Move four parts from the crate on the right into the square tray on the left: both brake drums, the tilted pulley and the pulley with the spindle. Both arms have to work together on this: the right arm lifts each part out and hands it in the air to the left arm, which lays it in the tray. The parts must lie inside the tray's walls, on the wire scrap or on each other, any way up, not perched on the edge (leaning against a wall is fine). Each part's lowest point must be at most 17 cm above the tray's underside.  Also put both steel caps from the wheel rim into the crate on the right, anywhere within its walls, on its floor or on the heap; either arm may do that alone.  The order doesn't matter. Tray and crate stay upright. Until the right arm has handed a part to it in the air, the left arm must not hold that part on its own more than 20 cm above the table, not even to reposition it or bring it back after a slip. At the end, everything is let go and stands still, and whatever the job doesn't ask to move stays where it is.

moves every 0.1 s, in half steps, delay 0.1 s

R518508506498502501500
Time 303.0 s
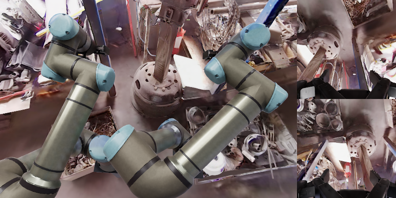C561 R577662390502587549400500504087 L440663396502588548400499506087

R564534519496508500500
R630572532491518501500
R691614535488526503500
R730652523484532505500
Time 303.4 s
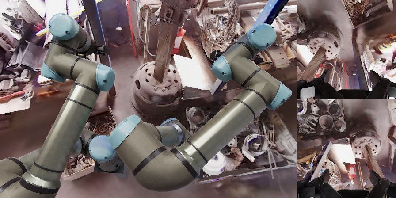C561 R591670394505589546401500511087 L440663396502588548400499506087

R749686499483534506500
R658628490488522503500
R653638469489524505500
R656658448487526506500
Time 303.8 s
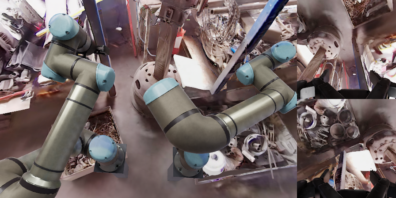C561 R629697394510593536404499529087 L440663396502588548400499506087

R637644451488524507500
R606630444490520506500
R595630437491520505500
R603652420490522506500
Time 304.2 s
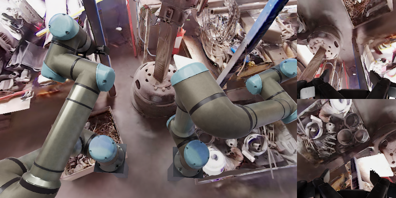C561 R652722385511595528410498543087 L440663396502588548400499506087

R556596446493514504500
R522542475497506502500
R506512494
hold
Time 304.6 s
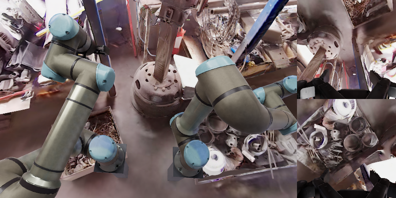C561 R663739377511597524413498550087 L440663396502588548400499506087

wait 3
R508504498
R531514497498504501500
R564530493497508502500
R597550490495512503500
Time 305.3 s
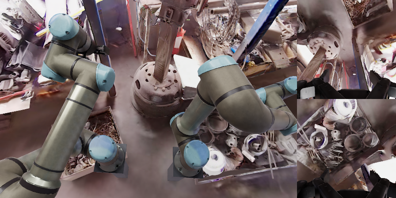C561 R666741376511597523414498551087 L440663396502588548400499506087

R623574483493514504500
R645598476491516505500
R658624466490518506500
R660652455490520506500
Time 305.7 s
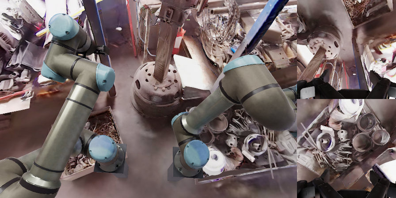C561 R689755373510598517419498559087 L440663396502588548400499506087

R657678446490522506500
R648700435490522506500
R631716426491522508500
R609728421491522508500
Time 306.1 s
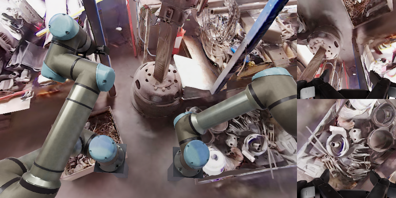C561 R717788362508599510428499569087 L440663396502588548400499506087

R586732419491522508500
R561724420490520506500
R539710422491518505500
R521688431491514505500
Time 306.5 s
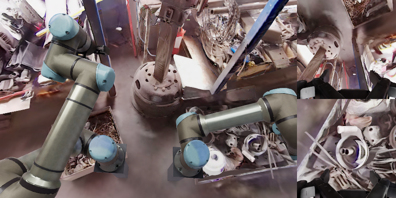C561 R733829348504600503438500578087 L440663396502588548400499506087

R508658441494512506500
R500618458496510505500
R498572473498506501500
R498530489
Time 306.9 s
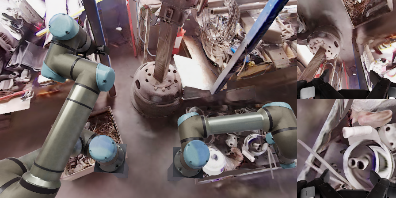C561 R734856338501600499444501583087 L440663396502588548400499506087

R500508496
hold
hold
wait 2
R502512499500498500460
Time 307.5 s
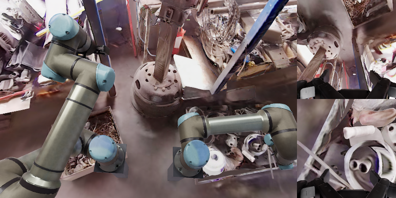C561 R734859337502600499444502583087 L440663396502588548400499506087

R504524500500496500460
R504524500500496500460
R504522500502496499475
R504524500502496499491
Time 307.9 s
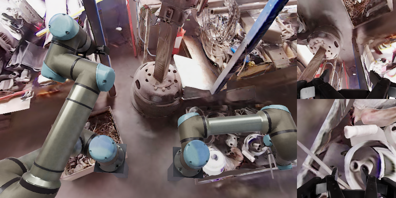C561 R735862337502600499442502582050 L440663396502588548400499506087

R506522501
R504524500
R503526501
R503524501
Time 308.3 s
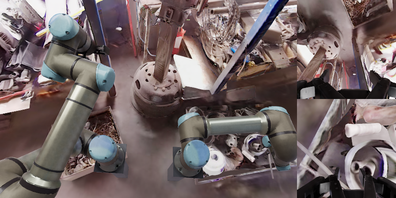C561 R735867337502600500441501581045 L440663396502588548400499506087

R503524501
R503526501
R501524502
R501522502
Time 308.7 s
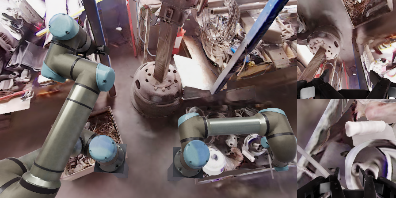C561 R735871337502600500441501581045 L440663396502588548400499506087

R501526502
R501524502
R501524502
R501526502
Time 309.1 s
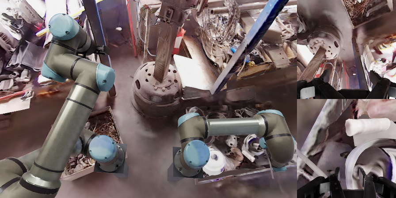C561 R735876337502600500441501581045 L440663396502588548400499506087

R501524502
R500516500
R501510502
R501508502502498499460
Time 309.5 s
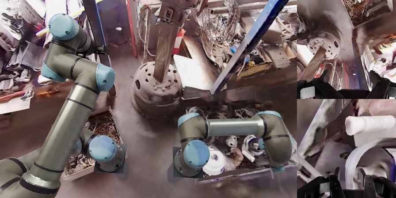C561 R736879336502600500441501581045 L440663396502588548400499506087

R499504503503498501460
R496504500501500502460
R500498500501500502472
R501496502500500500482
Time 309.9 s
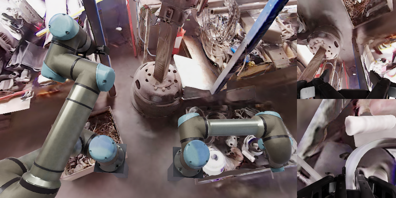C561 R735880336502600500441501581018 L440663396502588548400499506087

R501494502500500500482
R503468501500500500482
R504442502
R490406511501496497490
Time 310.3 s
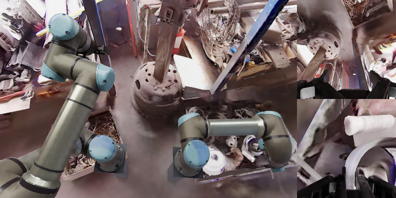C561 R735878336501600500441501581018 L440663396502588548400499506087

R478390518501494497490
R445394536501488497490
R428410547498486497490
R410422556498482497490
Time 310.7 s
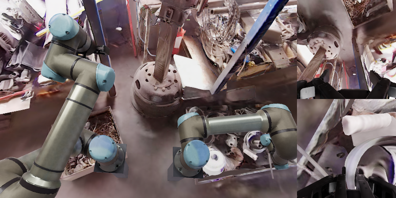C561 R728861340502600500437501578018 L440663396502588548400499506087

R411422555498482497490
R411422555501482497490
R411424555500484496490
R410424553500482496490
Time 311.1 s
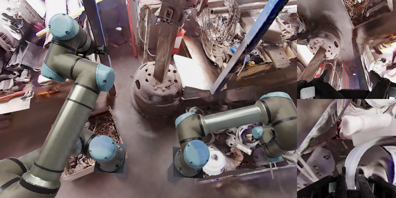C561 R710848349503600499429503570018 L440663396502588548400499506087

R409424554498482497490
R409424554498482497490
R410424556498482497490
R409424554500482496490
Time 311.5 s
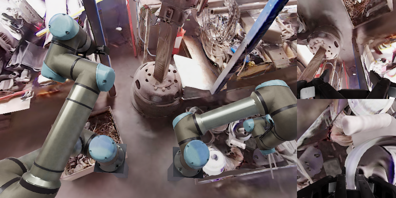C561 R692835359505600499422505562018 L440663396502588548400499506087

R409424554501482497490
R407426555501484497490
R408426557498482497490
R407426555498482497490
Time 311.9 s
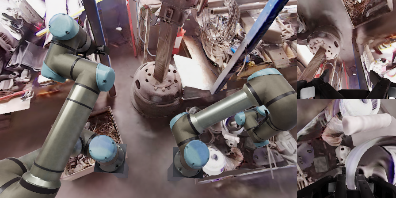C561 R675822368506600499415506553018 L440663396502588548400499506087

R409424554498482497490
R406426553501484497490
R405426556500482496490
R406428553500482496490
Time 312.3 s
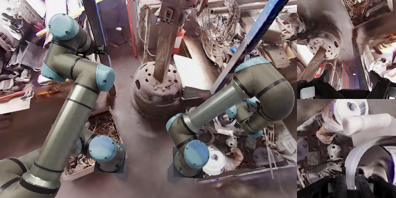C561 R657810378508600498410508543018 L440663396502588548400499506087

R406426553498482497490
R406428553499484498490
R404426554499482498490
R404426554501482497490
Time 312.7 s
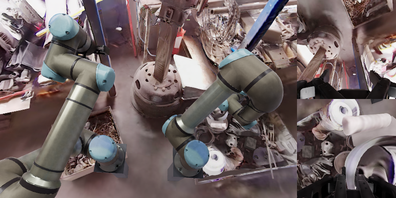C561 R640797387509600498406509533018 L440663396502588548400499506087

R404426554499482498490
R404428554498484497490
R406428553498484497490
R404426554500482496490
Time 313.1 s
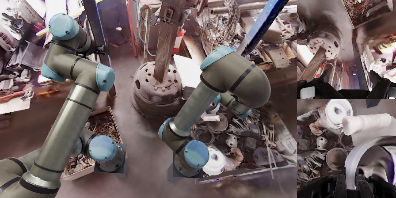C561 R622784396511599498403511522018 L440663396502588548400499506087

R404426554501482497490
R407428555501482497490
R412430552501484497490
R426442543501486497490
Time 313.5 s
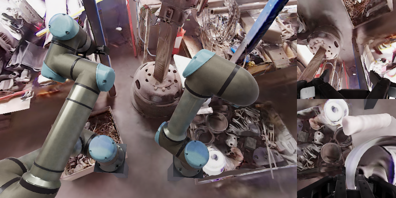C561 R604772406512599498401512511018 L440663396502588548400499506087

R442452536501490497490
R470472521
R487484510
R501494502
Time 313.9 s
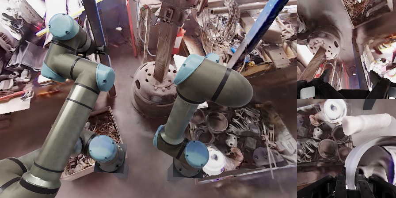C561 R595765411513599499401513505018 L440663396502588548400499506087

R500494504
R499496503
R499496503
R499496503
R499496503
R499496503 L510504508
R501496502 L538518531497498495500
L581540563493498488500
L627568588486496481500
L668592601482494478500
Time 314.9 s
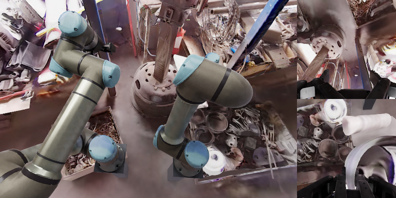C561 R595764411514599499401514505018 L449667404506589546400504505087

L703620600478492476500
L731644588475492475500
L745670565471490476500
L749688534469488479500
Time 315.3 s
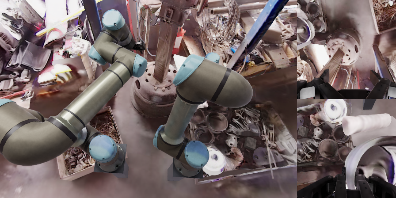C561 R595764411514599499401514505018 L486690421518592534402519499087

L657626511479492489500
L652630491480492491500
L660648474476492491500
L705700451468488489500
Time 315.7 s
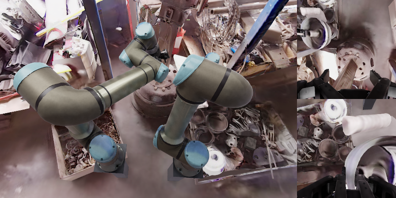C561 R595764411514599499401514505018 L520716423524595521404527489087

L668682437470490493500
L633654434476490496500
L593620441481492500500
L554574462488494500500
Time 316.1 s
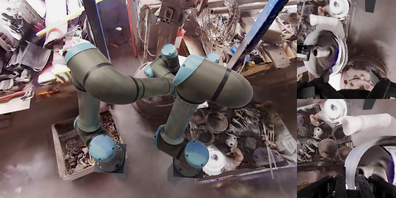C561 R595764411514599499401514505018 L550748413528596506407528478087

L522534482
L507510496
hold
hold
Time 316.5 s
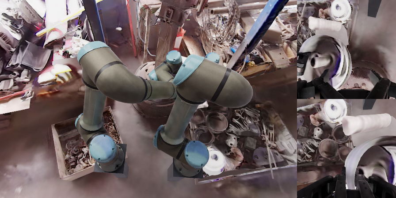C561 R595764411514599499401514505018 L554755409528596503407527475087

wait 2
R496494500500506504490
R492486498501510509490
R487470498501510509490
R486462497500506504490
R486454499
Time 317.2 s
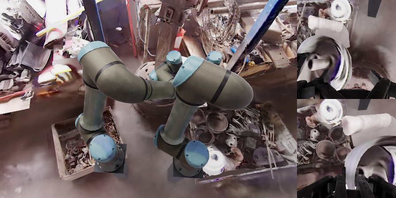C561 R594761411510600499401510510018 L554755409528596503407527475087

R485454498
R486454499
R486456497
R490474499
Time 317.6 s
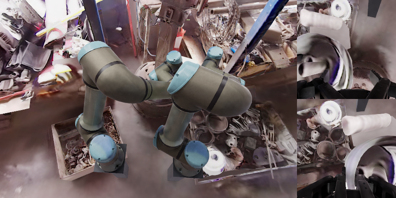C561 R591752410509600499401509511018 L554755409528596503407527475087

R494490499
hold
hold
hold
L500498500500500500460
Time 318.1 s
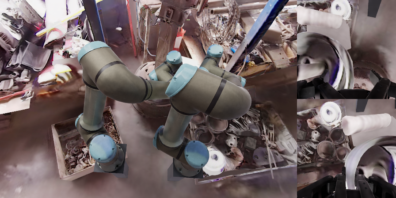C561 R590750410509600499401509511018 L554755409528596503407527475087

L500498500500500500460
L500498500500500500460
L500498500500500500460
L500498500500500500460
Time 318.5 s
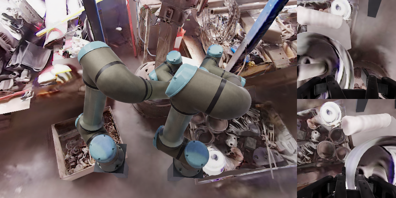C561 R590750410509600499401509511018 L554755409528596503407527475051

L500498500500500500460
L500498500500500500466
L500496500500500500482
L500498500502500499483
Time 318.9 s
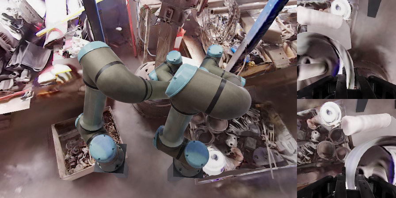C561 R590750410509600499401509511018 L554755409527596503407527475017

L500498500502502499483
L500498500502502499483
hold
hold
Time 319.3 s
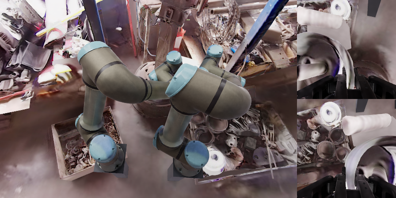C561 R590750410509600499401509511018 L554755409527596503407527476017

hold
R501498502500500500528
R501498502500500500528
R501496502500500500528
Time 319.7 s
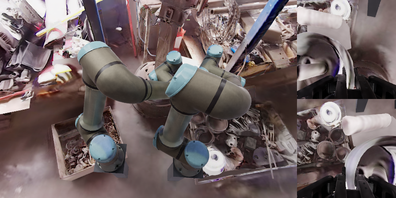C561 R590750410509600499401509511023 L554755409527596503407527476017

R500496500498500501519
R499488498500500500506
R497478499
R496458500
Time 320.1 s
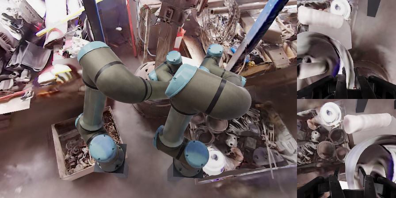C561 R590749410509600499401509511046 L554755409527596503407527476017

R494442501
R494430501
R494430501
R496456500
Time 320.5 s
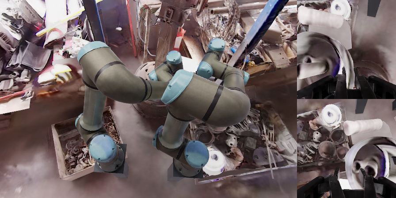C561 R589739410509600499401509511046 L554754409528596503407528476017

R498480501
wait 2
L497502502
L489510509
L478524518501504502490
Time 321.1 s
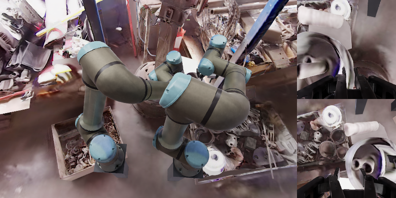C561 R589735411509600499401509511046 L554754409528596503407528476017

L465540526502508503490
L450554533503510505490
L436564542504512507490
L424576544504514507490
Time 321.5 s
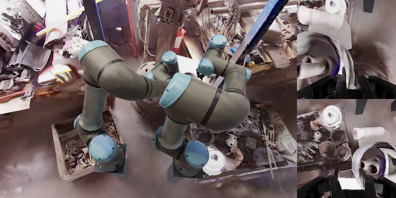C561 R589735411509600499401509511046 L547761414526596504405527481017

L412586547505516509490
L397594547505518509490
L385600545504520510490
L371606539504522510490
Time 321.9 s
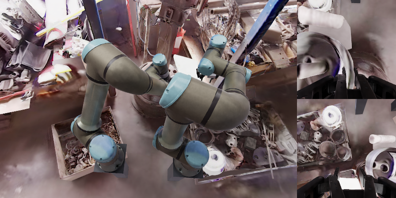C561 R589734411509600499401509511046 L531776423522597504403523492017

L362610531504522510490
L354614522504524510490
L346616513501526509490
L340618500499528510490
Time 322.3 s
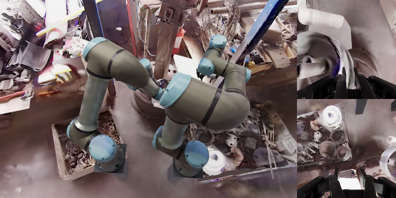C561 R589734411509600499401509511046 L506795429518598504402517508017

L335616487499528510490
L332616472498528508490
L334612459497528507490
L336610444497530507490
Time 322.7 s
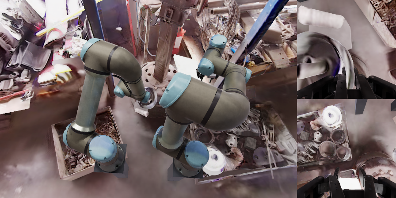C561 R589734411509600499401509511046 L476816427513599501404512525017

L344604430496530505490
L348600417496530505490
L359592408495528503490
L369586398494528501490
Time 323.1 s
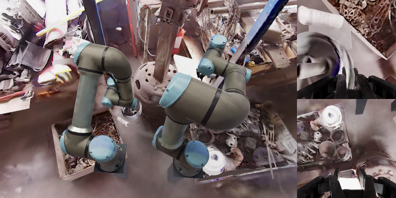C561 R589734411509600499401509511046 L448834415510599498410510543017

L381580390493526500490
L392574386494526499490
L407566383494526499490
L419560383494524499490
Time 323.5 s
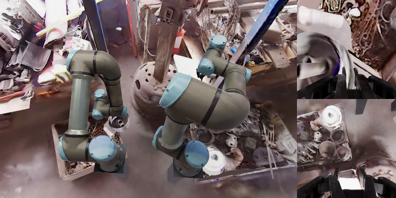C561 R589734411509600499401509511046 L426848396510599494419511557017

L431552385493522497490
L442546390495520496490
L452540396495520496490
L463534405495518496490
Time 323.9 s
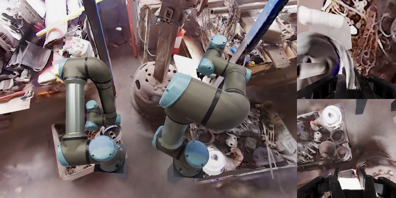C561 R589734411509600499401509511046 L414856377510599491428514568017

L471528415495516496490
L478522427496512498490
L484518437496510498490
L491514451496506498490
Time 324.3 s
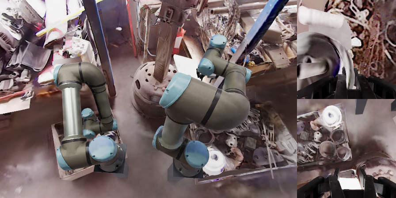C561 R589734411509600499401509511046 L408861364511599488435516575017

L496510467
L500506481
L500502488
L501502490
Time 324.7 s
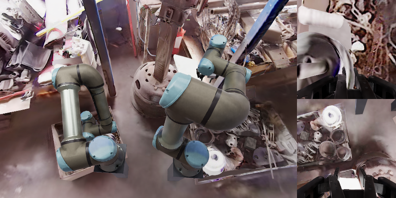C561 R589734411509600499401509511046 L407862360512599488437517576017

L501502490
L501502490
L501502490
L502502492
L501502494
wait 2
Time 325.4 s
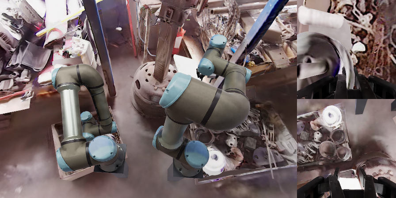C561 R589734411509600499401509511046 L407862359512598487437518576017

hold
R505504504
R516512514498496501500
R535526530498490501500
R555540544498484501500
R572556556499480503500
R589574565498476504500
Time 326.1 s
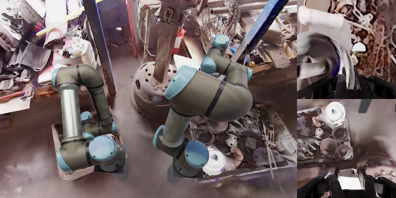C561 R596739417509600499400509504046 L407862359512598487437518576017

R604594570498470504500
R617614569498466504500
R627632565498464504500
R633652556498464504500
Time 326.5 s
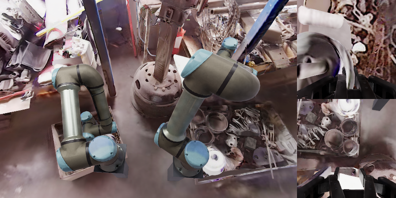C561 R615757429507600499401507484046 L407862359512598487437518576017

R636672545498462504500
R635688532498460504500
R631700518498458504500
R620708501499458503500
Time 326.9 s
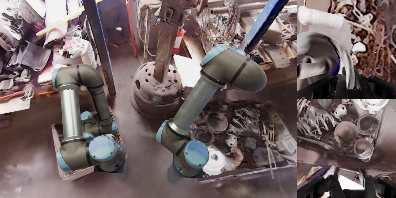C561 R640788438505600500408504460046 L407862359512598487437518576017

R610714484499460503500
R595714472500462504500
R581710460500464504500
R565700453501466502500
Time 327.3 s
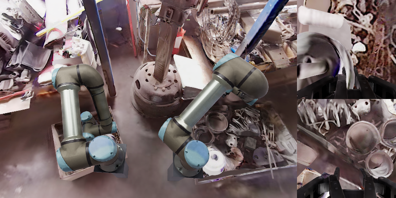C561 R660826435503600501421503438046 L407862359512598487437518576017

R549686446501468502500
R535668446501472502500
R524644448501476502500
R514618454500480500500
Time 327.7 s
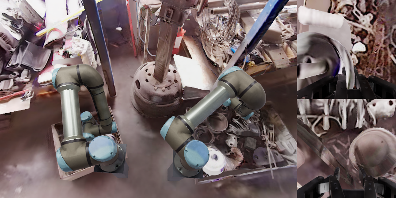C561 R668859426502600502435503424046 L407862359512598487437518576017

R507588463500484500500
R503554475500492500500
R502524487
R500508496
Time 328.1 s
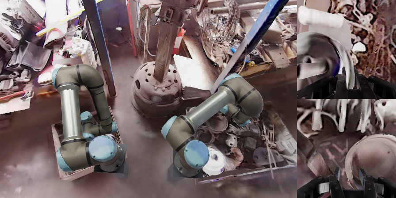C561 R670873420502600502442503419046 L407862358512598487437518576017

hold
hold
hold
hold
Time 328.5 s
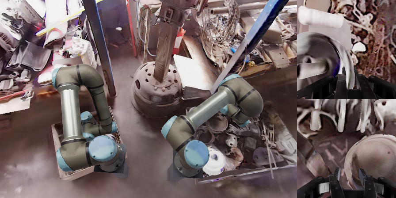C561 R670874420502600502442503419046 L407862358512598487437518576017

hold
R501508502 L503512501
R501514502 L503524501
R501514502 L504524502
R501516502 L502524503
R503518501499500503500 L504526502
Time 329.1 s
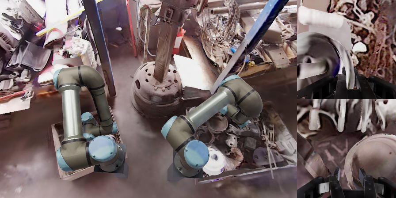C561 R670876420502600502442503419046 L408866358512598486437518576017

R501516502 L502524503
R500514500 L503524501
R500516500 L504526502
R500516500 L504526502
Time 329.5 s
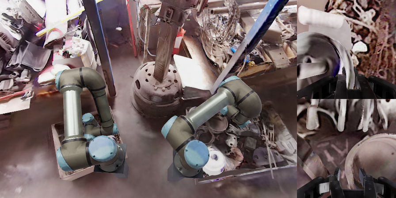C561 R671879420501600502441502419046 L408870358512598486437518576017

R501516502 L504524502
R500518500 L502526503500502500490
R500516500 L504524502
R500516500 L504524502
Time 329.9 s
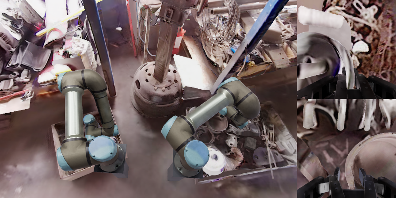C561 R671882420501600502441502419046 L409875358512598486437518576017

R501516502 L503526501
R498516501 L502524503
R497516499 L502524503
R498518501 L504528502
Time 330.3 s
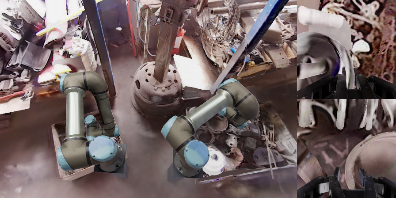C561 R671885421501600502441502419046 L410879359512598486438518576017

R500516500 L504524502
R500514500 L503524501
R497516499 L501526502
R498516501 L501526502
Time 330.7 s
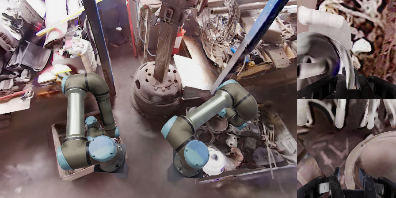C561 R671888420501600502441502419046 L410884358512598486438518576017

R501516502 L501524502
R501518502 L501526502
R498516501 L499524503
R497512499 L501518502
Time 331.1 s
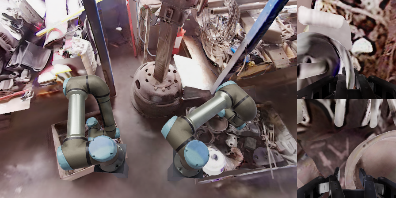C561 R671891421501600502441502419046 L410889359512598486438518576017

R497510499 L500512500
R500508500500500500460 L500508500500500500518
R501504502500500500460 L499504503500500500518
R500500500500500500460 L499500503500500500518
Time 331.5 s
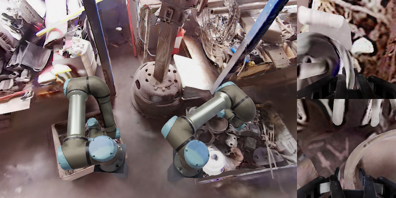C561 R671893421501600502441502419037 L410891358512598486438518576021

R498500501500500500472 L499500503500500500511
R497498499500500500481 L499498503
R497498499500500500481 L499496503
R502474503500500500481 L495470508
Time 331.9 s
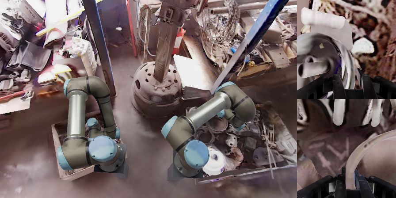C561 R671893421501600502441502419019 L410891358512598486438519576035

R510452508 L493444511
R505416511 L496408517503498501511
R495398515500504500490 L502390518501496502511
R457400506500510500490 L538392528501488502511
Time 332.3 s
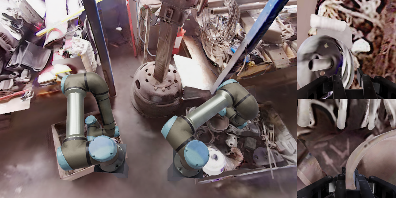C561 R671884421500600502441502419019 L410880359512598486437519576040

R431414503500514500490 L572408538501478502500
R404426493500518500490 L599420542503472501500
R400424494500518500490 L597420543503472501500
R396424491500520500490 L596420542500472500500
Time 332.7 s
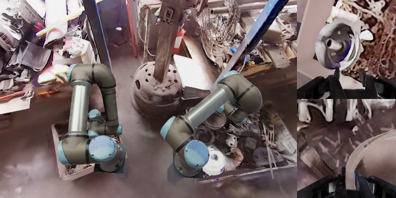C561 R657869420500600502434501425019 L423863365513598488428518567046

R396424491500518500490 L597418543500472500500
R397424493500520500490 L599418542500472500500
R394424492500518500490 L599418542503472501500
R394424492500520500490 L599420542503472501500
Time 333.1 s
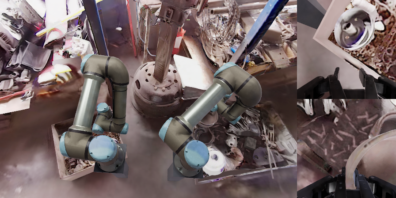C561 R638856418499600501425500434019 L440848372514598490417518553046

R393426491500518500490 L599418542503472501500
R393426491500520500490 L600420540500472500500
R394426492500518500490 L600418540500470500500
R394426492500520500490 L600420540500470500500
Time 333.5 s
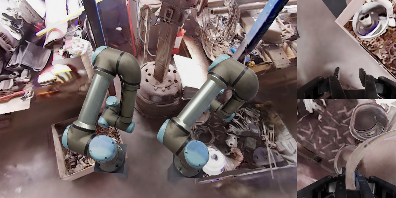C561 R618844416499600501417500444019 L458834379515599493408517537046

R394426492500518500490 L599418542503472501500
R392426489500520500490 L598418541503472501500
R393426491500518500490 L598418541503472501500
R392426492500520500490 L600418540500472500500
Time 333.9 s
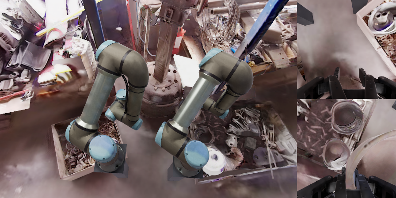C561 R598831414499600500411499455019 L476819386516599496403516519046

R392426492498518501490 L601418541500472500500
R390426490498520501490 L602418543500472500500
R392426489500518500490 L601418541503472501500
R393428491500520500490 L598420541503472501500
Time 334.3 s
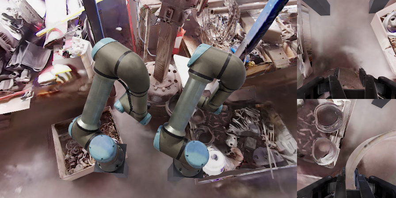C561 R578818411498600499406498466019 L494805393515599499401515501046

R395430490500518500490 L594420538502472499500
R416442493500516500490 L579434533500478500500
R430454494501512502490 L563446527502482499500
R464476499 L534472514502492499500
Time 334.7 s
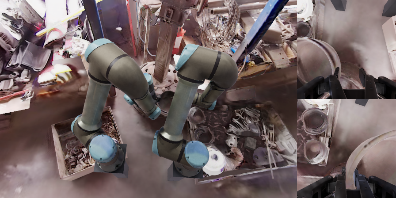C561 R561807409498600499403498477019 L510792399515599501402515486046

R481488500 L514486508
L502498503
L502498503
L502498503
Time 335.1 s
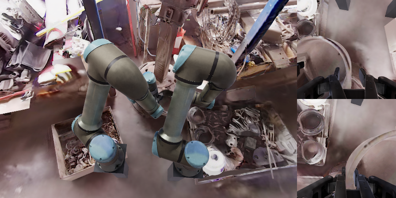C561 R557804409497600499402497479019 L513789400515599502403515483046

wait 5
R500484496499500494490
R498468492498500489490
R493450493499500491490
R492444495
R492442498
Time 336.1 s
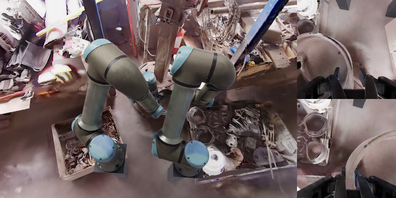C561 R557798408502600499402502479019 L513789400515599502403516483046

R492446498
R493468500
R497486499
hold
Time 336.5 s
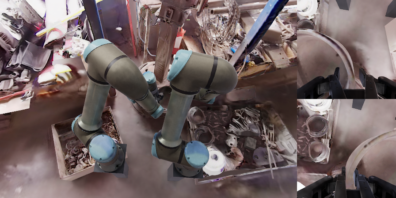C561 R555790408502600499402502479019 L513789400515599502403516483046

hold
hold
L500500500500500500460
L500498500500500500460
L500498500500500500460
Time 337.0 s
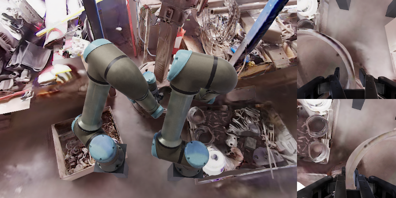C561 R555790408502600499402502479019 L513789400515599503403516483038

L500498500500500500470
L503498501500500500483
L503498501500500500483
L502498499500500500483
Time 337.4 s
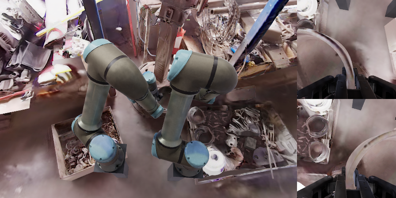C561 R556790408502600499402502479019 L513789400515599502403515483017

hold
hold
R500500500500500500528
R500500500500500500528
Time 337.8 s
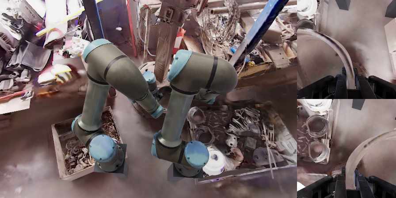C561 R556790408502600499402502479019 L513789400515599502403515483017

R500498500500500500528
R499498498500500500518
R499488498500500500506
R499480498
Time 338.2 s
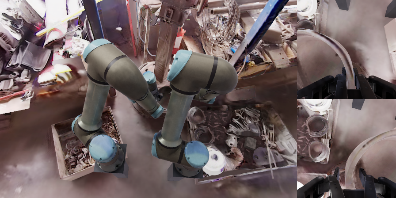C561 R555789408502600500402502479047 L513789400515599502403515483017

R499458498
R500444500
R498432501
R498434501
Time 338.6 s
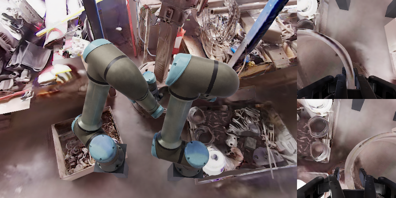C561 R555781408502600499402502479047 L513789400515599502403515483017

R498458501
R500482500
hold
hold
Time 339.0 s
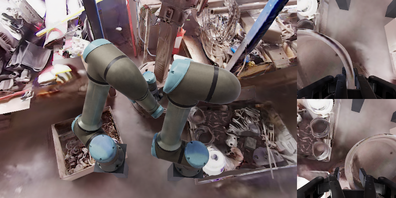C561 R555774408502600500402502479047 L513789400515599502403515483017

L493508507500494500490
L469530522500480500490
L432564542499460503490
L389598557498440504490
L352626561498424504490
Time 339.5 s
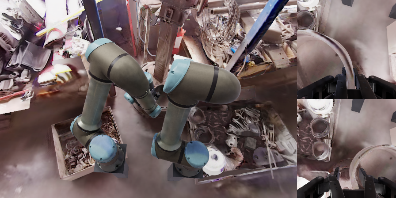C561 R555774408502600500402502479047 L506796405514599505407515468017

L318646551498412501490
L290658529498402501490
L271664498498394501490
L260662462499390503490
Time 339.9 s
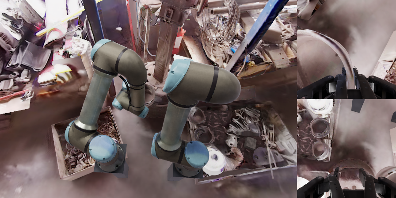C561 R555774408502600500402502479047 L473822413509599511439514422017

L264656427499390503490
L281640396500396500490
L307624374500404500490
L340602366500414500490
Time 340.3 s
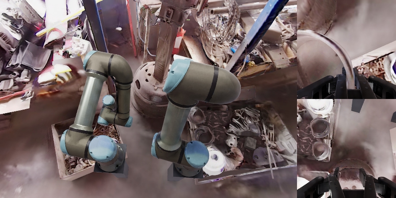C561 R555774408502600500402502479047 L431849400500599514502514401017

L377580374501428502490
L414556395503444501490
L450534430501466502490
L477516467500484500490
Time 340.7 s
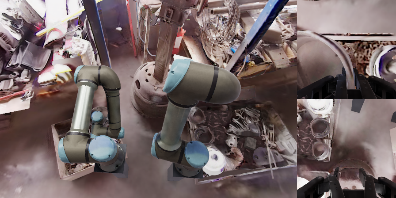C561 R555774408502600499402502479047 L410862380493599514543516411018

L494506490
L497502495
L499502494
L499502494
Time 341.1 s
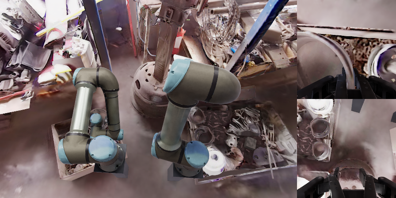C561 R555774408502600499402502479047 L409863378493599514547516413018

L499502494
L499502494
L499502494
L499502494
L498502497
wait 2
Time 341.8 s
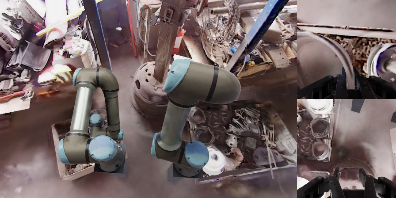C561 R555774408502600499402502479047 L408863377493599514547516413018

hold
R506504506
R522518517499506503500
R546538537499512506500
R576562554496518509500
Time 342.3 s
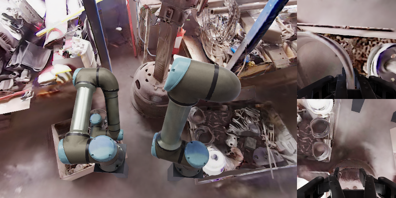C561 R557777410501600499402501481047 L408863377493599514547516413018

R600586563496522512500
R623610563497526514500
R641632557498530515500
R655652545499532517500
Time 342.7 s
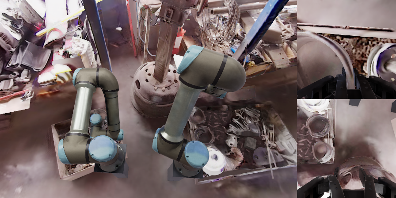C561 R576793420493600497400493495047 L408863377493599514547516413018

R661670528500534519500
R661684506501536521500
R655692484501536521500
R643694466503534520500
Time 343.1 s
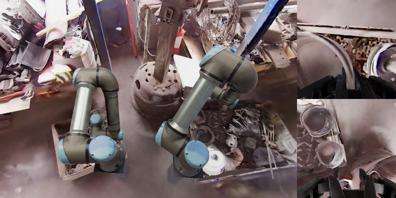C561 R604825424480598499403481517047 L408863377493599514547516413018

R623688452503532517500
R603676441505530516500
R580654439506528513500
R560628444505524511500
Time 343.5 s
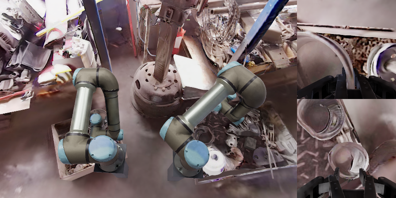C561 R626858415470595506411470535047 L408863377493599514547516413018

R539596457502518508500
R524560474502510503500
R512526488
R505504497
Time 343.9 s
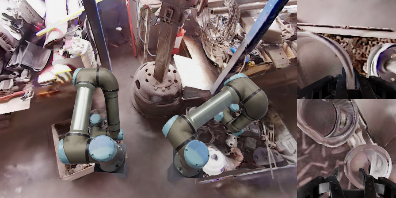C561 R633875408467594511417465544047 L408863377493599514547516413018

R503498501
hold
R504498502
R504498502
R504498502
R504498502
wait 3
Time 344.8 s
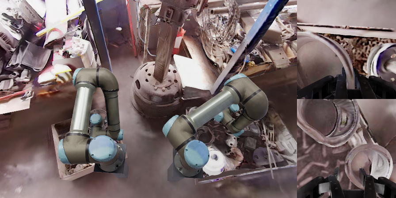C561 R633875408467594512417465544047 L408863377493599514547516413018

hold
R498506501 L500512500500502500490
R495512503 L499524498
R493514504499500498500 L501524497500504500490
R489516505 L501524497
R490518504498500497500 L500526500500504500490
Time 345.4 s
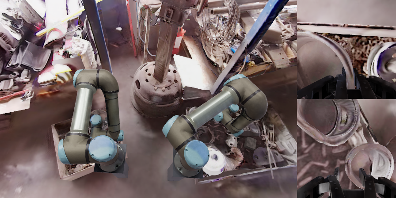C561 R633876409468594512417466544047 L408867377493599514546516412018

R489516502 L500524500
R491516501 L499524498500504500490
R490518499 L499526498500504500490
R491518501 L499524498
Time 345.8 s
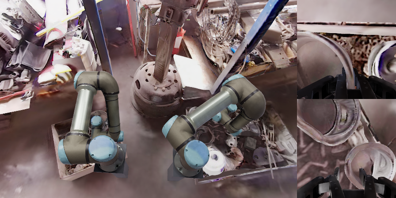C561 R632879409469594511416467544047 L408871376493599514544516411018

R491518501 L500522500502504499490
R491518501 L501526497
R490516499 L500524500
R490516499 L499524498500504500490
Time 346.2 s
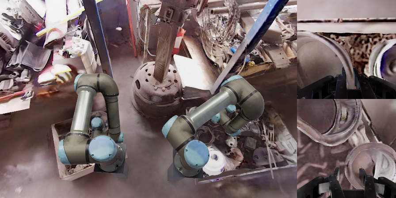C561 R631881410469594511416467544047 L408876376494599514542516411018

R491518501 L499526498
R491518501 L499524498
R491516501 L499524498500502500490
R489518502 L500526500501504502490
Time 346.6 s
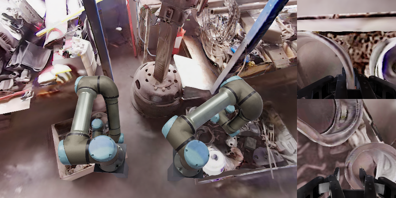C561 R630884410469594511416467544047 L407881376494599515540516410018

R491516501 L501524497
R491516501 L502524499
R491518501 L501524502
R491518501 L501524502
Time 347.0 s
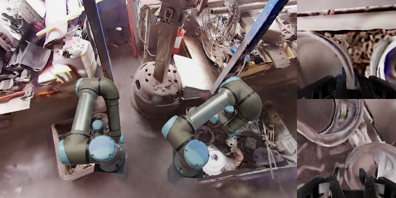C561 R629886410469594511416467544047 L407885375493599515539516409018

R490518499 L500524500
R490518499 L500526500
R491516501 L500524500
R491514501 L500516500
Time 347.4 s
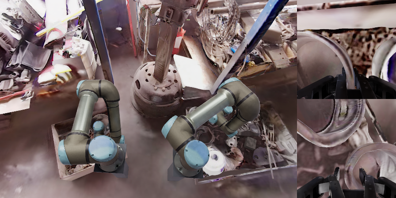C561 R629889410469594511416467544047 L407890375493599515539517409018

R491514501 L500512500
R490512499500500500460 L500508500500502500518
R494506499500500500460 L500504500500502500518
R494502499500500500460 L500500500500500500518
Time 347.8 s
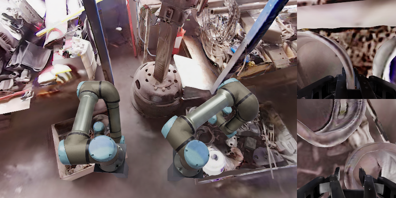C561 R628891411469594511416467544037 L407892375493599515538517409021

R494500499498498501471 L502500499499500498511
R494500499498498501483 L502498499
R496498498498498501483
R497480495500500500483 L502472496
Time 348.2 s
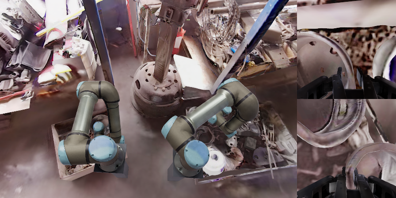C561 R628891411469594511416467544017 L407892375494599515538516409036

R496460490 L505448492
R488430484 L507412493500502500513
R481414484502498499490 L510396496502502499513
R465420489501496497490 L523404521502518499513
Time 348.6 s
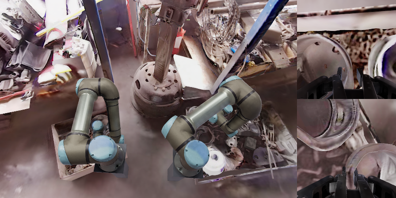C561 R626882409469594511416467544017 L408881374494599515537516409041

R457438498501494497490 L536426546503532498500
R439450505501492497490 L546442563503544498500
R431450507501492497490 L545444562502542496500
R425452508501490497490 L545444562502542496500
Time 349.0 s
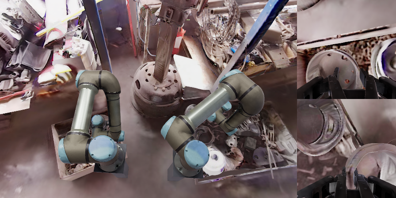C561 R618871408470595510414469541017 L414867382498598518519518404048

R425452508501490497490 L544446560502542496500
R424452509501490497490 L544444560504542495500
R424452509501492497490 L544444560504542495500
R425452508501492497490 L545444562502542496500
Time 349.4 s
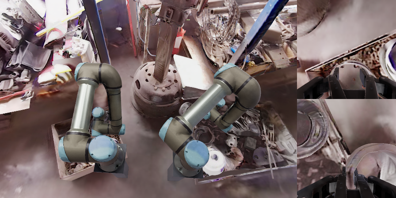C561 R604862409471595508411470536017 L421857393505598520494520402048

R425452508501492497490 L546444559503544498500
R425452508500490496490 L546444559503542498500
R425454508500490496490 L546444556505542497500
R425454508501492497490 L548444555502542496500
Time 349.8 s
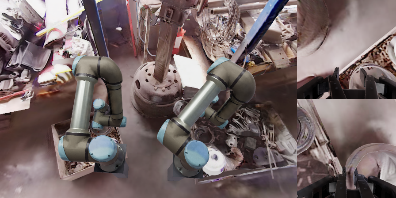C561 R590853411473596507409472531017 L429847404512597520468522408048

R428454509501492497490 L550444554502544496500
R428454509501492497490 L552444550502542496500
R427454507501490497490 L552444546505542497500
R427454507501492497490 L553444540505542497500
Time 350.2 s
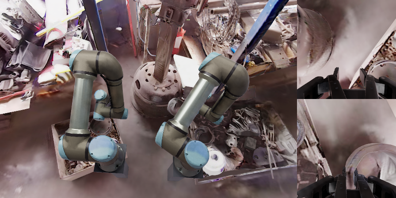C561 R577845412474596506407474526017 L438837413519597517445525420048

R427454507501492497490 L556444538503544498500
R430454508501492497490 L559444534502542496500
R430454508499492498490 L561444530502542496500
R427454507499492498490 L561444523504542495500
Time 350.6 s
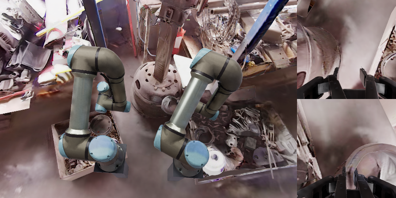C561 R565837414475597505405475521017 L448827420525596513426528439048

R427454507501492497490 L563444522505544497500
R427456507501490497490 L564444517503542498500
R429454506501490497490 L566442516502542496500
R427454507500490496490 L569442509502542496500
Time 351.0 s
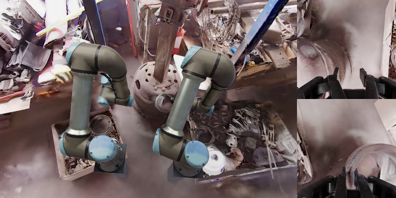C561 R552828415477597503404476516017 L459817424530595508413530461048

R429454506500492496490 L571442508504542495500
R427454507501492497490 L574444502503542498500
R427454507501492497490 L574444499503542498500
R426454506501492497490 L572446495503542498500
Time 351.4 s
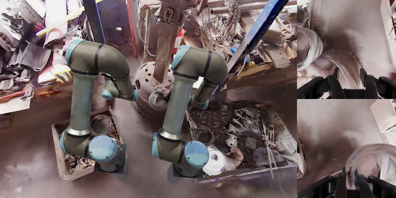C561 R539820417479598502403479511017 L471807425533594502407533486048

R429456506501492497490 L571446496502540496500
R443464507501492497490 L558456495502532496500
R455470507499494498490 L547464497502526496500
R477484505 L524482497502514499500
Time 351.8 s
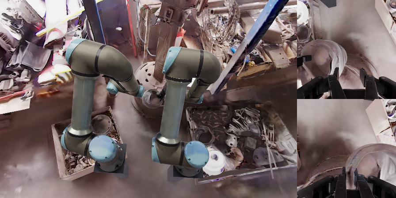C561 R527813418480598501402480506017 L483798424534594496407535509048

R489492502 L512490500
L502498499
hold
hold
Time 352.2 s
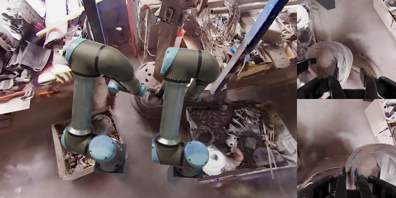C561 R525811418481598500402481505017 L485797424534594495407535513048

hold
R493482504502494499490
R490464506500490496490
R483446506500490496490
R480442505
R479440504
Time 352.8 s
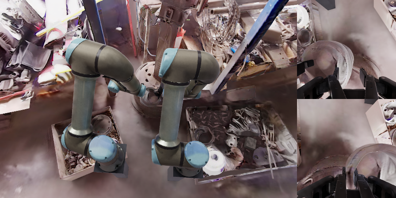C561 R523805419482598499402482501017 L485797424534594495407535513048

R479444504
R488464503
R495484503
hold
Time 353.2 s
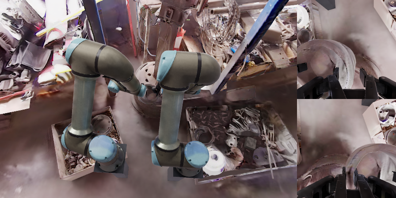C561 R520796419482598499402482501017 L485797424534594495407535513048

hold
hold
L500500500500500500460
L500500500500500500460
L500500500500500500460
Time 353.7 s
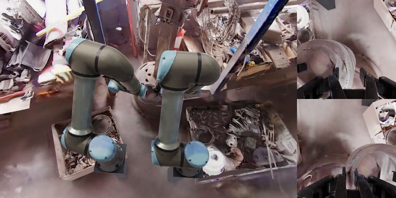C561 R520796419482598499402482501017 L485797424534594495407535513040

L500500500500500500468
L502498499499500498480
L502498499499500498480
L502498499499500498480
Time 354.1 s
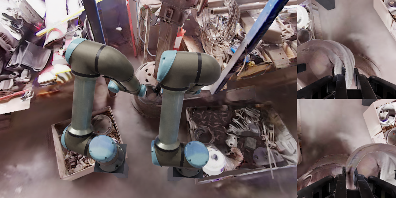C561 R520796419483598499402483501017 L485797424534594495407535513020

hold
hold
R497500499500500500528
R497500499500500500528
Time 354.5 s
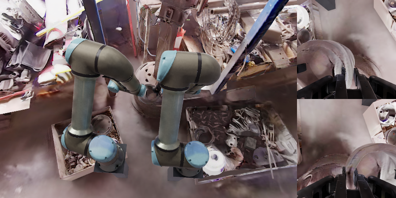C561 R520796419483598499402483501017 L485797424534594494407535513020

R497498499500500500528
R499498498500500500518
R502490499498500501505
R503482498
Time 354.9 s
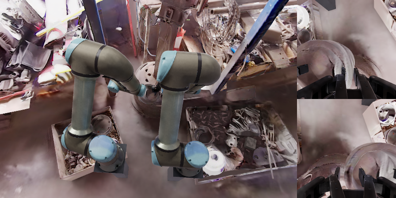C561 R520795420482598500402482501044 L485797424535594494407535513020

R509460499
R511444498
R513434499
R512436497
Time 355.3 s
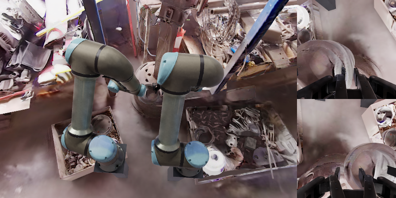C561 R521787420482598499402482501044 L485797424535594494407535513020

R511460498
R506484499
hold
hold
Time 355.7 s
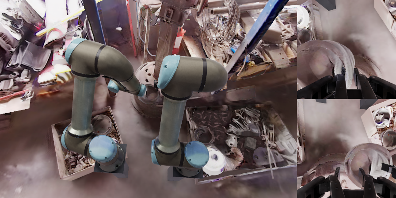C561 R522781420482598499402482501044 L485797424535594494407535513020

R501504497
R501504497
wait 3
L492504502
L470516512501500502490
L434532522502500503490
L395554527501502506490
L360568528501502506490
L330584522501504506490
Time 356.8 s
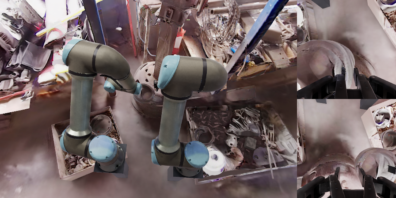C561 R522781419482598499402482501044 L472802429533594496407533514020

L305596512500504507490
L285606494500506507490
L268614471499506506490
L263620444498506504490
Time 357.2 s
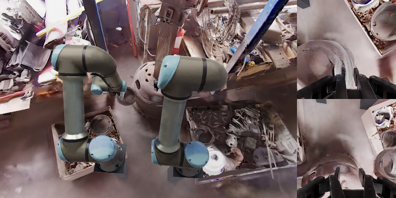C561 R522781419482598499402482501044 L436819431529596496406529517020

L264626418495506503490
L274628393496506500490
L288628370494508499490
L312622351496508498490
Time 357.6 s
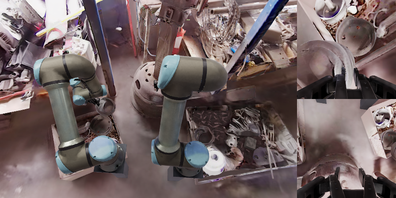C561 R522781419482598499402482501044 L393841416528596494406528521020

L336616338495508496490
L363608335496506493490
L391600342498506492490
L418586356498504492490
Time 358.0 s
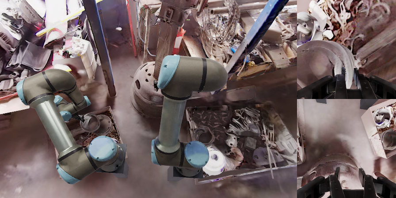C561 R522781419482598499402482501044 L363861389530595491408531525020

L443570378499504494490
L463552405499504494490
L483534438
L497518469
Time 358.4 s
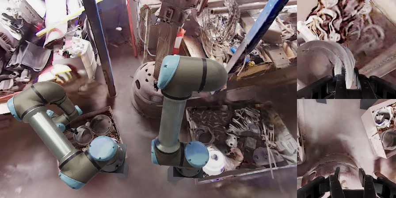C561 R522781419482598499402482501044 L352873369533594491410534527020

L504508488
L506504494
L506504494
L505504492
L505504492
L506504494
L506504494
L506504494
R513508506 L506504494
R550530521503502498500 L506504494
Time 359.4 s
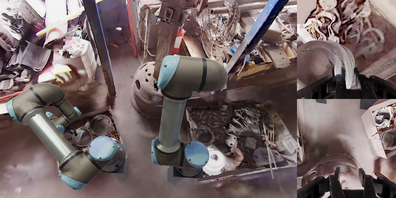C561 R523781419482598499402482501044 L351874367533594491410534527020

R609562539505502497500 L504504495
R670596548506502494500 L502502496
R723626541505502492500
R760652518504502491500
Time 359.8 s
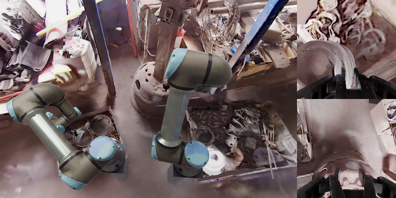C561 R544794426484599502401484501044 L352874366534594490410535527020

R675604502501502494500
R685614475501502494500
R714638443502502492500
R689622445501502494500
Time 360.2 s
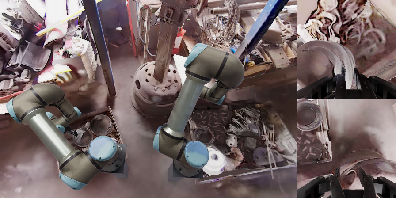C561 R582817425489599503401489502044 L352874366534594490410535527020

R672624417499500494500
R677638384499500494500
R656622395499502494500
R621614383499502494500
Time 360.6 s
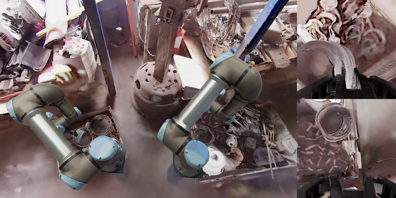C561 R617842407493600503400493503044 L352874366534594490410535527020

R612618365499502494500
R626650316497502495500
R583620341496502498500
R548590376
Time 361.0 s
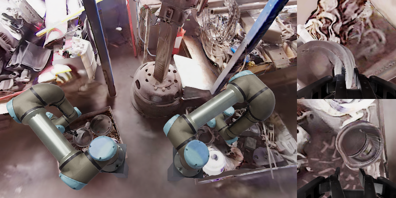C561 R637865381496600502400496505044 L352874366534594490410535527020

R525554423496500498500
R511524465
R505506492
hold
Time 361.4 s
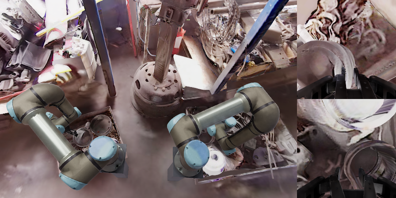C561 R642874368497600500400497505044 L352874366534594490410535527020

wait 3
R501512502502500499506 L500512500
R499522503503500501506 L500522500
R499532503503502501505 L500530500
R499532503 L500530500
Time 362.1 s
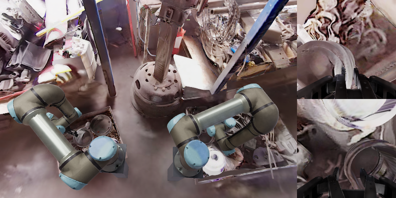C561 R642877368498600501400497505050 L352877366534594490410535527020

R500532500 L500530500
R501530502 L499530503503500501490
R500532500 L499530503
R498532501 L499530503
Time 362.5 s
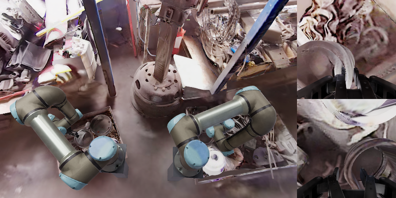C561 R642882369497600501400497506050 L352882366534594490410535527020

R498532501 L498530501
R499530503 L498530501
R498532501 L500530500
R498532501 L501530502
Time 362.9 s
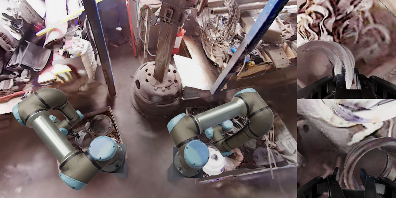C561 R642888369497600501400497506050 L352887366533594491410535527020

R500526500 L501524502
R501518502 L499520503
R500508500500500500460 L499510503500500500518
R500502500500500500460 L499504503500500500518
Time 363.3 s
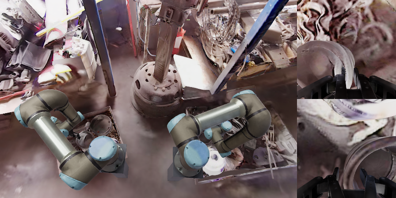C561 R642893369497600501400497506049 L352892366533594491410535527020

R500498500500500500460 L501498502500500500518
R500498500500500500468 L499498503500500500511
R500498500500500500477 L499496503
R500496500500500500477 L498496504
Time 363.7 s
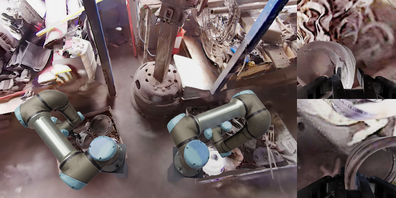C561 R642893369497600501400497506023 L352892365534594490410535527038

R500476500500500500477 L488472507
R501456502 L477448509
R494426506 L477412512503500501510
R486410508 L483394510503500501510
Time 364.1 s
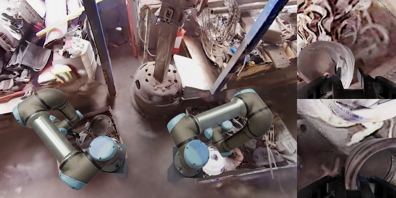C561 R641888368497600501400497506022 L351886366534594490410535527038

R461410517499502498490 L526398524502500499509
R445422525 L566414535498500497500
R420432535501504497490 L599426542
R413432537501506497490 L597426543498500497500
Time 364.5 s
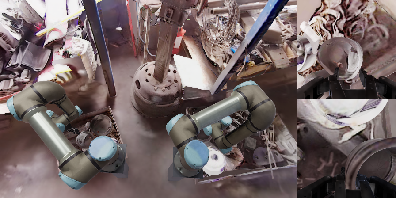C561 R633873371498600500400498507022 L357869370535593490411537527047

R405432540501508497490 L597426543
R408432541501506497490 L597428543500500496500
R406432539501506497490 L597428543500500496500
R405434540500506496490 L597428543500500496500
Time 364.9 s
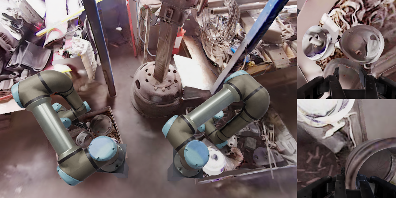C561 R616861378499600501401499511022 L376856377538592489412539527047

R403432537500506496490 L598426541500500496500
R404432535501506497490 L600426540500498496500
R404432531501506497490 L599428538
R403434529499506498490 L601428539500500496500
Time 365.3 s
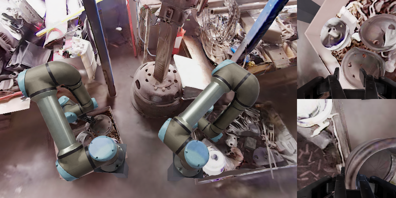C561 R598849384501600500401501515022 L394843384541591488413542526047

R401434523499506498490 L602428536
R402432520501506497490 L602426536499500494500
R400432517501506497490 L602426531
R399432515501506497490 L602426531500500496500
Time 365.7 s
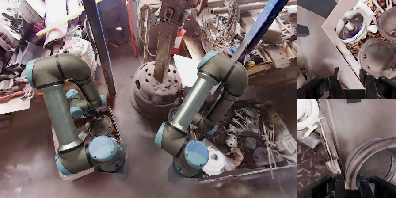C561 R579837388502600500402502519022 L413830390543589488414545525047

R400434513 L604428528500500496500
R399434511501506497490 L605428529
R398434506501506497490 L606428527498498497500
R397432505501506497490 L606428527500500496500
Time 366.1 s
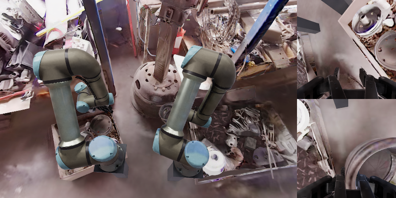C561 R561825390503600499403503522022 L432817394546588487415548524047

R397432500501506497490 L604428523499500494500
R395432501501506497490 L605428522
R396432499501506497490 L607426521498500497500
R397432500501506497490 L607428521500500496500
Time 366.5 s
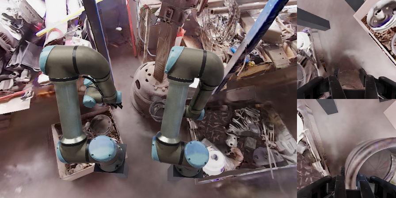C561 R542812390505600499404505526022 L451804398548587486417550524047

R400434501501506497490 L604430520499498494500
R401436503501506497490 L600432521
R419448503 L582442518500500496500
R435456505 L567454513
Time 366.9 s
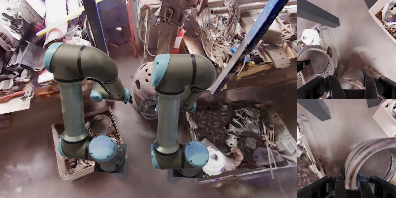C561 R523801389507600498405507530022 L469792402551585485418553522047

R467476504 L536476508
R484488505 L518488506
R499498506 L500498504
R499498506 L501498502
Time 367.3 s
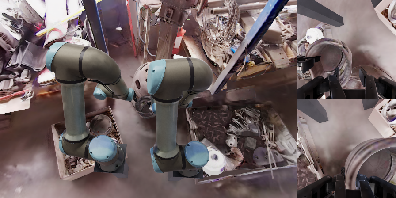C561 R517797389507600498405507530022 L475788403551584485419554523047

R499498506
R499500503
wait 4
R491482505502502499490
R485464509504500500490
R475446513
R471446513
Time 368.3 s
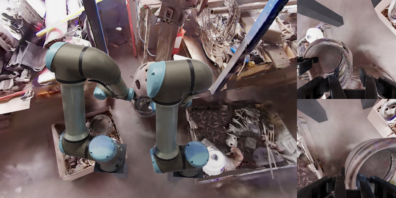C561 R515793390507600499405507530022 L476787403552584485419554523047

R468446513
R470448512
R481466507
R491484505
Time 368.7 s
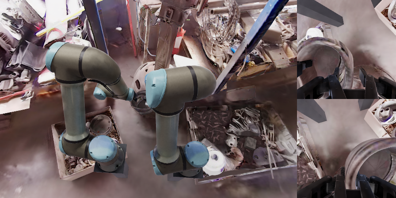C561 R510784392507600500405507530022 L476787403552584485419554523047

hold
hold
L500500500500500500460
L498500501500500500460
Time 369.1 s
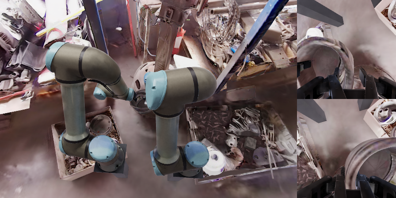C561 R510783392507600500405507530022 L476787403552584485419554523047

L498498501500500500460
L498498501500500500470
L498500501500500500482
L500500500500500500482
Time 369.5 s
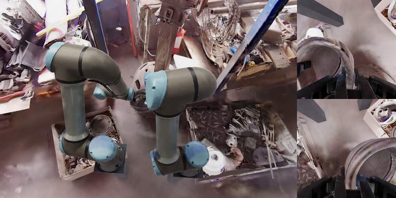C561 R510783392507600500405506530022 L476787403551584485419554523019

L500500500500500500482
hold
R500500500500500500528
R500500500500500500528
R500498500500500500528
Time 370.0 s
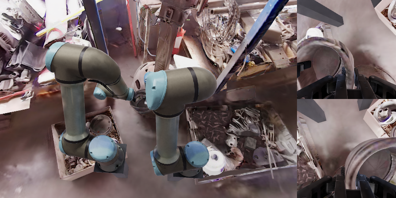C561 R510783392507600500405506530027 L475787403551584485419553523019

R499498498499500498518
R499488498499500498506
R498480497
R496458498
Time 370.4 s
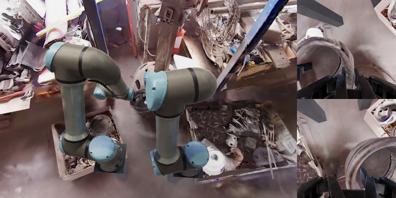C561 R510782393507600500405507530050 L475787403551585485419553523019

R493444497
R493432500
R494434499
R496460498
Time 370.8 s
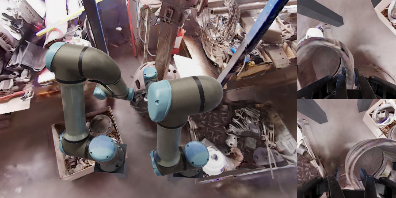C561 R509771392507600500405507530050 L476787403551584485419554523019

R498484497
R498502497
R500502496
R500502496
R498502497
R498504497
R498504497
R501504497
hold
hold
R500502496
R500502496
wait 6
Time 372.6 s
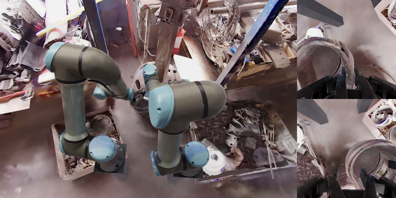C561 R509768392507600500405507530050 L475787403551584485419554523019

hold
L495504503
L476514510501500502490
L450530519505502504490
L421548528507504507490
L395562532511506510490
L369576531510508513490
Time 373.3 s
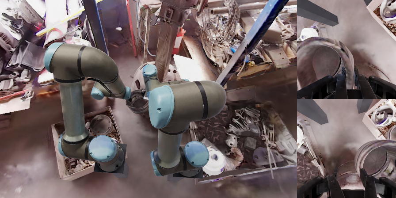C561 R509768392508600500405507530050 L465793407549586487418551526019

L345588523511510514490
L326600511508512514490
L308610494507512515490
L298616474505514516490
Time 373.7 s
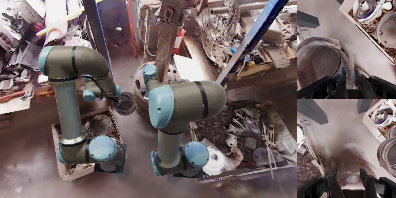C561 R509768392508600500405507530050 L437809410541591490416542534019

L291622450504516514490
L292624426500520512490
L297628400497520511490
L310626378496520509490
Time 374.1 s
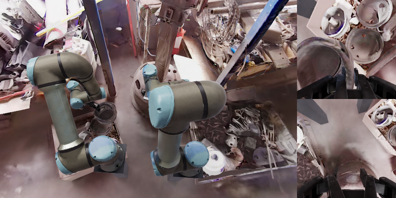C561 R509768392508600500405507530050 L399831401532594488417534544019

L326624358494520506490
L344620347492522502490
L368614335490520499490
L390606333491520496490
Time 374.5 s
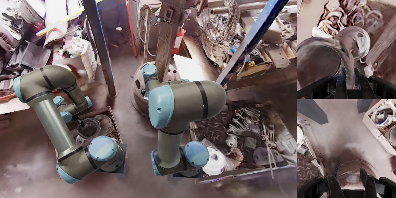C561 R509768392508600500405507530050 L367853376527595481422533554019

L412596338492518495490
L433584349492516495490
L452572365494512494490
L468558388494510494490
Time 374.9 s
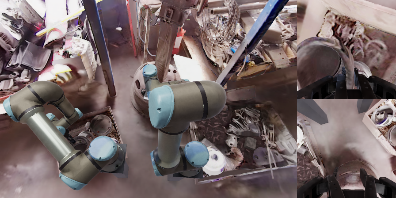C561 R509768392508600500405507530050 L352870348527593475430537560019

L483542414496510493490
L491526447495506496490
L497512476
L501504490
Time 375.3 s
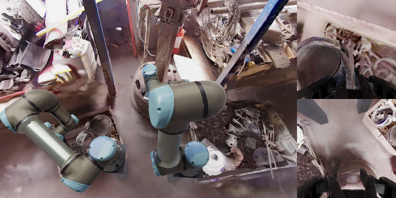C561 R509768392508600500405507530050 L348877334529591471434540563019

L501500494
L501500494
L501500497
L501500497
L501500497
L501500494
L500500496
L501500497
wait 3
R500504512501498502500
R498518543504494502500
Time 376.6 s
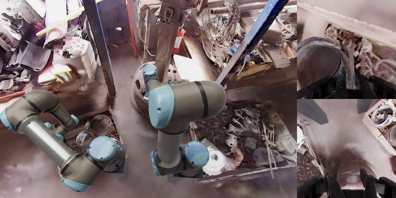C561 R509768392507600500405507530050 L348877334529591471434541563019

R498538588507488503500
R499562628510480501500
R505584652513476502500
R510608665514472501500
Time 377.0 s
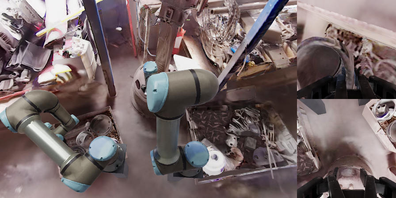C561 R508776409506600505402505521050 L348877333529591471434541563019

R518628667516470499500
R524644657518468498500
R529650639517470497500
R531646615515474498500
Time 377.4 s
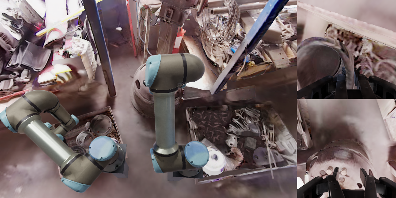C561 R511799438504599517400504503050 L348877333529591471434541563019

R530630590514478496500
R526604561510482496500
R518566536507488496500
R509530515
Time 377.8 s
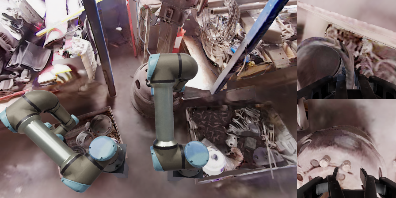C561 R516821454503597525401506489050 L348877333529591471434541563019

R505508504
hold
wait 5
R499508503 L498510492
R501516506 L494520487
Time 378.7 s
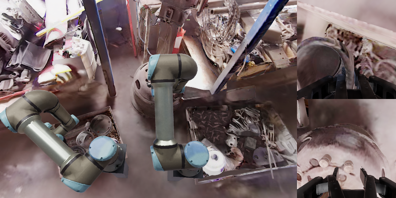C561 R517824455504597526401507488050 L348878333529591471434541563019

R502524508 L491526482
R502524508 L490526483
R501524506 L490526483
R500524507 L491528485503500501490
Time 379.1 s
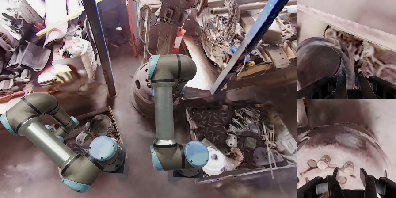C561 R517828456504597526401507488050 L347882330529591470434541563019

R501524506 L495528491
R500524507 L498530497
R500524504 L498532501
R499524506 L498532501
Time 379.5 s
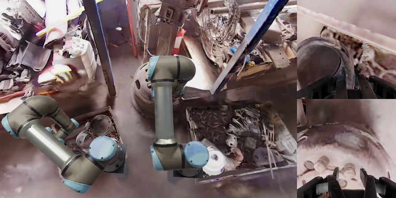C561 R517832457504597526401507488050 L346887329529591471434541563019

R500520504 L498526501
R500516504 L498518501
R499508503500500500460 L498508501500500500518
R498502501500500500460 L498504501500500500518
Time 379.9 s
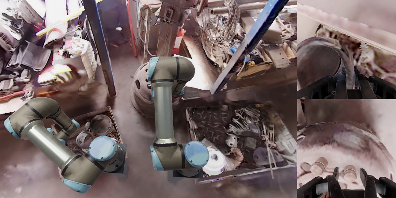C561 R517835458504597526401507488049 L346891329529591471434541563019

R500498500500500500460 L500500500500500500518
R499498498498500501468 L498500501501500502511
R499498498498500501472 L498498501
R499496498500500500472 L497498502
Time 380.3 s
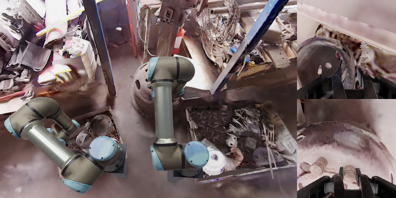C561 R517836458504597526401507488029 L346892329529591471434541563037

R500484500500500500472 L492478510
R498474501 L486460516
R500456500 L478430521500500500540
R504448500 L476416522500500500540
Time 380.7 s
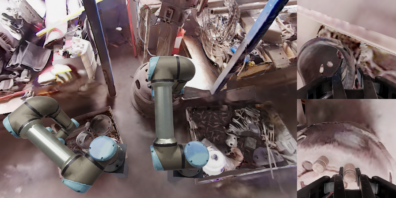C561 R518833458504597525401507488029 L345887330529591471434541563037

R526436496 L483400518501500502540
R548434494 L490396511501500502538
R567436491 L494400506501500502525
R574440490 L493406504500500500512
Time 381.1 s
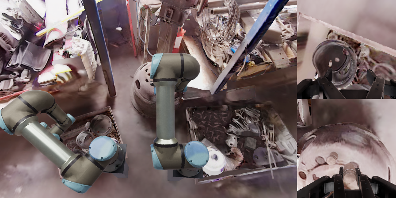C561 R523822457504597525401507488029 L343870332529591471434541563082

R563452492 L495424503
R550460493 L495438503
R524478497 L497466502
R511488498 L497484502
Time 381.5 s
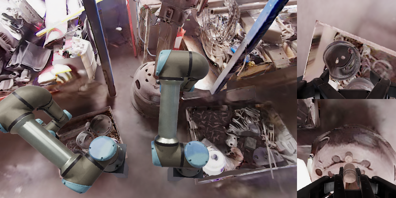C561 R534814456504597525401507488028 L343857332529591471434541563088

L497498502
L497498502
L497498502
L497498502
L497498502
L497500502
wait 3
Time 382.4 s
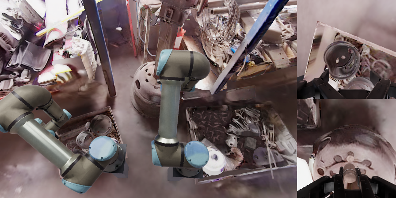C561 R535813456504597525401507488028 L342856332528591471434541563088

hold
R517512501500502500490
R569544505500508500490
R644592505500516500490
R715638494500524500490
R758672465500528500490
R675618467500520500490
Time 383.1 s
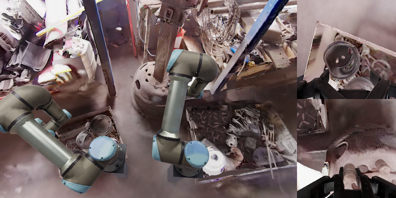C561 R563831456506597525400507499028 L342856332528591471434541563088

R677626440498520501490
R698646409500524500490
R675630414500522500490
R646622398500520500490
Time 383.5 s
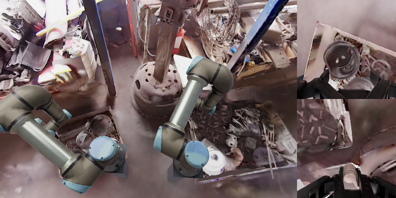C561 R599856443510597524401507513028 L342856332528591471434541563088

R639624379500522500490
R663656338500528500490
R607618366500522500490
R560574411500512500490
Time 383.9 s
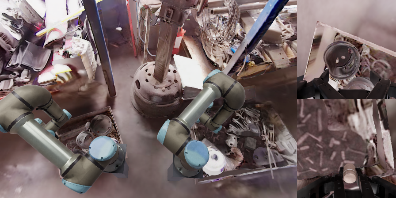C561 R624879421513597522404507527028 L342856332528591471434541563088

R524532459
R505508490
hold
hold
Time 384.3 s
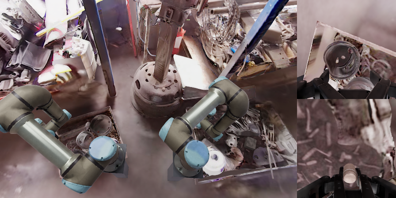C561 R630885413514597522405507531028 L342856332528591471434541563088

hold
R499514498
R501526497
R501524497
R502522499
R500526500500502500490
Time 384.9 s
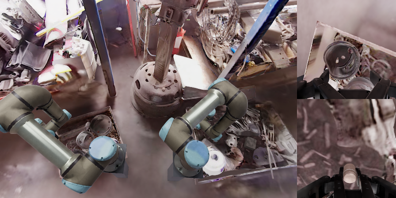C561 R630889412514597522405507531028 L342856332528591471434541563088

R500524500
R499518498
R497512499
R497510499498500501526
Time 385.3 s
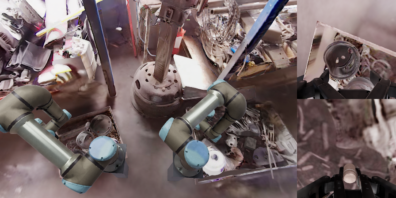C561 R630893412514597522405507532028 L342856332528591471434541563088

R497504499498500501526
R498498501500500500526
R501496502500500500517
R501496502500500500505
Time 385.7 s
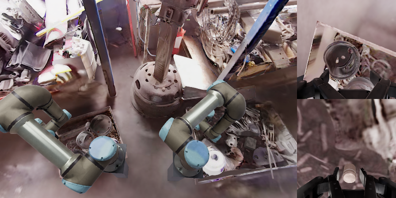C561 R630894412514597521405507532051 L342856332528591471434541563088

R500496500
R501472502
R501446502
R487416513
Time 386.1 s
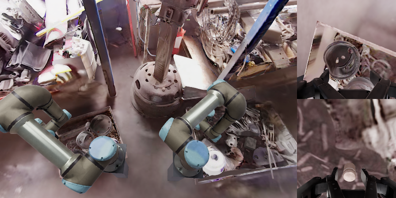C561 R630891412514597521405506532054 L342856332528591471434541563088

R473402524
R458394538
R451396542
R445398544
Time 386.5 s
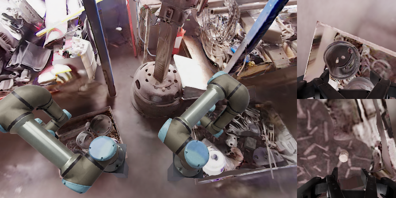C561 R624874417514597521405506532054 L342856332528591471434541563088

R443398545
R446396545
R444396546
R447400544
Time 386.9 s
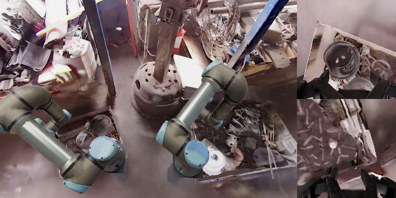C561 R614855425514597521405506532054 L342856332528591471434541563088

R446404542
R457420533
R463434528
R481466514
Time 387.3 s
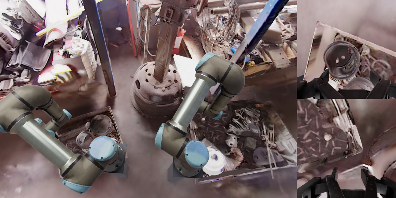C561 R605839432514597521405507532054 L342856332528591471434541563088

R493484507
R500500500
hold
R472494515500494500500
R402482554500480500500
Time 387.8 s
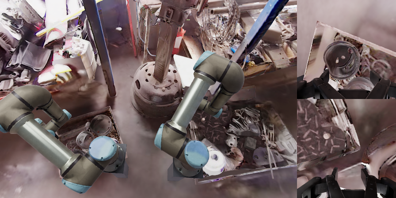C561 R603836433514597521405507531054 L342856332528591471434541563088

R304464593502462499500
R224448609502448499500
R304462567502464499500
R300460548500466500500
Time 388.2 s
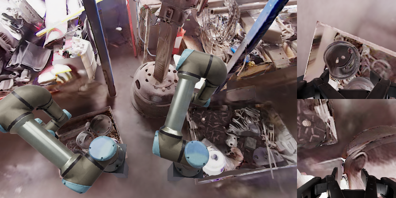C561 R568830448509597524401507509054 L342856332528591471434541563088

R301462528500468500500
R291460528500466500500
R406480508500484500500
R476494503
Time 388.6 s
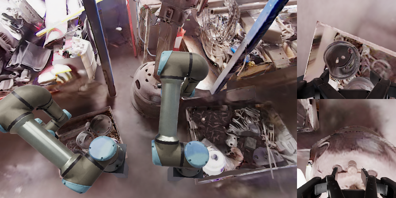C561 R535824453504597525401507489054 L342856332528591471434541563088

hold
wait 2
R500508504
R502518508
R502530508
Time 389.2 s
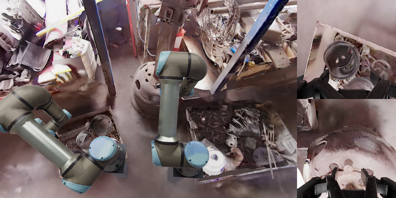C561 R534824454503597525401507488054 L342856332528591471434541563088

R502532508
R502532508
R502530508
R501530506
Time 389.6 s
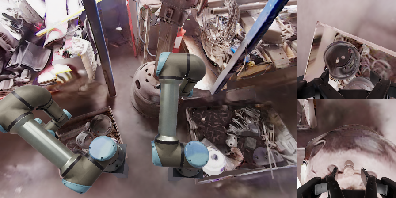C561 R534830455503597525401507488054 L342856332528591471434541563088

R501530506
R501524506
R502520503
R501510502500500500460
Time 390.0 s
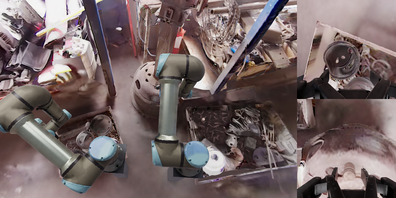C561 R534834457503597525401507488054 L342856332528591471434541563088

R502506499500500500460
R500500500500500500460
R500500500500500500464
R502498499500500500472
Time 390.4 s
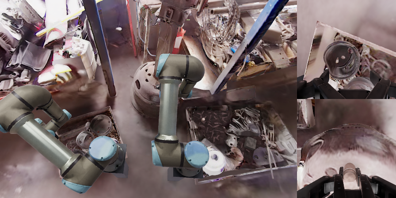C561 R534835457503597526401507488029 L342856332528591471434541563088

R502498499500500500472
R502476499500500500472
R500456500
R507430493
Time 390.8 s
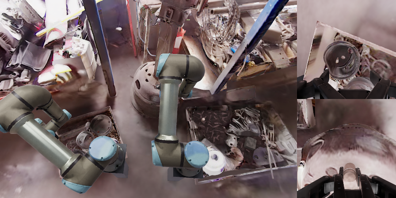C561 R535833457503597526401507488029 L342856332528591471434541563088

R516422488
R523430484
R524446483
R515472486
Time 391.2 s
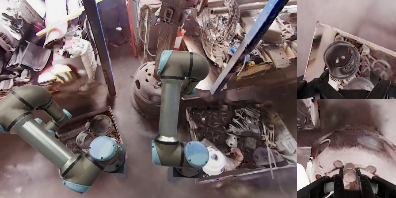C561 R537820455503597526401507488029 L342856332528591471434541563088

R507486493
hold
hold
R516510499
R562538497500506500490
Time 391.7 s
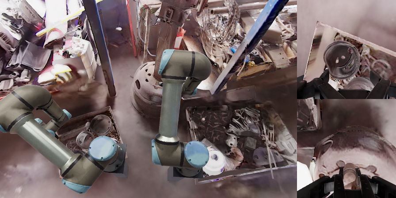C561 R539818454503597526401507488028 L342856332528591471434541563088

R626582491500514500490
R686620474500520500490
R725650446500524500490
R744666411498528501490
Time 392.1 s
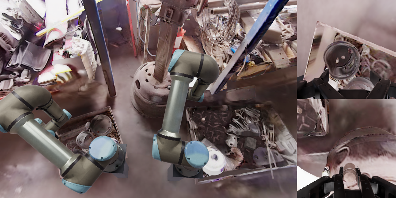C561 R563833451506597525400507497028 L342856332528591471434541563088

R657612431498520501490
R649612410500520500490
R654624379500522500490
R634610389500520500490
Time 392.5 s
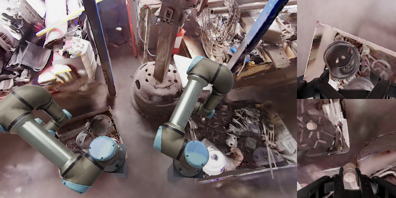C561 R596856436509597524401506511028 L342856332528591471434541563088

R604598387500518500490
R593596377502520499490
R607618338500524500490
R565588373500518500490
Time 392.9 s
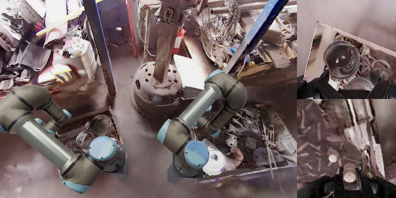C561 R619876412513597523403507525028 L342856332528591471434541563088

R534554418500510500490
R513524464
R502506492
hold
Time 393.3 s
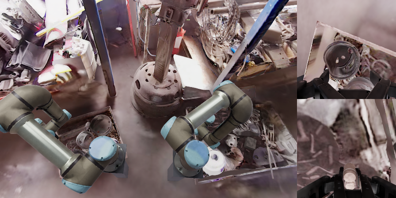C561 R625885398514596522405507531028 L342856332528591471434541563088

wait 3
R499514498
R499526498
R500524500
R500522500498502501490
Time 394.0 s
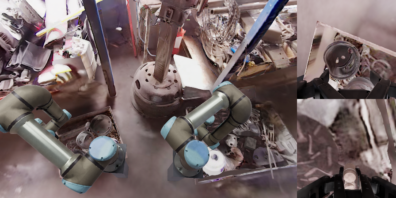C561 R625888398514596522405507531028 L342856332528591471434541563088

R499526498
R499524498
R499516498
R500510500
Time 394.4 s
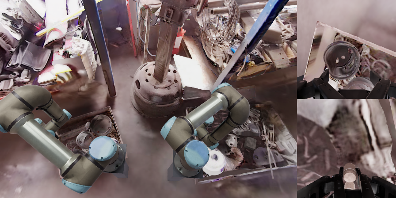C561 R625892398514597522405506532028 L342856332528591471434541563088

R499508498500500500526
R499504498500500500526
R499500498500500500526
R499500498500500500517
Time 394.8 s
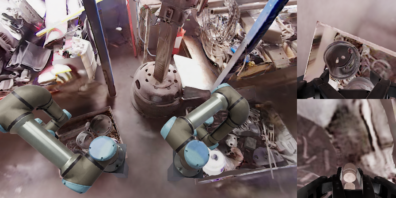C561 R625893398514597522405507532042 L342856332528591471434541563088

R499498498500500500505
hold
R500476500
R503454501
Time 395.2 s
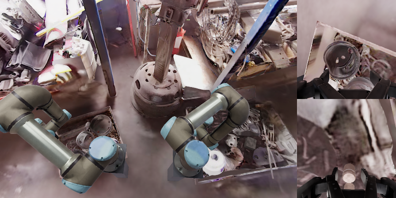C561 R625893398514597522405506532054 L342856332528591471434541563088

R504422502499500498534
R504408502499500498534
R502392503500500500532
R502388503500500500520
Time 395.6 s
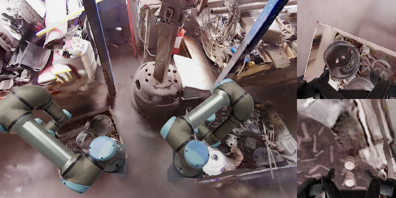C561 R625879398514597521405507532074 L342856332528591471434541563088

R502390503500500500507
R504396502
R501416502
R501430502
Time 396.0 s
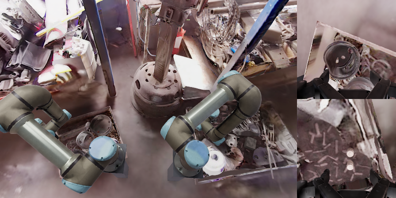C561 R625860398514597521405507532087 L342856332528591471434541563088

R501462502
R501484502
hold
hold
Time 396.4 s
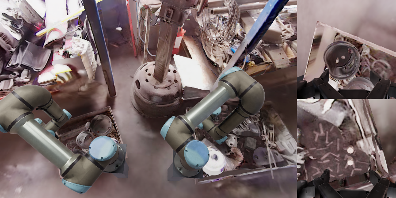C561 R625853398514597521405507532087 L342856332528591471434541563088

hold
hold
hold
hold
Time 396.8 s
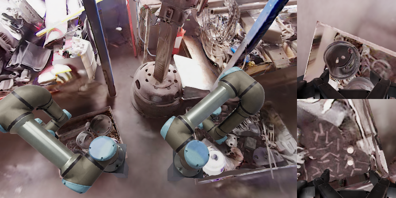C561 R625854398514597521405507532087 L342856332528591471434541563088

hold
hold
hold
hold
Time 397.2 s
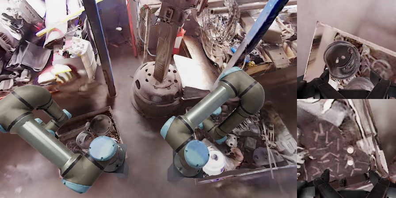C561 R625854398514597521405507532087 L342856332528591471434541563088

hold
hold
hold
hold
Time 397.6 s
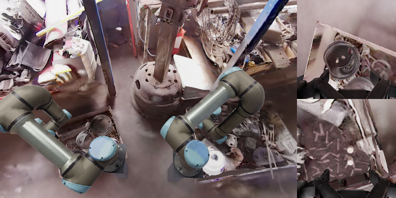C561 R625854398514597521405507532087 L342856332528591471434541563088

done
